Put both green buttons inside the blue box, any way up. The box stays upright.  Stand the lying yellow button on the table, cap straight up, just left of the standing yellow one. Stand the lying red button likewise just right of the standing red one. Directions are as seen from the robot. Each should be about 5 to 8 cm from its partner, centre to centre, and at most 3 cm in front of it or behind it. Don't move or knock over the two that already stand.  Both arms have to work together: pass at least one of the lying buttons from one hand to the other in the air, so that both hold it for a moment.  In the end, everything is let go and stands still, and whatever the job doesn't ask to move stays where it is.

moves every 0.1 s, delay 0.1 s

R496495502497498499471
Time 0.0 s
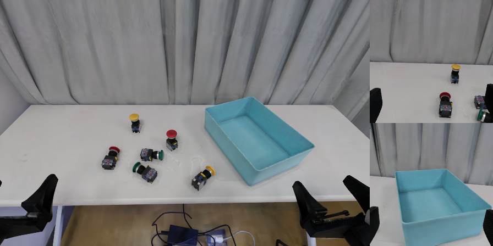C541 R571580301489510599599498511101 L429578300499507600600493501101

R492489503494496498471
R486479508490493497485
R481466512489490496500
R476460519488488494500
R472461523487487493500
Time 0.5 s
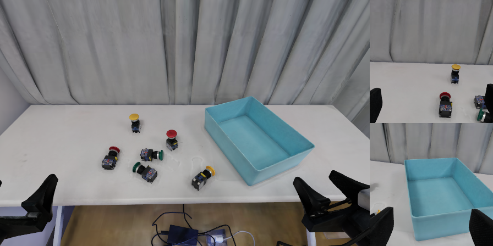C541 R566578303482525595598498519073 L429578300499507600600493501101

R470466527487487493500
R469470528488488493500
R476476522492491495500
R474479522493491495500
R471482524492490494500
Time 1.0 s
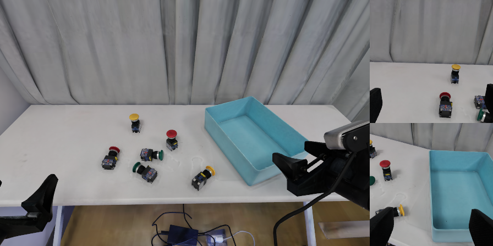C541 R555570312470546584593496536073 L429578300499507600600493501101

R473482522493491495500
R470484522494491494500
R467487523493490494500
R468488522493491495500
R467491522494491495500
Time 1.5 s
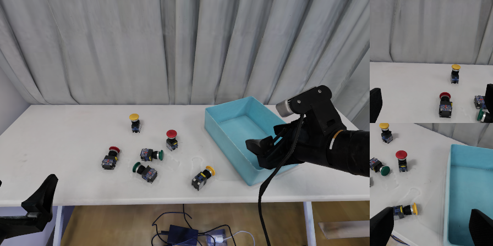C541 R542569321464561570587494549073 L429578300499507600600493501101

R465492520494490495500
R464492519494490495500
R463495517494490495500
R463497515495490495500
R463498513495490495500
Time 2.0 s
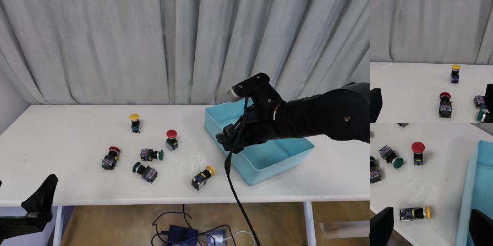C541 R528574330463574556580495560073 L429578300499507600600493501101

R464499511495490495500
R464500509495490496500
R465500507496490496500
R465501505496490496500
R465501503496490496500
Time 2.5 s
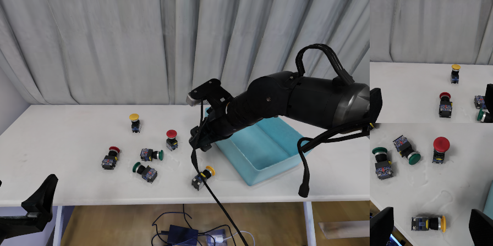C541 R513584336464584541571496570073 L429578300499507600600493501101

R467500502496491497500
R468501499496491497500
R469501497497491497500
R470500496497491497500
R471501495497491497500
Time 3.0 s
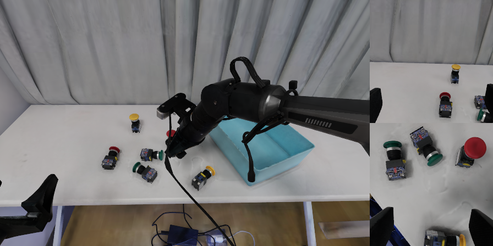C541 R499597337468590528563498578073 L429578300499507600600493501101

R472501494497491497500
R474500493497491498500
R483488494499493500500
R486485494500494500500
R487483495500495501500
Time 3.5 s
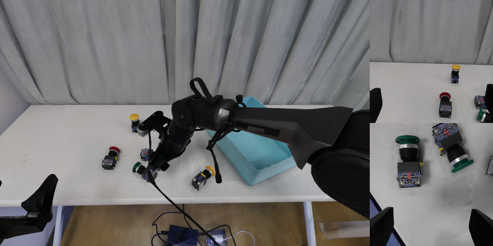C541 R489611336472594518555500583073 L429578300499507600600493501101

R487483494500495501500
R489481494500495501500
R491477495501496501500
R492474496501497502500
R494472496501497502500
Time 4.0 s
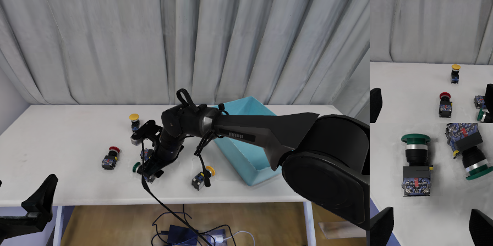C541 R484618335475596514552501585073 L429578300499507600600493501101

R495471497502497502500
R496471497502497502500
R495471497502497503500
R495470498502497503500
R495466499503498503500
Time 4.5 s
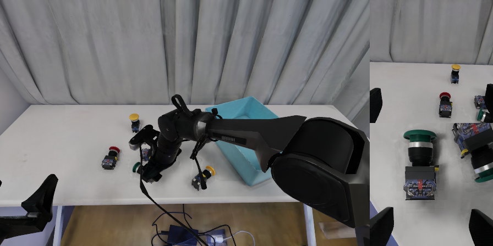C541 R484622334476596512551501586073 L429578300499507600600493501101

R495464500503498504500
R496462500503498504500
R497462500503498504500
R497461501503498504500
R497462500503498504500
R497462500503498504500
R497462500503498504500
R497462500503499504500
R497462500503499504500
R498465500503499503500
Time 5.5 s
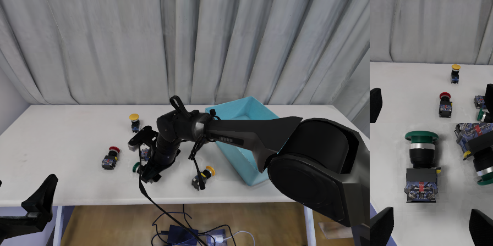C541 R483622334476596512550501586073 L429578300499507600600493501101

R499465499503499503500
R499466499502499503500
R499466499502499503500
R499466499503499503500
R499467499503499503500
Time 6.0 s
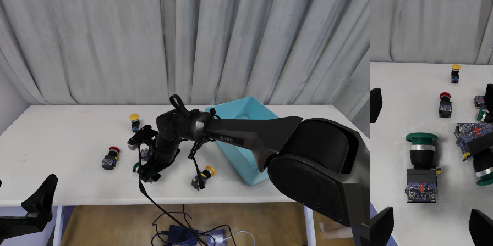C541 R483622335476596512550502586073 L429578300499507600600493501101

R499467499503499503500
R499467499503499504500
R499467499503499503500
R499467499503499503500
R499468499503499503500
R499468499503499503500
R499468499503499503500
R499468499503499503500
R499468499503499503500
R499472499502499503500
R499481500
R499490500
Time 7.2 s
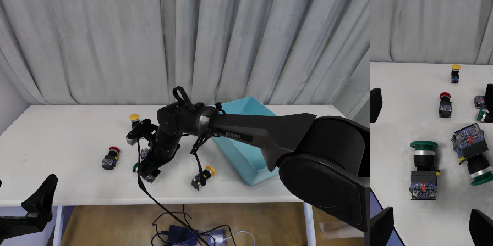C541 R482615334474596514550501587073 L429578300499507600600493501101

R500495500
R500496500
R499495500
R494502500
R489509500500498501500
R485519501
R483527502500497501500
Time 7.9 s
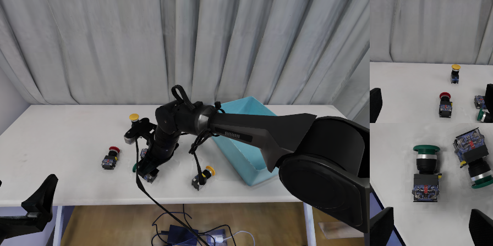C541 R481615334474595514549501587073 L429578300499507600600493501101

R486523502
R489519503
R491516504
R492514505
R494512504
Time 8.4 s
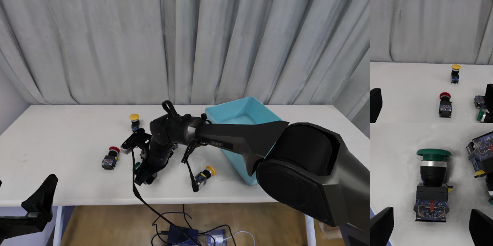C541 R477625334474596513547501588073 L429578300499507600600493501101

R494510503
R494508503
R494508503
R495507503
R495506503
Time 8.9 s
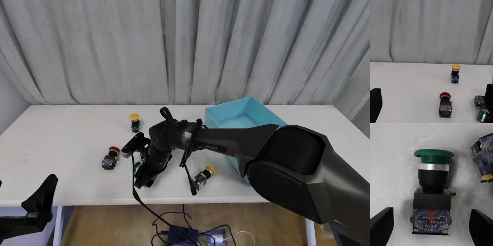C541 R476630335474596512547501588073 L429578300499507600600493501101

R495505503
R496503502501500501460
R496501502501500501460
R496500502501500502460
R497499502501500502462
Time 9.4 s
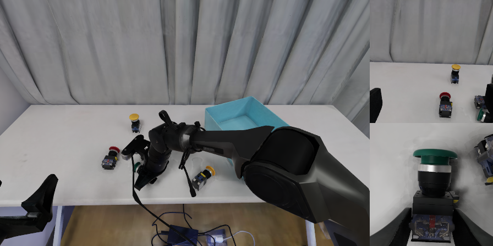C541 R476632335474596512547501588037 L429578300499507600600493501101

R497499503501500501465
R498499502501500501465
R498499502501500501465
R498499502
R498499502
R498499502
R498499502
R498499502
R498499501
hold
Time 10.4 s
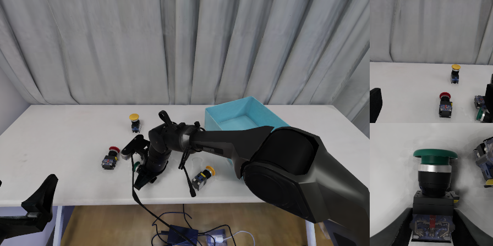C541 R475632335473595513547501588036 L429578300499507600600493501101

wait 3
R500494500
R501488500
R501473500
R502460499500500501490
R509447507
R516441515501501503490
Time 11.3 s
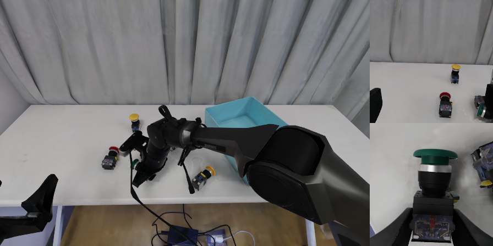C541 R475625335473595513546501589035 L429578300499507600600493501101

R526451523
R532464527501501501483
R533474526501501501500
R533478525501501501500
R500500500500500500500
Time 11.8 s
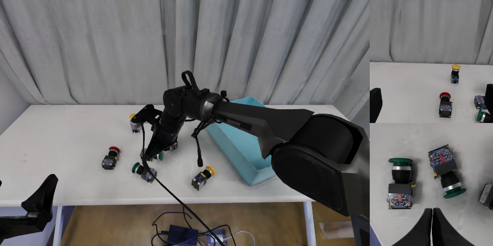C541 R484610345470594516547500588000 L429578300499507600600493501101

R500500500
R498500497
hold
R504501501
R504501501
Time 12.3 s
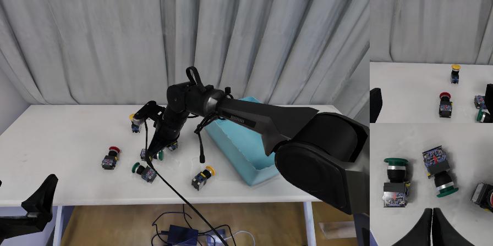C541 R484609346470594517546499589000 L429578300499507600600493501101

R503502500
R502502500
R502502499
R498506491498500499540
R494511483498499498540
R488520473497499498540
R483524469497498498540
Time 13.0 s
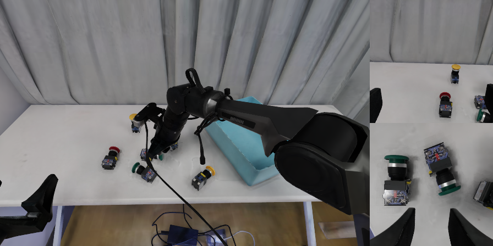C541 R485610346470594516546500589032 L429578300499507600600493501101

R485519474498499499526
R488524483498499499510
R492529492
R494529496
R496528497
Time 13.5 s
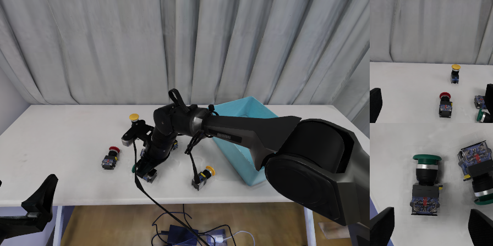C541 R478619336471595513543501590071 L429578300499507600600493501101

R496523498
R497520499
R498517498
R498514498
R498513498
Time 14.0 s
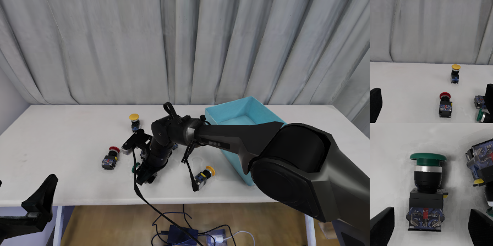C541 R476627336472595513543501590071 L429578300499507600600493501101

R499512498
R499511498
R499510498
R498509497
R499507497499501499460
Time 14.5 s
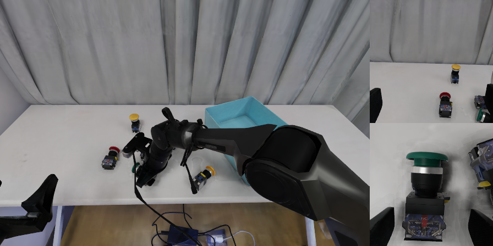C541 R476630337472595513544501590071 L429578300499507600600493501101

R499505497499501499460
R500503497499501499460
R500501498499500500463
R500501498499500500465
R500501498499500499465
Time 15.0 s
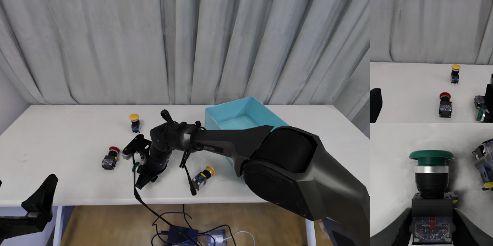C541 R476632336472595512544501590036 L429578300499507600600493501101

R500501498499500499465
R500501498
R501501497
R501501497
R501501497
R501501497
R501501497
R501501498
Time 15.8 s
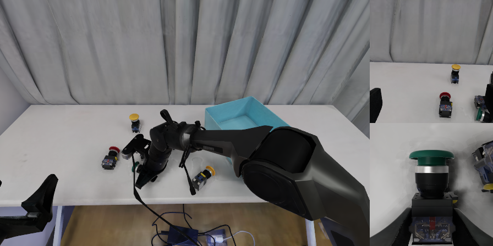C541 R475632336472595512544501590036 L429578300499507600600493501101

R501501498
R501501498
R501501499
R501501499
hold
R501501498
R501501498
hold
R501501499
hold
hold
R501501499
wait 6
R501495499
R502489499
R502475499500500501490
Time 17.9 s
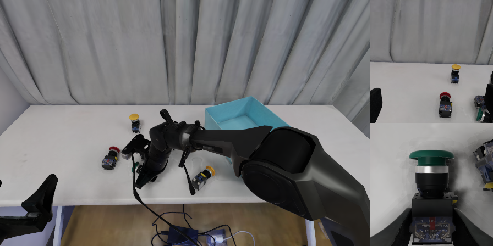C541 R476632336473596511544502590036 L429578300499507600600493501101

R502461499
R507447509502500503490
R512438520504500504490
R520446529505501505490
R527458533505501504490
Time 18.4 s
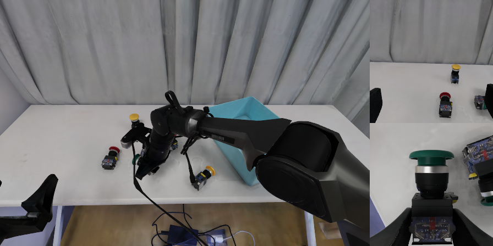C541 R479618337473596510544503590036 L429578300499507600600493501101

R528468533505501503490
R528472531504501503490
R528472530505501504490
R528472530505501504490
R530473529506500504490
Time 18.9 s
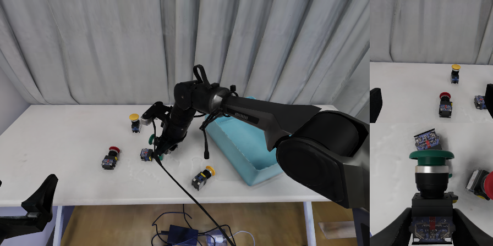C541 R491609349473595513546501589036 L429578300499507600600493501101

R531473529506500504490
R531474528506501504490
R532475526506501504490
R533475526506501504490
R533475525506501504490
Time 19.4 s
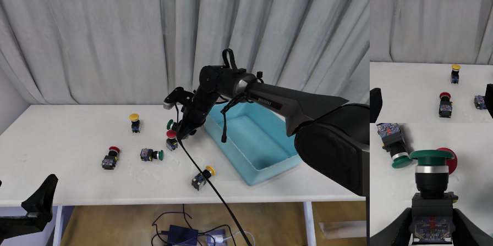C541 R505603359471594518547498588036 L429578300499507600600493501101

R535476524506501503490
R536476523506501503490
R536477523506500503490
R537480522506500503490
R538482520506500502490
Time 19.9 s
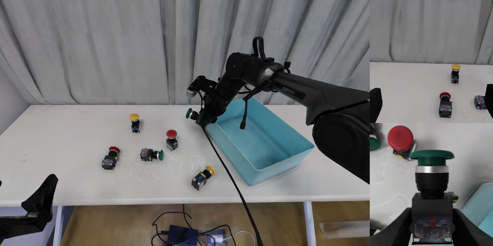C541 R520598367471593521548495587036 L429578300499507600600493501101

R538483519506500502490
R538487518505500502490
R539491517505500502490
R538494517504500502490
R535504515502499501490
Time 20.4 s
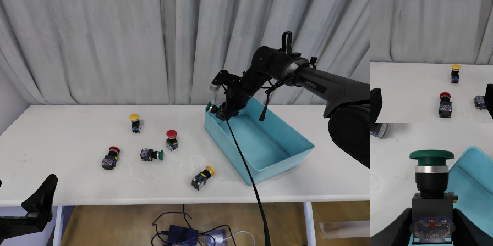C541 R537597373471593525549492587036 L429578300499507600600493501101

R533514513500499501490
R529522511499499501490
R523530508497498502490
R518535506496498502490
R514535505495498502490
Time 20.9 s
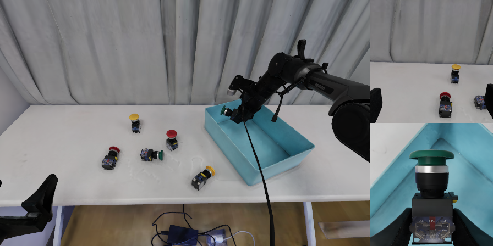C541 R551604377472594521547494588036 L429578300499507600600493501101

R512537504495499502490
R511535503496499502490
R508526504
R506522503499500502490
R504520502
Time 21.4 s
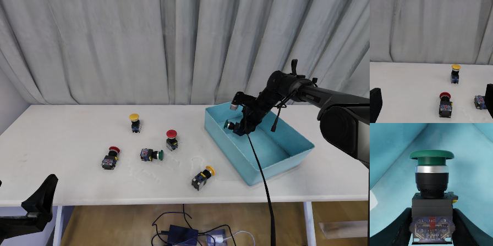C541 R556619376473595513545500589036 L429578300499507600600493501101

R503518501499500503490
R503515501499500503490
R502512501
R501509501
R501508501
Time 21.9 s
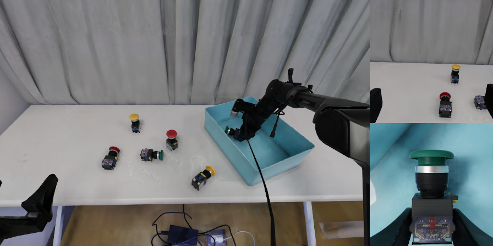C541 R557627376472595511544502590036 L429578300499507600600493501101

R501508500499501502490
R500506500
R500505500
R500504501
R500502502501501503531
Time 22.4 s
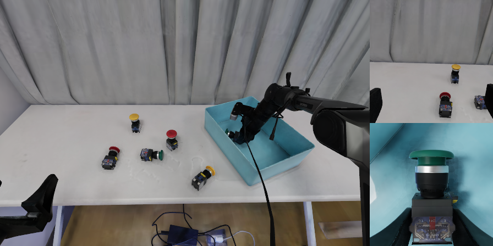C541 R557630376472596510544504590036 L429578300499507600600493501101

R500501501501501503531
R500500501500500502525
R500500500500500502506
hold
hold
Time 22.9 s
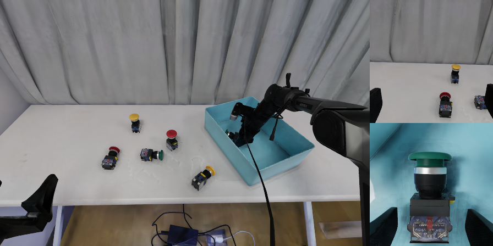C541 R557630376472595511544503590065 L429578300499507600600493501101

hold
hold
hold
hold
hold
hold
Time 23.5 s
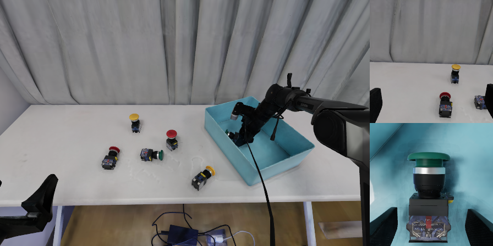C541 R557630377471595511544503590065 L429578300499507600600493501101

hold
R501490499
R502479499501500500500
R498460500504501500500
R494444502507501500500
R485435502509500499507
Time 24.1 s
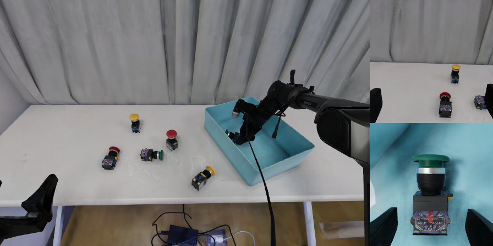C541 R557624376470595512544502590065 L429578300499507600600493501101

R477433502510499499507
R464442500510498498500
R452450499510496498500
R449466497508495498500
R451477497506495499500
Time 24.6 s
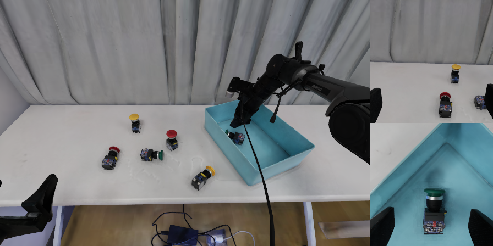C541 R545603376470593522540492591071 L429578300499507600600493501101

R455484497505496499500
R459488498504496499500
R458491497504496498500
R458494496504496498500
R457500495503496498500
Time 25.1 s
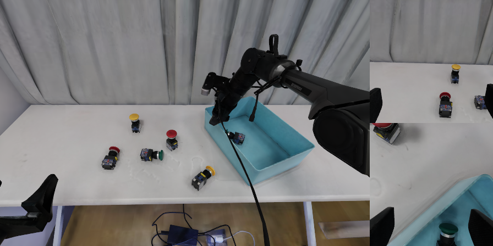C541 R527598373469593522532488594071 L429578300499507600600493501101

R457502494503496498500
R458502494503496498500
R458502493503496499500
R458502492504496499500
R459502491504496499500
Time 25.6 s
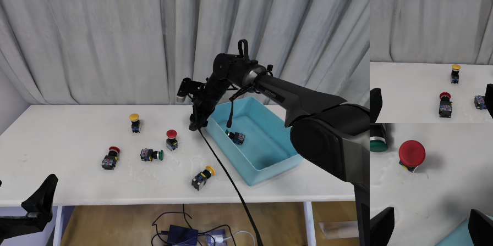C541 R509601368470593520524487596071 L429578300499507600600493501101

R459503490504496499500
R459502490505496499500
R459503490505496499500
R460504489505496500500
R460505489505497500500
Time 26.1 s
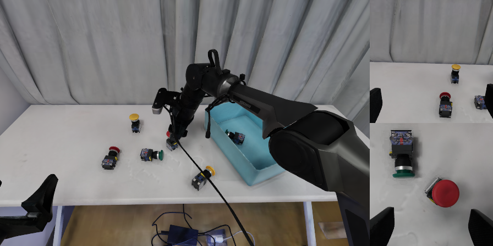C541 R493605360471594517516487598071 L429578300499507600600493501101

R461505489506497500500
R473501496506498500500
R477503499506499501500
R481504501505499501500
R481505501505500501500
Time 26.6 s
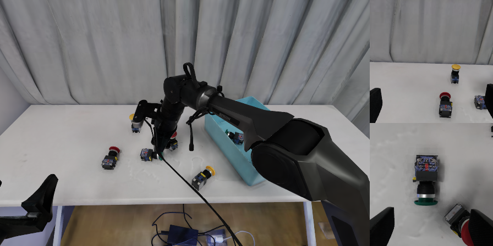C541 R482610354471595515510487599071 L429578300499507600600493501101

R482504501505500501500
R483502502506500501500
R486500505506500501500
R488499507506500502500
R490498508506500502500
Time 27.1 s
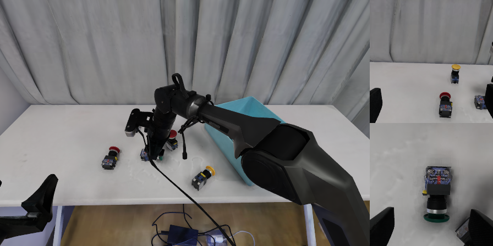C541 R478615351472595514508488599071 L429578300499507600600493501101

R490498508506500502500
R490499507506500501500
R490498507506500501500
R491495507506500502500
R493492509506501502500
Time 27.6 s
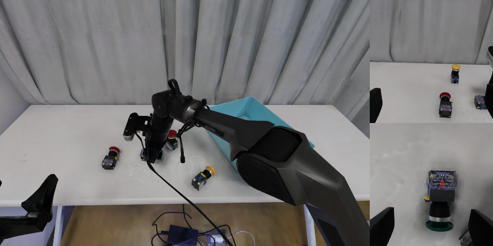C541 R476618350473595514508488599071 L429578300499507600600493501101

R494491509506501502500
R495491508506501502500
R495491508506500502500
R495491508505500502500
R495490508505500502500
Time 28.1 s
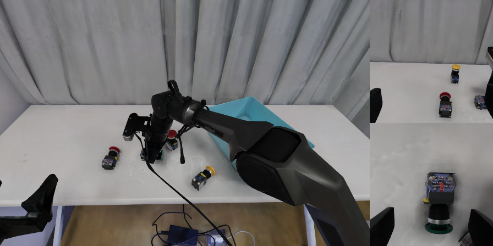C541 R476618351472595515508487599071 L429578300499507600600493501101

R495490508505501501500
R496491508505501501500
R496491507505501501500
R497492506505500501500
R497492506505500501500
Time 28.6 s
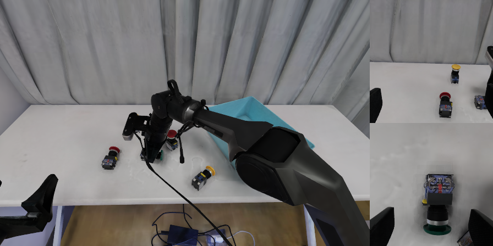C541 R475618351472595515508487599071 L429578300499507600600493501101

R496492506505500501500
R496491507505501501500
R496491507505501501500
R496491507505501502500
R496490507505500502500
R496490507505500501500
R496490507505501501500
R496490507505501502500
R496490507505501501500
R496491507505500501500
R496491507505500501500
R496490507505500501500
R496491507505501501500
R496491507505501501500
R496491506505501501500
R496491506505500501500
R494497508505500501500
R492503510505500501500
R488510513506500502500
R485512515508500502500
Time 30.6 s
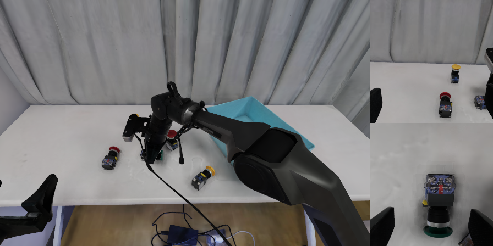C541 R475621351472595515508487599071 L429578300499507600600493501101

R486506514508500502500
R487503513508500502500
R488500513507500503500
R488499513507500503500
R490497512507500503500
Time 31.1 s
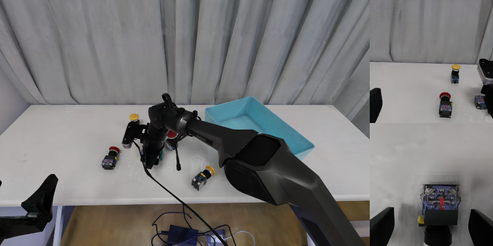C541 R473628353473595516507486599071 L429578300499507600600493501101

R490496512507500503500
R490495511507500503500
R491495511507500503500
R491493511507500503500
R491492510507500503500
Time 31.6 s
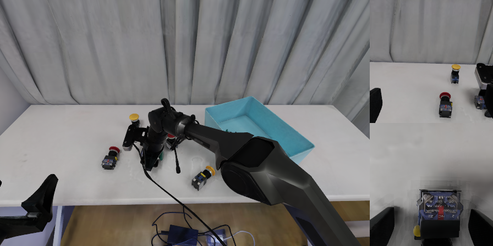C541 R472632354472595517508485599071 L429578300499507600600493501101

R492494510506500502500
R492494509506500502460
R493494508506500502460
R494493507506500501460
R494492507505500502462
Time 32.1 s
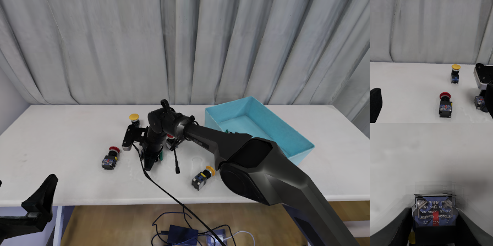C541 R471633355471594518508484598038 L429578300499507600600493501101

R494492507505500502463
R494492507505500502463
R494492507505500501490
R494492508506500501490
R495492507505500501490
R495492506505500501490
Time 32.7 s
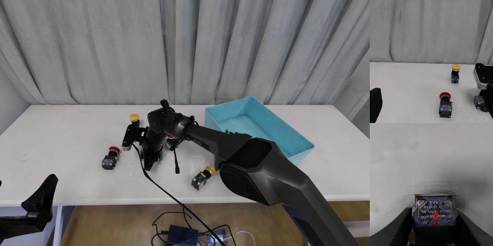C541 R471633355471594518508484598037 L429578300499507600600493501101

R495492507505500501490
R495492506505500501490
R495492506505500501490
R495492506505500501490
R495492506505500501490
R495492506505500501490
R495492506505500502490
R496493505504500502490
R497494504
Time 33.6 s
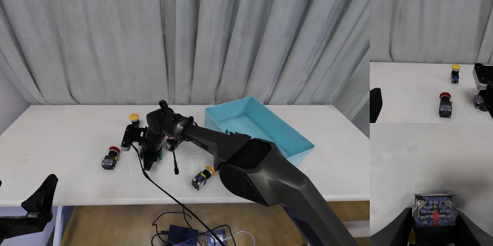C541 R470632356471594520507481598037 L429578300499507600600493501101

R498494503
R499494503
R498494503
R498494502
R499493503
R498493503
R498494503
R499493503
R499493503
R498494503
R498494502
R498493502
R499487502 L500500500500500500471
R499481502 L500500500500500500471
R500467501502501502490 L500500500500500500485
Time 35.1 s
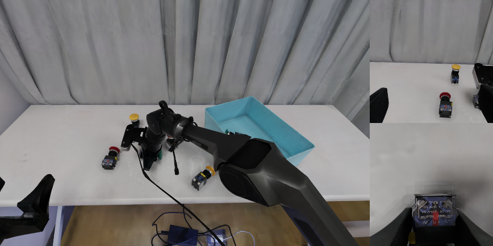C541 R470632356471593521507481598037 L429578300499507600600493501081

R500453501503501503490
R499456502503501504490
R499451503504502505490
R501449504504503505490
R502446504504503505490
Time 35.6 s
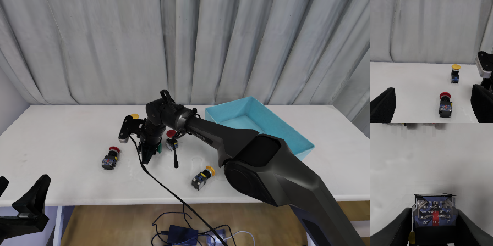C541 R470622356469593522509480598037 L429578300499507600600493501073

R512448510504504505490
R523452516504505505490
R531457520504507504490
R538467521503507503490
R540473520502506502490
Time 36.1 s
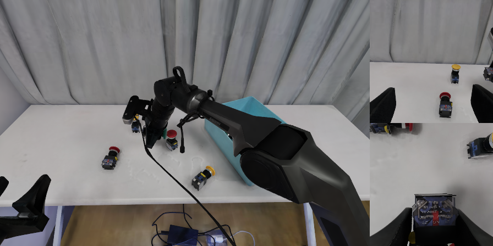C541 R476607360467591527516477596037 L429578300499507600600493501073

R540476520502505502490
R540478519502505502490 L500499501498500500500
R541480517501505502490 L501498503495501500500
R541481516501505502490 L501497504493501500500
R542484514502505502490 L502492507491501500500
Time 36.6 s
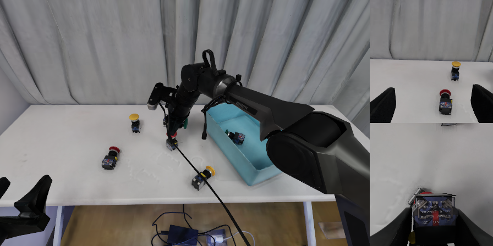C541 R493601367470591529524477594037 L429579300500510599600493501073

R543486512501505502490 L503488509489501500500
R542487512502505502490 L503488510488502500500
R527488510502503502490 L502490507492501500500
R527489508502503502490 L503492509491501500500
R531490506502504502490 L503492512489501500500
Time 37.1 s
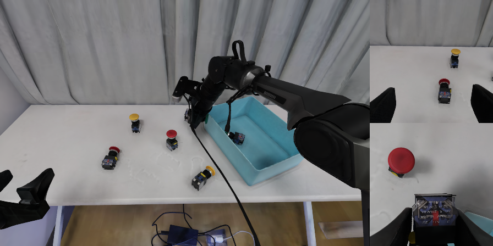C541 R510599371473591530530478593037 L429578303501525597600494501073

R539491507501505502490 L504491515487502500500
R529491507502504502490 L503491510492501500500
R530492506502504502490 L503493511491501500500
R533493503502504502490 L504494514489501500500
R539494503501505502490 L504493518487501500500
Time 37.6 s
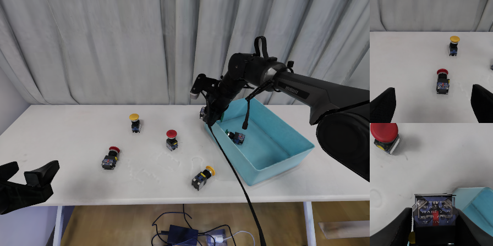C541 R523597371475592531536479591037 L430577307503540591600495499073

R529495504501504502490 L503493513492500500500
R529496502501504502490 L502495513491501500500
R532498499501504502490 L502497515489501500500
R539499498501505502490 L504497519487502500500
R529499500501504501490 L503496513491501500500
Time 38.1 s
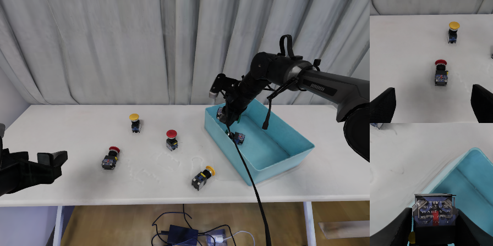C541 R536597371476592532540480589037 L432577313504553584600496498073

R529501499501505501490 L502498513491500500500
R531503496501505502490 L503500515489500500500
R538505494501506502490 L504500519487501500500
R528503497501504501490 L503498512491501500500
R527507496500504501490 L503501512490501501500
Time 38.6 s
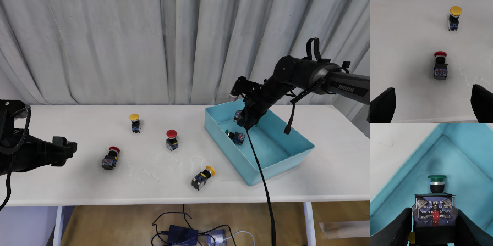C541 R552598368479592533547480586037 L433580321504569573600496498073

R529511493500505501490 L504502514489501500500
R536515490500506502490 L505504517487501500500
R533524491499506501490 L505508518486502501500
R526531493499505501490 L506511518484502501500
R519533494499504501490 L506510516485502501500
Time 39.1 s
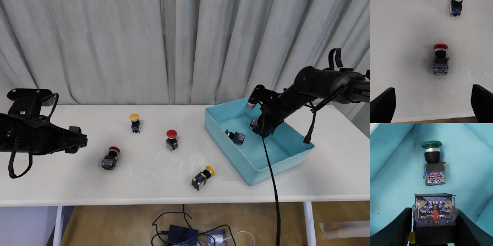C541 R565603364481592534553480582037 L434585329504581559600497498073

R511538496499503501490 L507514516484502501500
R506544498498502501490 L508518517483502501500
R502540500497502501490 L507514511486501501500
R501539499497502501490 L506516509486501501500
R501536499497501500490 L506519509485501501500
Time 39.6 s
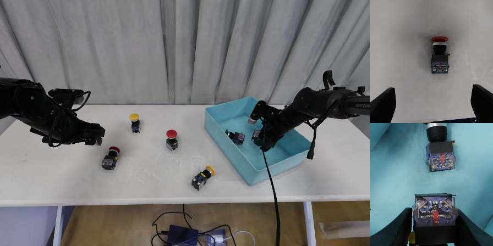C541 R568615362483592534555480581037 L436594338503591541600499496073

R501533498 L505517507486501501500
R500529498497501500490 L505515503487501501500
R499524497497501501490 L505510500489501501500
R499520497497501501490 L504506498491501501500
R498518497 L503501496492501500500
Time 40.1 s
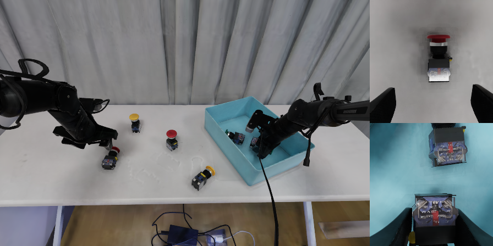C541 R569624362484593533556481581037 L438609345501597524600500494073

R498517497 L502496494493501500500
R498515497 L502493492495500500500
R498514497 L502491491496500500500
R498513496 L502490491496500500500
R498513496 L501489492497500500500
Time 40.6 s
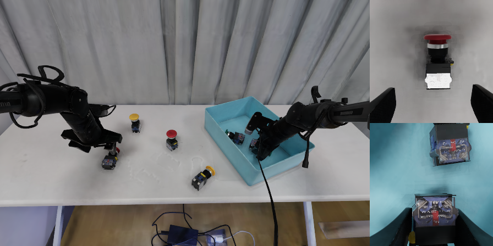C541 R569626362484593533556481580037 L439615346500599517600501493073

R498514496 L501489492
R498513497 L501488492497500500500
R498513496497500500529 L501485493
R498512496497500500529 L501482493
R499511496497500501524 L501480492
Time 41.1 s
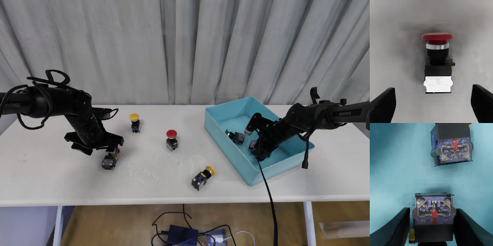C541 R569627362484593534556481581051 L439618346500599514600501493073

R500511496497500501505 L501479492
R500511496497500501500 L501479491
R500511496497500501500 L500479491
R500511496497500501500 L500480491
R500511496497500501500 L500480491
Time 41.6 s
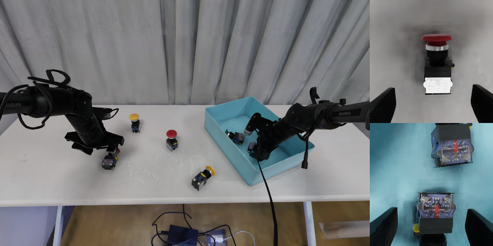C541 R569627362484593534556480581065 L439618347500599515600501493073

R500511496497501501500 L500480491
R500511496497501501500 L500480491
R500511496497501501500 L500479491
R500512496497501501500 L500481491
R500512496497501501500 L500485493
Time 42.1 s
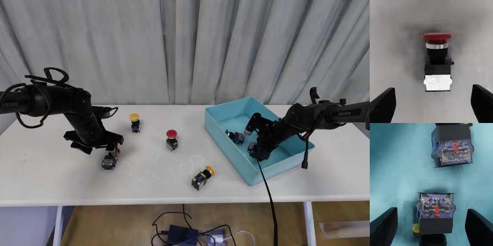C541 R568627362484593534555480581065 L439616346500599514600501493073

R500511495497501501500 L501490493
R500512495496501501500 L501491493
R500512495496501501500 L500490493
R500511495496501501500 L500490493
R500511496497500501500 L500491493
R500511495497500501500 L500491493
R500511495496501501500 L500490493
R500511496496501501500 L500490493
R500511495496501501500 L500491493
R500511495497500501500 L500491493
R500511496497500501500 L500491493
R500511496496501501500 L500490493
R500511495496501501500 L500490493
R500511495496501501500 L500492495
R500511495497500501500 L500494496
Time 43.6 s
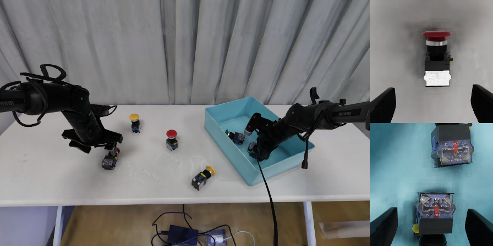C541 R568627362484593534555480581065 L439615345500599514600501493073

R500511496497500501500 L500495496
R500511496496501501500 L500495496
R500511495496501501500 L500495496
R500511495496501501500 L500495496
R500511496497500501500 L502503496
R500511496497500501500 L504511498500501499500
R500511495496501501500 L505523498
R500511495496501501500 L505532499
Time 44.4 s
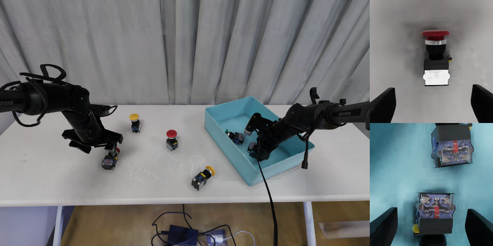C541 R568627362484593534555480581065 L440615345500599515600501493073

R500511495496501501500 L504530498
R500511495497500501500 L502527499
R500511495497500501500 L501523500
R500511495496501501500 L501522500
R500511496496501501500 L501519498498501500500
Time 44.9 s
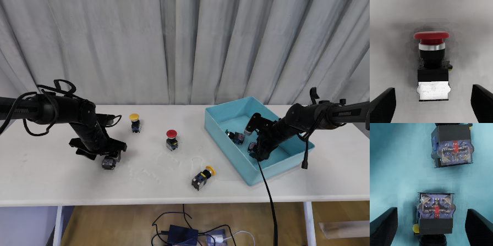C541 R568627362484593534555480581065 L441624346501599515600500492073

R500511496496501501500 L501517498
R500511496497500501500 L500515498
R500511496497500501500 L500514499
R500511495496501501500 L500513499
R500511496496501501500 L500513498
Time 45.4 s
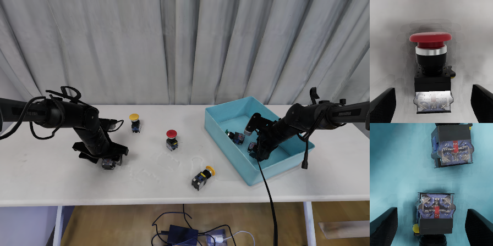C541 R568627362484593534555480581065 L441629346501599514600500491073

R500511496496501501500 L500512498
R500511496497500501500 L500510497499499500460
R500511496497500501500 L500507497499499500460
R500511496497500500500 L500506496499499500460
R500511496496501501500 L500505496499500500461
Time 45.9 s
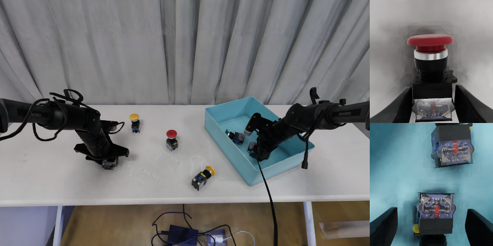C541 R568627362484593534556480581065 L441631346501599514600500491038

R500511496496501501500 L500505496499500500465
R500511496497501501500 L500505496499500500465
R500511496497500501500 L500505496499500500465
R500511496497500500500 L500505496
R500511496496501501500 L500505497
R500511496496501501500 L500505497
R500511496497500501500 L500505497
R500511496497500501500 L500505497
R500511495496500501500 L500505497
R500511496496501501500 L500505497
R500511496497501501500 L500505497
R500511496497501501500 L500505497
R500511496497500500500 L500504497
R500511496496501501500 L500505497
R500511495496501501500 L500505497
R500511496497500501500 L500505497
R500511496497500501500 L500505497
R500511496497500501500 L500505497
R500511496496501501500 L500505497
R500511495496501501500 L500504497
R500511496497501501500 L500505497
R500511496497500501500 L500505497
R500511496497500500500 L500504497
R500511495496501501500 L500505497
R500511496496501501500 L500505497
R500511496497501501500 L500505497
R500511496497500501500 L500505497
R500511496496500500500 L500505497
R500500494497501502500 L500505497
R499489493497502503500 L500505497
R494476494497504505500 L501500497
R491467496497506507500 L502495496500501499490
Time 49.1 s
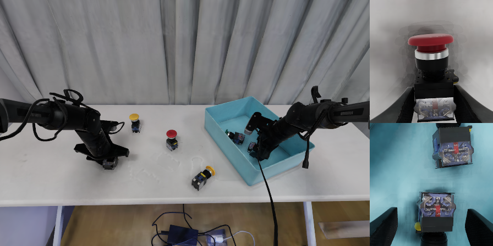C541 R568624362483593534556481581065 L441631346501599514600500491035

R490467497497506508500 L502493496
R486468497496506509507 L508487494500504497490
R482468497496507510507 L514481495500508496490
R479466497495508511500 L519476495501511494490
R476465497495508512500 L523477495501513493490
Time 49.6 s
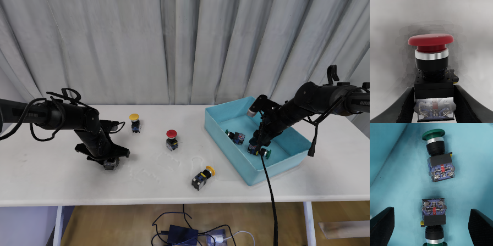C541 R564609362477591535564487575071 L443629345505599513599497486035

R473466496494508513500 L525479495502513492490
R472467495494508514500 L526481495502514492490
R469470493493509516500 L528482496503515491490
R466471492491509517500 L530483495504516490490
R469478493492508515500 L526485495504514491490
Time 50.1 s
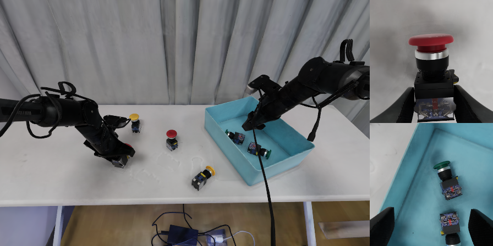C541 R555593361468588534574500568071 L453623343518597514593488467035

R465483492490508517500 L529483495505515491490
R461486492489509519500 L532481496506517489490
R457490492487510520500 L536479497509518488490
R456494492485510520500 L538478497510519487490
R455497492484510520500 L538477498511519487490
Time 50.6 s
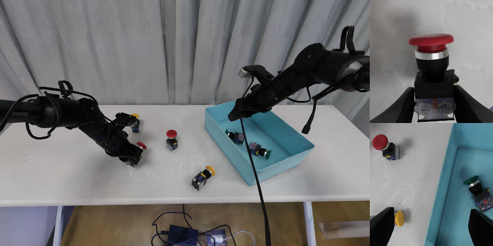C541 R542585359455584530580523556071 L464619341534593515581480444035

R455500491482509521500 L538475501513518487490
R454502489481508521500 L537473502515517487490
R453501487480508520500 L536472502516516487490
R452498484480506520500 L534471502516515487490
R455496482480505518500 L531471503516513488490
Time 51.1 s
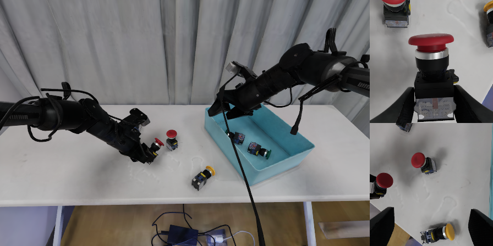C541 R526583355441577522578549538071 L478613341551584519560481422035

R465497485484503515500 L524475502512509490490
R469498487486502513500 L521477502510507491490
R472499488487501511500 L518478502508505491490
R473500488487500511500 L517478501508505492490
R476501489488500510500 L516479501507504492490
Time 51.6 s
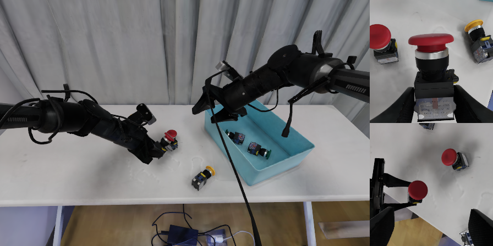C541 R515580351432572516573564525071 L485608342560576524548490413035

R481501492490499508500 L513481500505503493490
R483503493491499507500 L511482500503502493490
R483504493492499507500 L511483500503502494490
R483504494493499507500 L511483500503502494490
R483505494492499506500 L511482500503502493490
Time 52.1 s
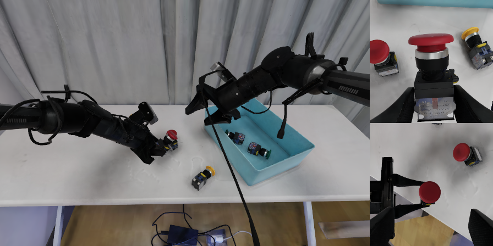C541 R510580349429569513570568521071 L487606342563573526544495410035

R483507494492499506500 L511482500503502493490
R485507495492499506500 L510483499502501493490
R487505496494499506500 L509484499501501494490
R490503497495500505500 L509485499501500494490
R491503498495500505500 L508485499500500494490
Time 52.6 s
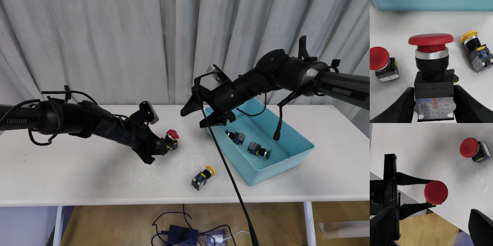C541 R507581348428568510569570519071 L488605343564572527542497409035

R492503497495500505500 L508485499500500494490
R492503497495499505500 L508485499500500494490
R492503497495499505500 L508485499500500494490
R492503497495499505500 L508485499500500494490
R492503497495499505500 L508485498500501495490
R492503497495499505500 L508485498500501495490
R494503497496499504500 L507487498500501495490
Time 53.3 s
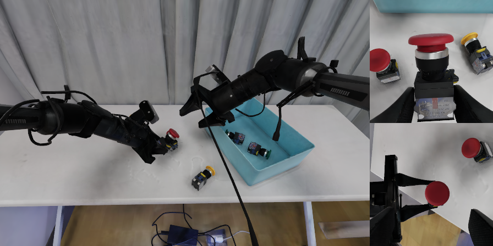C541 R506581348427567510568571517071 L488604343565571528542497409035

R496502498497499502500 L507489498500501495490
R498501498 L507489498499501495490
R499500498 L506489498499501496490
R499499498 L506490498499501496490
R499499498 L506490498499501496490
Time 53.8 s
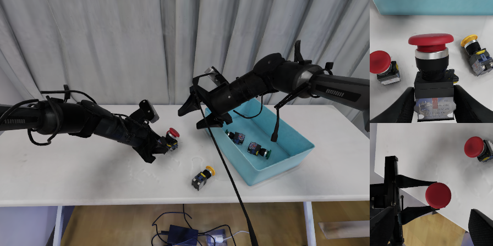C541 R505582348425566509566573516071 L488604343565570529543497410035

R499499498 L506490498499501496490
R499499498 L506490498499501496490
R499499498 L506490498499501496490
L506490498499501496490
L505490498500501496490
L504492499500501497490
L503494501
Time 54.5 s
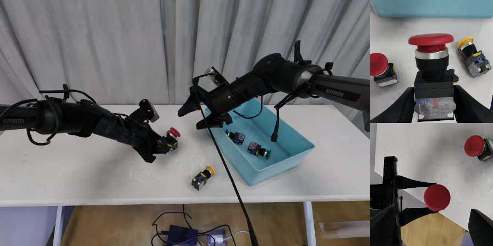C541 R505582348425566508566573515071 L489603342567569527542496409035

L502496501
L502497501
L501498500
L501497500
L501498501
L501498500
R496507500 L501498500
R493513499 L501498501
R487521499501500501500 L501498501
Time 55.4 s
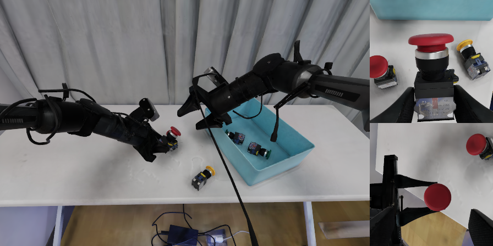C541 R505582347425566507566574515071 L490602342567569527542496409035

R484525499 L501498501
R487521501 L501498501
R489516502 L501498500
R490513503 L501498500
R490512502
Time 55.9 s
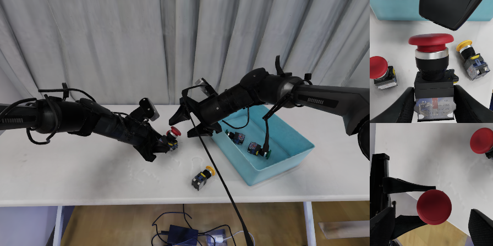C541 R499590347424565507565575515071 L490602342567569527541495409035

R491510502
R493508502
R494506502
R494505502503499499500
R495504502503499499500
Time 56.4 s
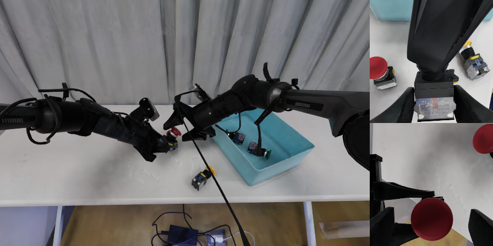C541 R495594347424565507565575514071 L490602342567569527541495409035

R496503503503499499500
R496502503503499499500
R498501503503500499460
R500499502503500499460
R501498502503500500460
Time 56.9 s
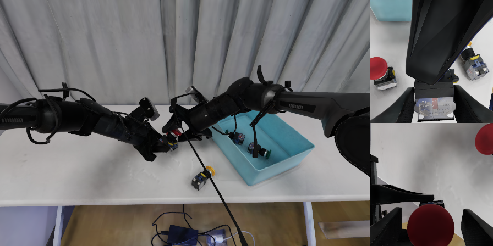C541 R493596347425565506565574515047 L490602342568568527541495409035

R501498501503500500463
R501499501502500499465
R502499501502499499465
R502499501502500499465
R501499501
R502499501
R502499501
R501499501
R501499501
R502499501
R502499501
R501499501
R501499501
R501499501
R502499501
R502499501
R501499501
hold
hold
R502499501
R502499501
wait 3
L500500500500500500538
L500500500500500500537
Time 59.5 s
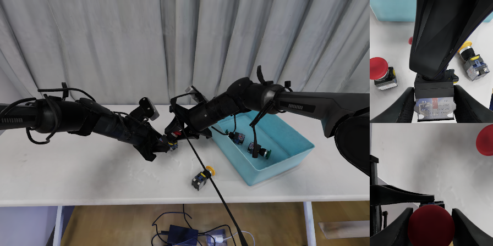C541 R493595347424565507565574515035 L490601342568568527541495409038

L500500500500500500531
L500500500500500500511
R499498499
R499497499
R499497499
R500497499
R500498499 L493493497
R500498499 L486486494500499499500
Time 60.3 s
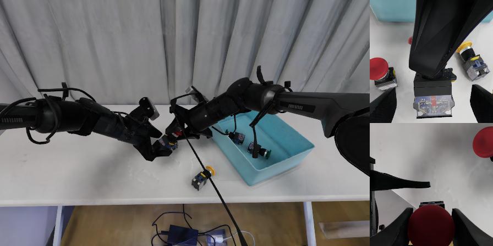C541 R493596348425566508566573516035 L490601342568568527541495409071

R499498500 L477479490496496497500
R499497500 L469479487491493496500
R501497500501499497490 L471486488486491494500
R502496500501498494490 L475493490482490493500
R505494502501498489490 L478498493480489493500
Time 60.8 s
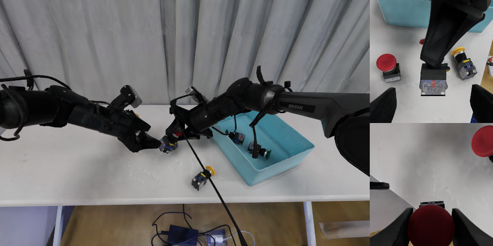C541 R494596348426567508567573516035 L483591340570565528546489412071

R507493503500499485490 L479499495480488493500
R511496506501501482490 L479498497480488494500
R515499510503503480490 L478497498481488494500
R517502516504505480490 L479497498482488494500
R518504521506506480490 L480498498483489494500
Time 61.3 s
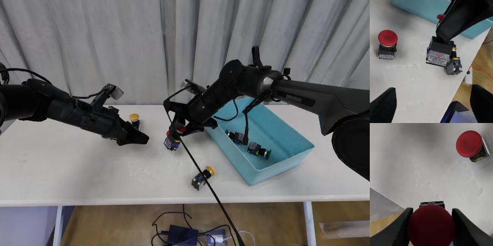C541 R497594349443582508581554521035 L474588338573565522557461428071

R519505524508508480490 L484499498486491495500
R519506527509509480490 L487500498488493496500
R519507530510510481490 L492502499492496498500
R520508533512511482490 L495503500495498499500
R520512535513511483490 L497504500497499499500
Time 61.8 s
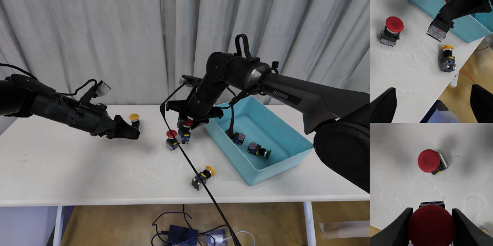C541 R504595357468593520594529518035 L469586337574565520561449440071

R520514536515511484490 L498505500
R514509530513508489490 L498505501
R510508529513506491490 L498505501
R508508527512505492490 L498505501
R508508526512504492490 L498505501
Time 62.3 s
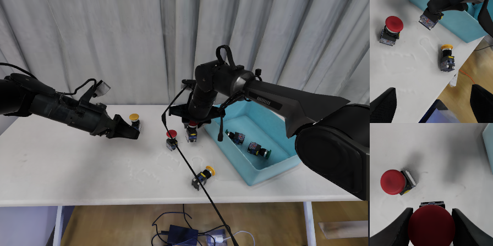C541 R509602363486594530599511510035 L469585337574565519561448440071

R507506525512503493490 L498505501
R505500522511502495490 L498505501
R505499519510501497490 L499505500
R504501517508501497490 L500504500
R504503516508501497490 L501504500
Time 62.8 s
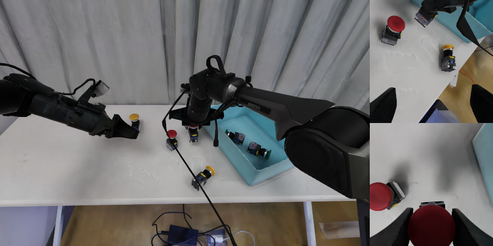C541 R510606367492593535600505508035 L468586337574565520562448441071

R505503516508501496490 L501504500
R504503516508500496490 L501504500
R504501515508500497490 L501504500
R504499514508500497490 L501504500
R504497514507499498490 L501503499
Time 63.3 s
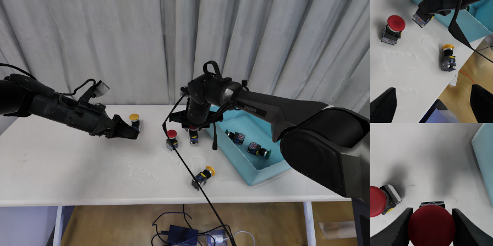C541 R511609368494593536600504506035 L468586337574565520562448441071

R503495514507499498490
R504495513507499498490
R503495513507499498490
R503495513507499498490
R504494514507499498490
R504494514507499498490
R503494513507499498490
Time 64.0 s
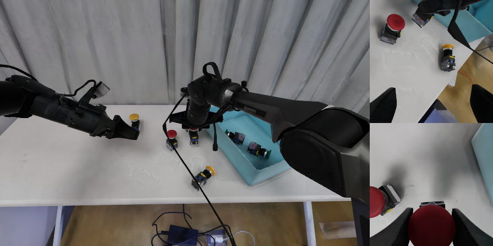C541 R511609368495593536600503506035 L469586337574565519561447442071

R503494513507499498490
R504494513507499498490
R503494513507499498490
R503494513507499498490
R504494514507499498490
R504494514507499498490
R503494514507499498490
R503494513507499498490
R503494513507499498490
R503494513507499498490
R504494514507499498490
R504494514507499498490
R504495512506499498490
R504495510505500498490
R504496510505500498490
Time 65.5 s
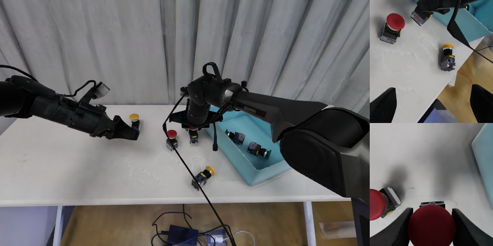C541 R511609369494592538600503507035 L469587337574565519561447442071

R504495510505500498490
R501502511507500498490
R499509513508499498490
R498515513508499497490
R498517513508499497490
R499514513508499497490
R499507512507499498490
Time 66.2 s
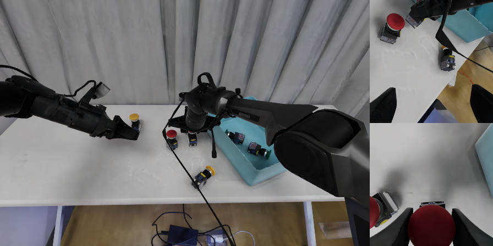C541 R510615370496591541600502507035 L469587337574565519561447442071

R500504510506498498490
R501503509505498498490
R501503509505499498490
R501504508504499498490
R501503508504499498490
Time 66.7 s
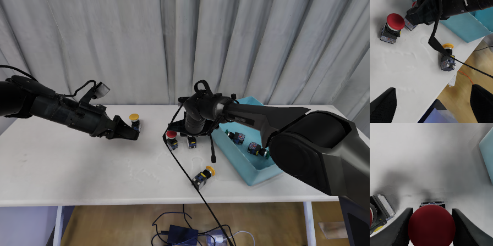C541 R510619371496591542600501507035 L469587337574565519561447442071

R501502508504499499490
R501502508505499499490
R501500508505498499490
R501498508505498498490
R502498507504499498523
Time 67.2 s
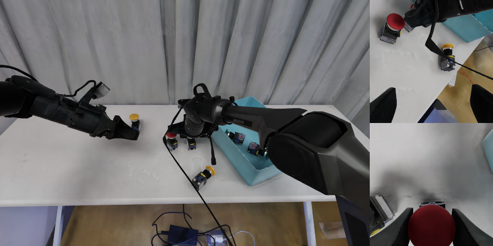C541 R510621371496590543600501507035 L469587337574565519561447442071

R502498507504499498523
R502498507504499498519
R502498507504499498500
R502498507504499498500
R502498507504499498500
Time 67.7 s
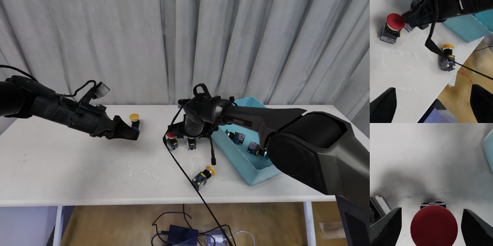C541 R510621371496590543600501507057 L469587337574565519561447442071

R502498507504498498500
R502498507504498498500
R502498506503499498500
R502499505503499499500
R502499505
R502498505
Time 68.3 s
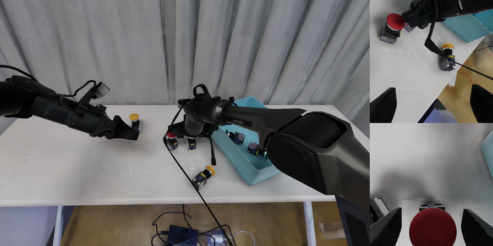C541 R510621371496590544600500508057 L469587337574565519561447442071

R502497505
R502497505
R502497505
R502497505
R501497504
R501498503
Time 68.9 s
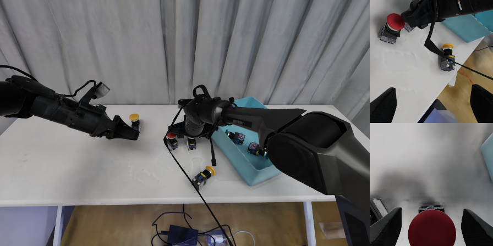C541 R510621372497589545600500509057 L469587337574565519561447442071

R501498502
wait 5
R501490496500501500500
R501480492
R502472478496506501500
R501468465493510503500
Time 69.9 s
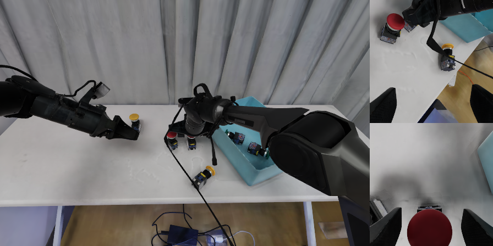C541 R511618371497589546600499508057 L469587337574565519561447442071

R501477455490515504515
R500488451488518505515
R501497451487519505507
R502502450487520504500
R505504452487520503500
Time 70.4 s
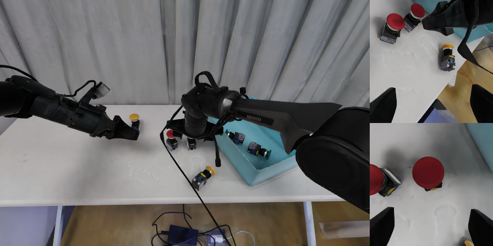C541 R511609356500593537599505486071 L469587337574565519561447442071

R505505452487521502500
R506506452487520501500
R507506454487519500500
R507506463489514499500
R507507468491512498500
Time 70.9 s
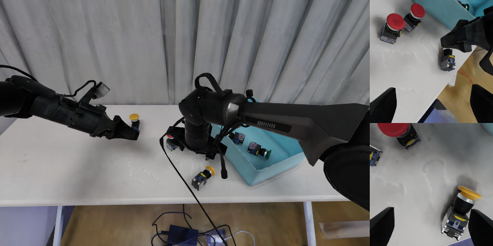C541 R512609340504597525591507459071 L469587337574565519561447442071

R508508471491510497500
R508509472491509497500
R508509475492508497500
R507508479493505496500
R507510483493504496500
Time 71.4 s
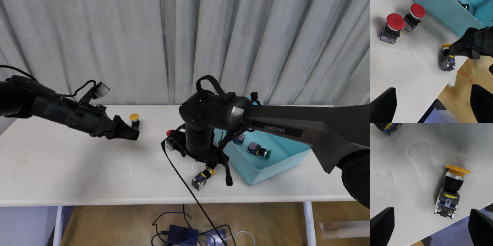C541 R513609334505598520585507448071 L469587337574565519561447442071

R507513485493503495500
R507516485493503495500
R507517485492503495500
R507518485492502494500
R507517486492501495500
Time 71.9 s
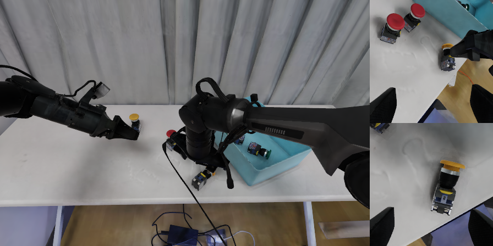C541 R513610332506598519583506445071 L469587337574565519561447442071

R507516487493501495500
R507515487493501495500
R506514488493501495500
R506514488493501495500
R506513488494501495500
R505513489494501495500
R505514489494500495500
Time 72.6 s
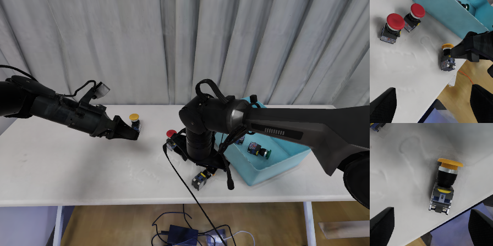C541 R513610331506598518582505444071 L469587337574565519561447442071

R506513489493500495500
R506513489493500495500
R506513489493500495500
R506513489494500495500
R506513489494500495500
R506513489494500495500
R506513489493500495500
R506513489493500495500
R505511490494500495500
R504509492495500496500
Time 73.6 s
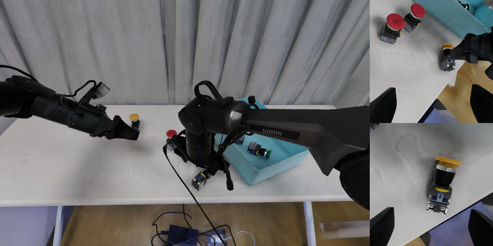C541 R514611331507598516582504443071 L469587337574565519561447442071

R504509492496500496500
R504508492496500497500
R504508493496500497500
R504508493496500497500
R504507493496500497500
R504508493496500497500
R504508493496500497500
R504516493496500496500
R505524492496500496500
R506536490495500496500
R506540491495499495500
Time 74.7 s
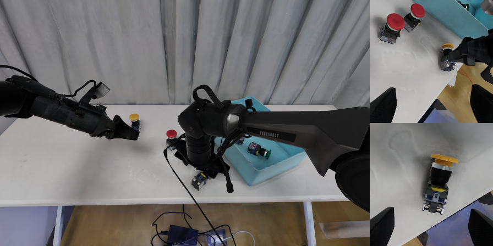C541 R514615329509599515582501443071 L469587337574565519561447442072

R505535492496499496500
R505530494496499496500
R505526495496500496500
R505525495496500496500
R506522495496500496500
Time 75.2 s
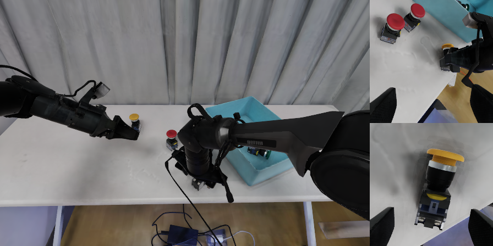C541 R515625329510599513583499444071 L469587337574565519561447442072

R506519495497500496500
R507517495497500496500
R507517495497501497500
R507516495497501497500
R507515495497501497500
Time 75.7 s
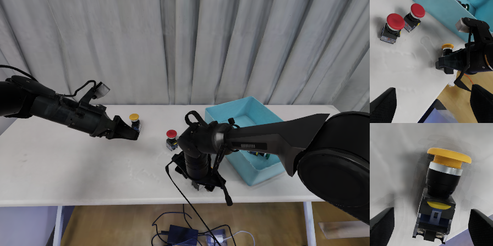C541 R515630329510599513583499444071 L469587337574565519561447442072

R508515495496500496500
R508512495496500496460
R508510495497500496460
R507508495497500497460
R507507495497501497463
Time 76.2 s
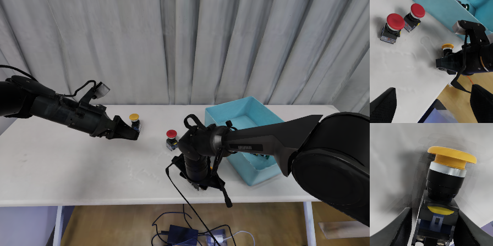C541 R515632329510599512583498444032 L469587337574565519561447442072

R508507494497501497474
R507507495497501497474
R507507495497501497474
R508507494497501496490
R508507494497501496490
R508507494497501497490
R507507495497500497490
R507507495496500497490
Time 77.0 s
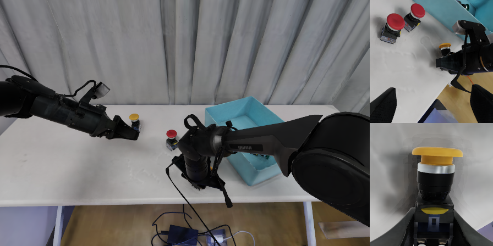C541 R515632329510599513583499444027 L469587337574565519561447442072

R508507494496500496490
R508507494497500496490
R507507495497500497490
R506507495497500497490
R507507495497500497490
R507507494496501497490
R507507494496500497490
R507507494497500497490
R507507495497500497490
R507507495497500497490
R508507494496501496490
R508507494496501496490
R507507494497500497490
R506507495497500497490
R506507495497500497490
R507507494496500497490
R507507495497501497490
R507507495497500497490
R507507494497500497490
R507507494496501497490
R508501494497500496490
R508495494498499496490
R508489494501494493490
R509483494504489490490
R510484495506484488490
R510487496508482487490
R510490499508481487490
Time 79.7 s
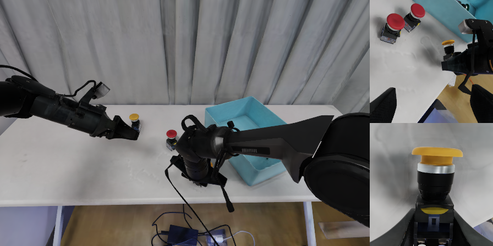C541 R515627329514597521589497454027 L469587337574565519561447442072

R510490503509481487490
R509488507510481488490
R508486509510480488490
R508485511510480488490
R507484511510480487490
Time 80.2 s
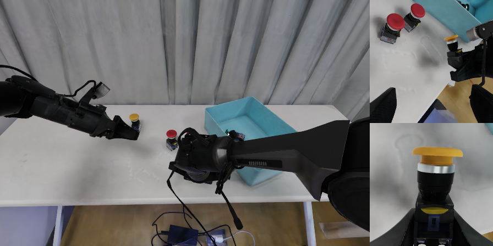C541 R517622331518591538597490478027 L469587337574565519561447442072

R506483512511480487490 L503498502497498500500
R506481512511480487490 L507497504493496499500
R505480512511480487490 L513494508488492498500
R504480512511480487490 L518493510484491498500
R503480512511480486490 L522492510481489498500
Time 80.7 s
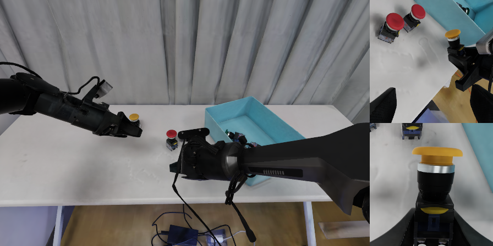C541 R517616335515582555598480503027 L471586338574565518564441450072

R502479511511480486490 L524492510480488499500
R500478510511480486490 L526492508479488499500
R500478510511480486490 L527491508479488499500
R499479509512480485490 L528492506479487499500
R498479508512481485490 L529492506480487500500
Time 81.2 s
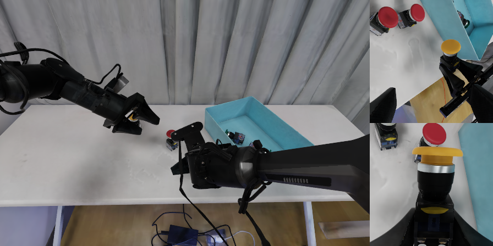C541 R515608339506573568591467527027 L481583343573568512569430481072

R500485506509488488490 L520493504487491500500
R501487505508490490490 L518495503490493500500
R502488505507492490490 L517496503493494501500
R502488505507493490490 L517496503493494501500
R503489505507495491490 L513495503495495501500
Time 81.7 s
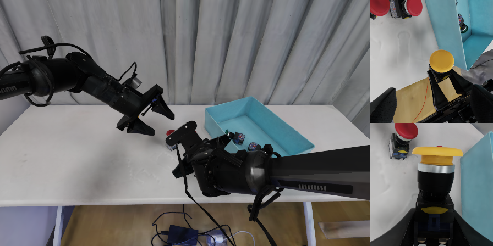C541 R513604340499566575581456540027 L490583344572569507569428505072

R504491504506496493490 L510496504498496501500
R505492504505497493490 L508496504500497501500
R505493504505498494490 L508497505
R505493505505499494490 L508497506502497500500
R505493505505499494490 L508497506502497500500
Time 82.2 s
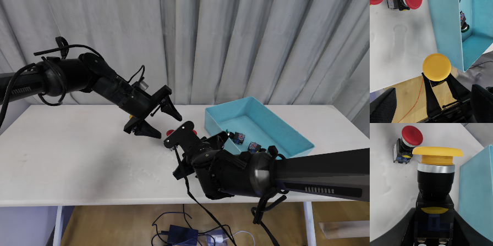C541 R512602340495564576576452545027 L495585343571570504569429512072

R505493505505500494490 L508496507502497500500
R506493504505500494490 L505495507503497500500
R507494504505501495490 L503493507504498500500
R507495505504501495490 L501491507504498500500
R507495505504502495490 L501491506504498500500
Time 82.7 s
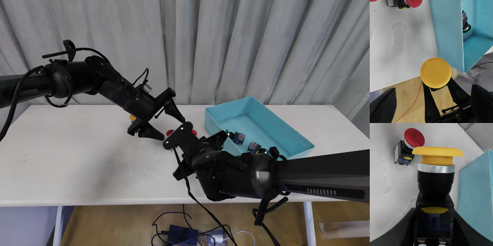C541 R511602339494563577574451546027 L496586343571571503570430514072

R507495505504502496490 L501491506504498500500
R507494505504502496490 L501491506504498500500
R507494505504502496490 L501491506504498500500
R507494505504502496490 L501491506504499500500
R507495505504502496490 L501492506504499500500
R508495505504502495490 L501492506504499500500
R508495505504502495490 L501491506504499500500
R507495505504503496490 L501491505504499500500
R507495505504503496490 L501491505504499500500
R508495505504503496490 L501491505504498500500
R508495506504503495490 L501491505504498500500
R508495506504503495490 L501491505504499500500
R508495506504503496490 L501491505504499500500
R508495506504503496490 L501491505504499500500
R508495506504503496490 L501491505504499500500
R508495506504503495490 L501491505504499500500
R508495506504503496490 L501491505504499500500
R508495506504503496490 L501491505504498500500
R508495506504503496490 L501491506504498500500
R508495506504503496490 L500492505504499500500
R508495506504503495490 L500492504504499500500
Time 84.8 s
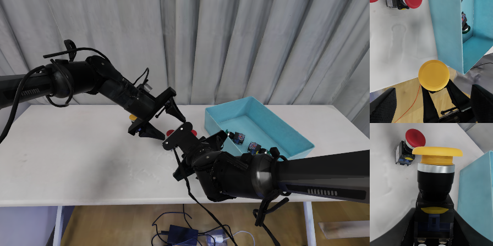C541 R511602339494563577573450546027 L497586343571571504569430515072

R507495505503503496490 L500492504504499500500
R505497504502502497490 L500492504504499500500
R503498503502501498490 L500492504504499500500
R503498503502501498490 L500492504504499500500
R503498503502501498490 L500493503503499500500
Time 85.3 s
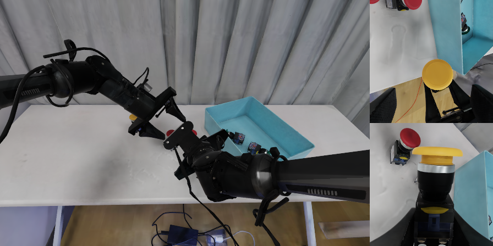C541 R512601340496562578573448545027 L497586344571570504569429515072

R503498503502501498490 L500494502
R503498503501502498490 L500496501
R504499502501502498490 L500497501
R504499502501502498490 L499497501
R504498502 L499498501
R504499502 L499498501
R504498503501502498490 L499498501
R503498503 L505503502501500501500
R503498502 L510508503
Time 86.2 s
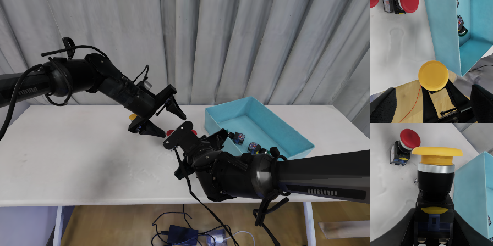C541 R512601340496562578573448545027 L497585344571570506569429513072

R504498503502502498490 L514512503
R504498503502502498490 L514516504500500501500
R504498503 L513517504
R504499502502502498490 L509513504
R504499502502502498490 L508510504
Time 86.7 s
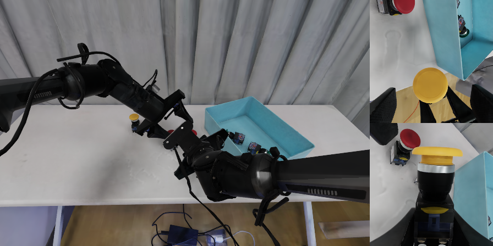C541 R512601340496562578573448545027 L502588345570571506570430512072

R504499503 L507508503
R504499502 L508508503
R504499502 L507509503
R504499502 L506507502
R504499502 L505506502
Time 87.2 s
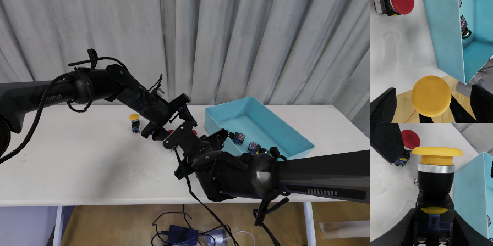C541 R512601340496562579573448545027 L505591345570571507570430512072

R504499502 L505506502500500501500
R503500502 L504505502500501501460
R501500502 L502504502500500500460
L500503501500500500460
L499503501500500500462
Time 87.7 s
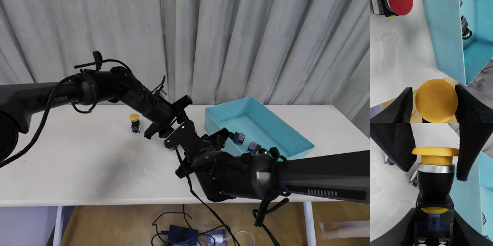C541 R513600341498560580573447542027 L506592346570571506571430512038

R499502500 L500502501500500500463
R499502500 L500502501500500500463
R499502501 L500502501500500500463
L500502501
R499502500 L500502500
L500502501
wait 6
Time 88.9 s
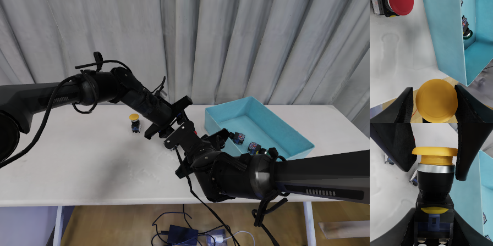C541 R513600341498561580573447542027 L506593346570572506571430512038

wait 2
R499499500500499500540
R499499500500499500540
R499500500500499500538
R500500500499500500518
hold
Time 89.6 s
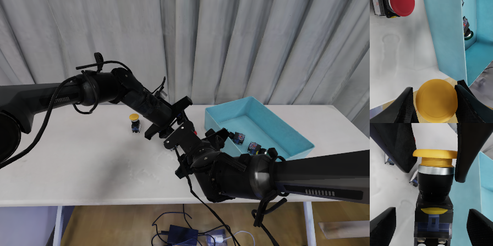C541 R513600341498560580572446543070 L506593346569572506571430512038

hold
hold
R501502499
R501494490
R501486482500500502500
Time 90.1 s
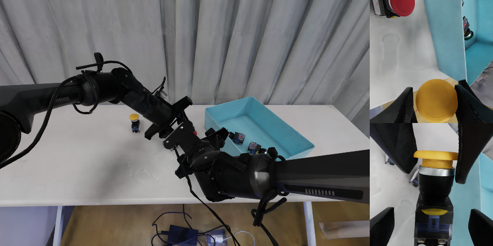C541 R513600341498561580572446543071 L506593346569572506571430512038

R510478475501502502500
R520473472500504501500
R523476474499505500500
R533483483497508500500 L496498504502500501490
R540490490495509500500 L492498510504501501490
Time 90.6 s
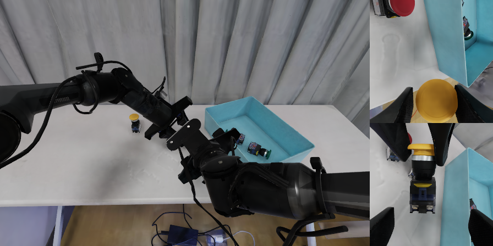C541 R516591331499560580575448541071 L506593346569572506571430512038

R546494495494510500500 L489498514506502501490
R535498498495508499500 L489500512505502502490
R535500497495508499500 L483502518508502503490
R538501495493508500500 L477502524511503504490
R537502496494507500500 L476501525511503505490
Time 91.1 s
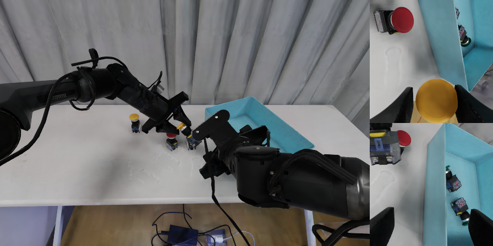C541 R531587329508565575580451534071 L503592351569571511571430504038

R530503496494506501500 L472501528512504505490
R523504495495504501500 L469501529513504506490
R519505496496503501500 L469501527513504506490
R511505497497501500500 L467500527513504507490
R504506499 L466499527513505507490
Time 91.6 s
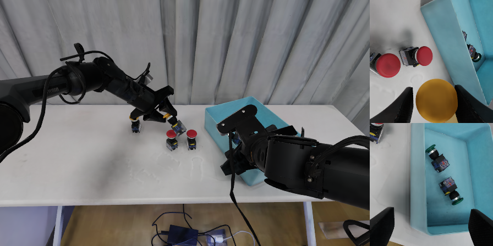C541 R543586327514570570584454529071 L492591363566572521575434489038

R500506500 L467499526512505507490
R499506501 L464499525512504508490
R499505501 L463499525513504509490
R499506501 L463499524513504509490
R499506501 L462499523513504509490
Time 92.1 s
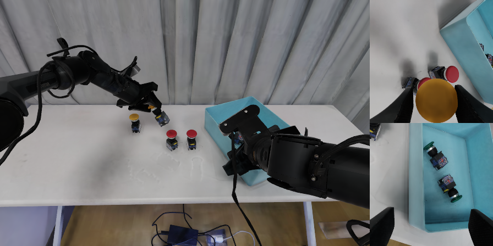C541 R544586327514570570584454529071 L479590374562573530579444474038

R499505501 L460498523512503510490
R499505501 L461498522512503510490
R499505501 L459498521512503510490
R499506501 L458499520512504511490
R499505501 L459498519512504511490
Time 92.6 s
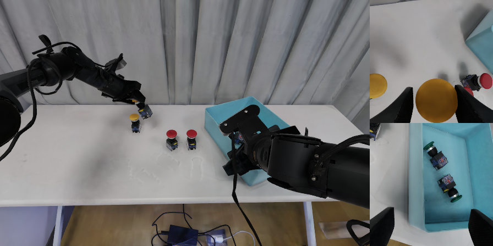C541 R544586327514571569584454529071 L464591383555574538582458462038

R498505501 L458499518512504512490
R497504501 L457500518512504512490
R497504501 L460500516511503512490
R497504501 L459504515511503513490
R498504501 L459508515511504515490
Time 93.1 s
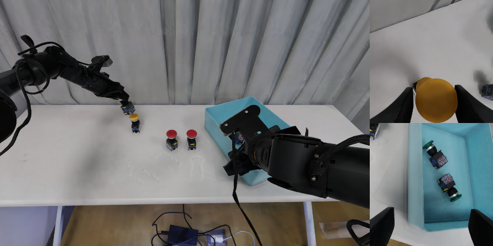C541 R544586327515571569584454529071 L450592389549575544584474452038

R497504501 L466506514510503513490
R497504501 L477511511508502511490
R497504501 L487514508507501509490
R497504501 L491517506506501509490
R498504501 L493517504504501508490
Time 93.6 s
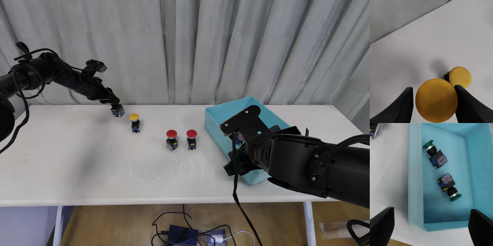C541 R544586327515571569584454529071 L439598392542577548583490445038

R498503501 L496513504503501506490
R498503500 L497510503503500505490
R499502500 L496508503503499504490
R499502500 L496507503503499504490
R498502501 L496506503502499503490
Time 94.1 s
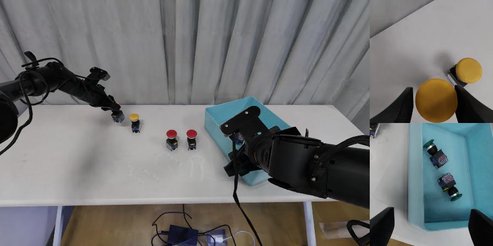C541 R544586327514571569584454529071 L439605392539579548582494442038

R498502501 L497506503502499503490
R498501501 L498505503502499503490
R498501501 L498502503502499502490
R498502501 L498500503502499502490
R498502501 L497498503503499502490
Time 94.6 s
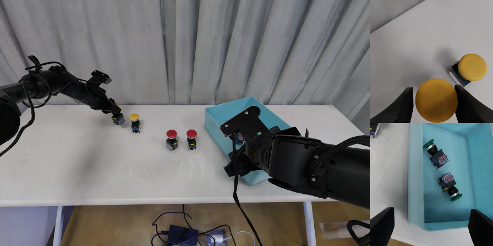C541 R544586327514571569584454530071 L439608392538579547581495442038

R498501501 L497497503503499502490
R498502501 L497497503502499502490
R498502501 L497496503502498502490
R498502501 L497496503502498502490
R498502501 L497496503502499502490
R498501501 L497496503502499502490
R499501501 L497496503503499502490
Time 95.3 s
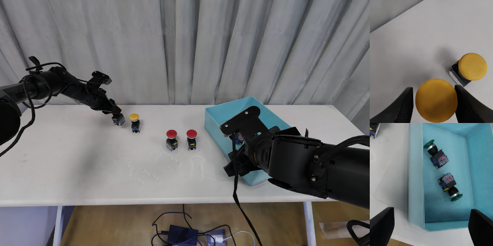C541 R544586327514571569584454530071 L439608392539579547581495442038

L497496503503499502490
L497496503502498502490
L497495503502498502490
L497496503502498502490
L497495503502498502490
L496495503502498502490
L496496503502498502490
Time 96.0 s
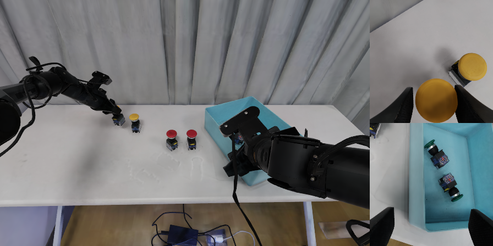C541 R544587327514571569584454530071 L439608392539579547581495442038

L496495503503499502490
L496495503503499502490
L496496503502499502490
L496495503502498502490
L496495503502498502490
L496495503502499502490
L496495503503499502490
L496495503503499502490
L497502504503498502490
L498508505504498502490
L497513505504498502490
L497515505504498502490
L497514504504498503490
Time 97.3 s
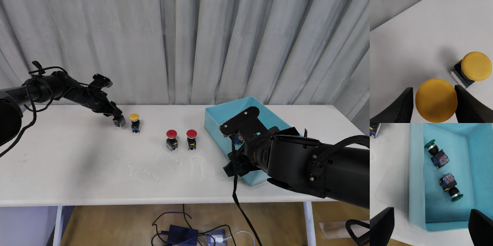C541 R544587327514571569584454530071 L439612392538578549581496442038

L497508504503498503490
L497505503502499502490
L497504503502499502490
L497505502502499502490
L496506502502499502490
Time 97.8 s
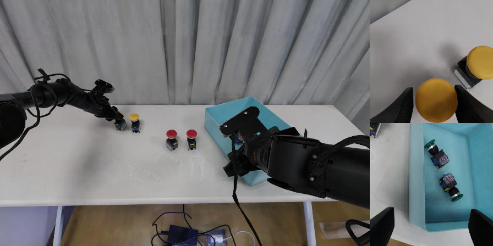C541 R544587327514571569584454530071 L439616392538578550582497442038

L497506502501499502490
L497505502501499503490
L496502502501498503490
L496501502501499503490
L496501501501499502521
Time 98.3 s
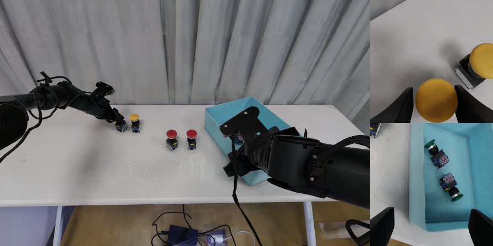C541 R544587327514571569584454530071 L439618393538578550582497442038

L497501501501499502521
L496501501501499503518
L496500501
L497500501
L497500501
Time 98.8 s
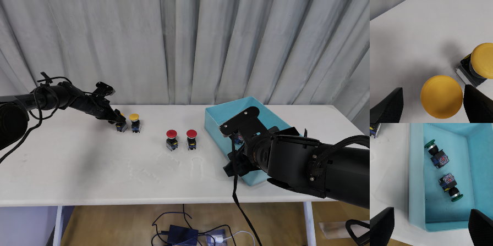C541 R544587327514571569584454530071 L439618393537578550582498443058

L497500501
L497500500
L497500500
L497500501
L497500501
L497500500
L497500500
L497500500
L497500500
L497500500
L497500500
L497500500
L497499500
L498499500
L498499500
L498499500
L498499500
L497498501
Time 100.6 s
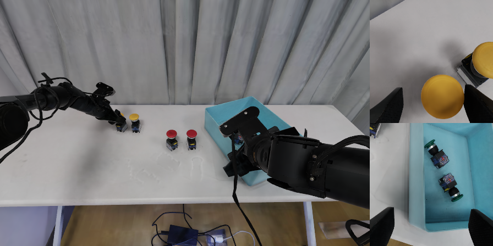C541 R544587327514571569584454530071 L439619393537578550582498443058

L498498501
L499497501
L499497501
L499497501
L499497501
L499497501
L499497501
L499497501
L499497500
L500497500
L500497500
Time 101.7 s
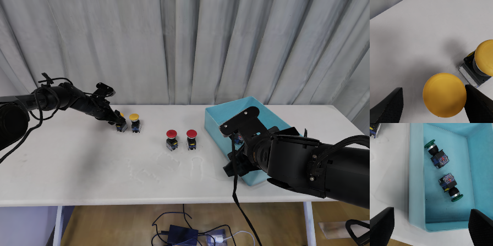C541 R544587327514571569584454530071 L438619393535579551582500443058

hold
hold
hold
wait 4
L497492497
L495483493
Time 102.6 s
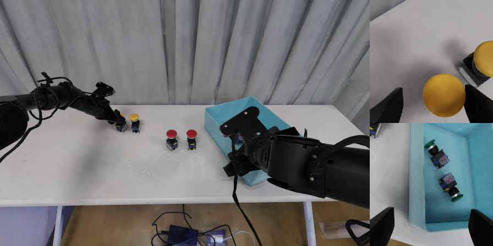C541 R544587327514571569584454530071 L438618393535579551582500443058

L492471488500500499500
L491462482
L489460480498500497500
L489462481497499497500
L491471485497498498500
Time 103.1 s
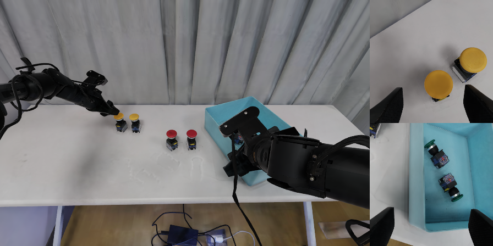C541 R544587327514571569584454530071 L436604388536577553582501443058

L493479488497497499500
L496490493497498499500
L497498496
L497503498
L497503499
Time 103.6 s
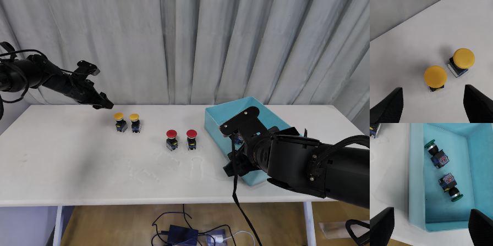C541 R544587327514571569584454530071 L434596385535578552584499445058

L497503500
L497503500
L497503500
L497503500
L497503500
L497503500
L498502500
L499502501
L500502501
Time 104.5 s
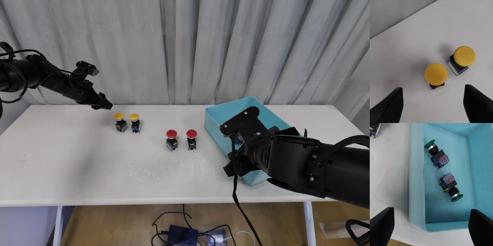C541 R544587327514571569584454530071 L434596385535578551584498446058

L500502501
L500502501
L500502501
L500502501
L500502501
L501502501
L501502501
L501502501
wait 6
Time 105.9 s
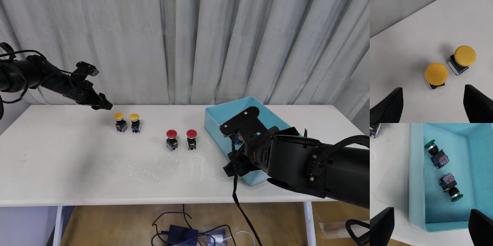C541 R544587327514571569584454530072 L433597385535579551584498446058

hold
hold
hold
hold
hold
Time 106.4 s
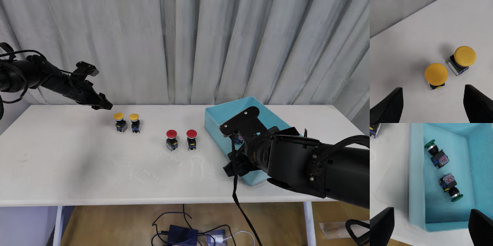C541 R544587327514571569584454530072 L433597385535578551584498446058

hold
hold
hold
hold
hold
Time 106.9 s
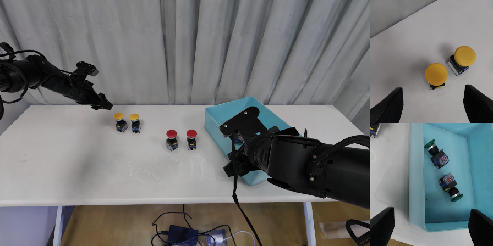C541 R544587327514571569584454530072 L433597385535578551584498446058

done
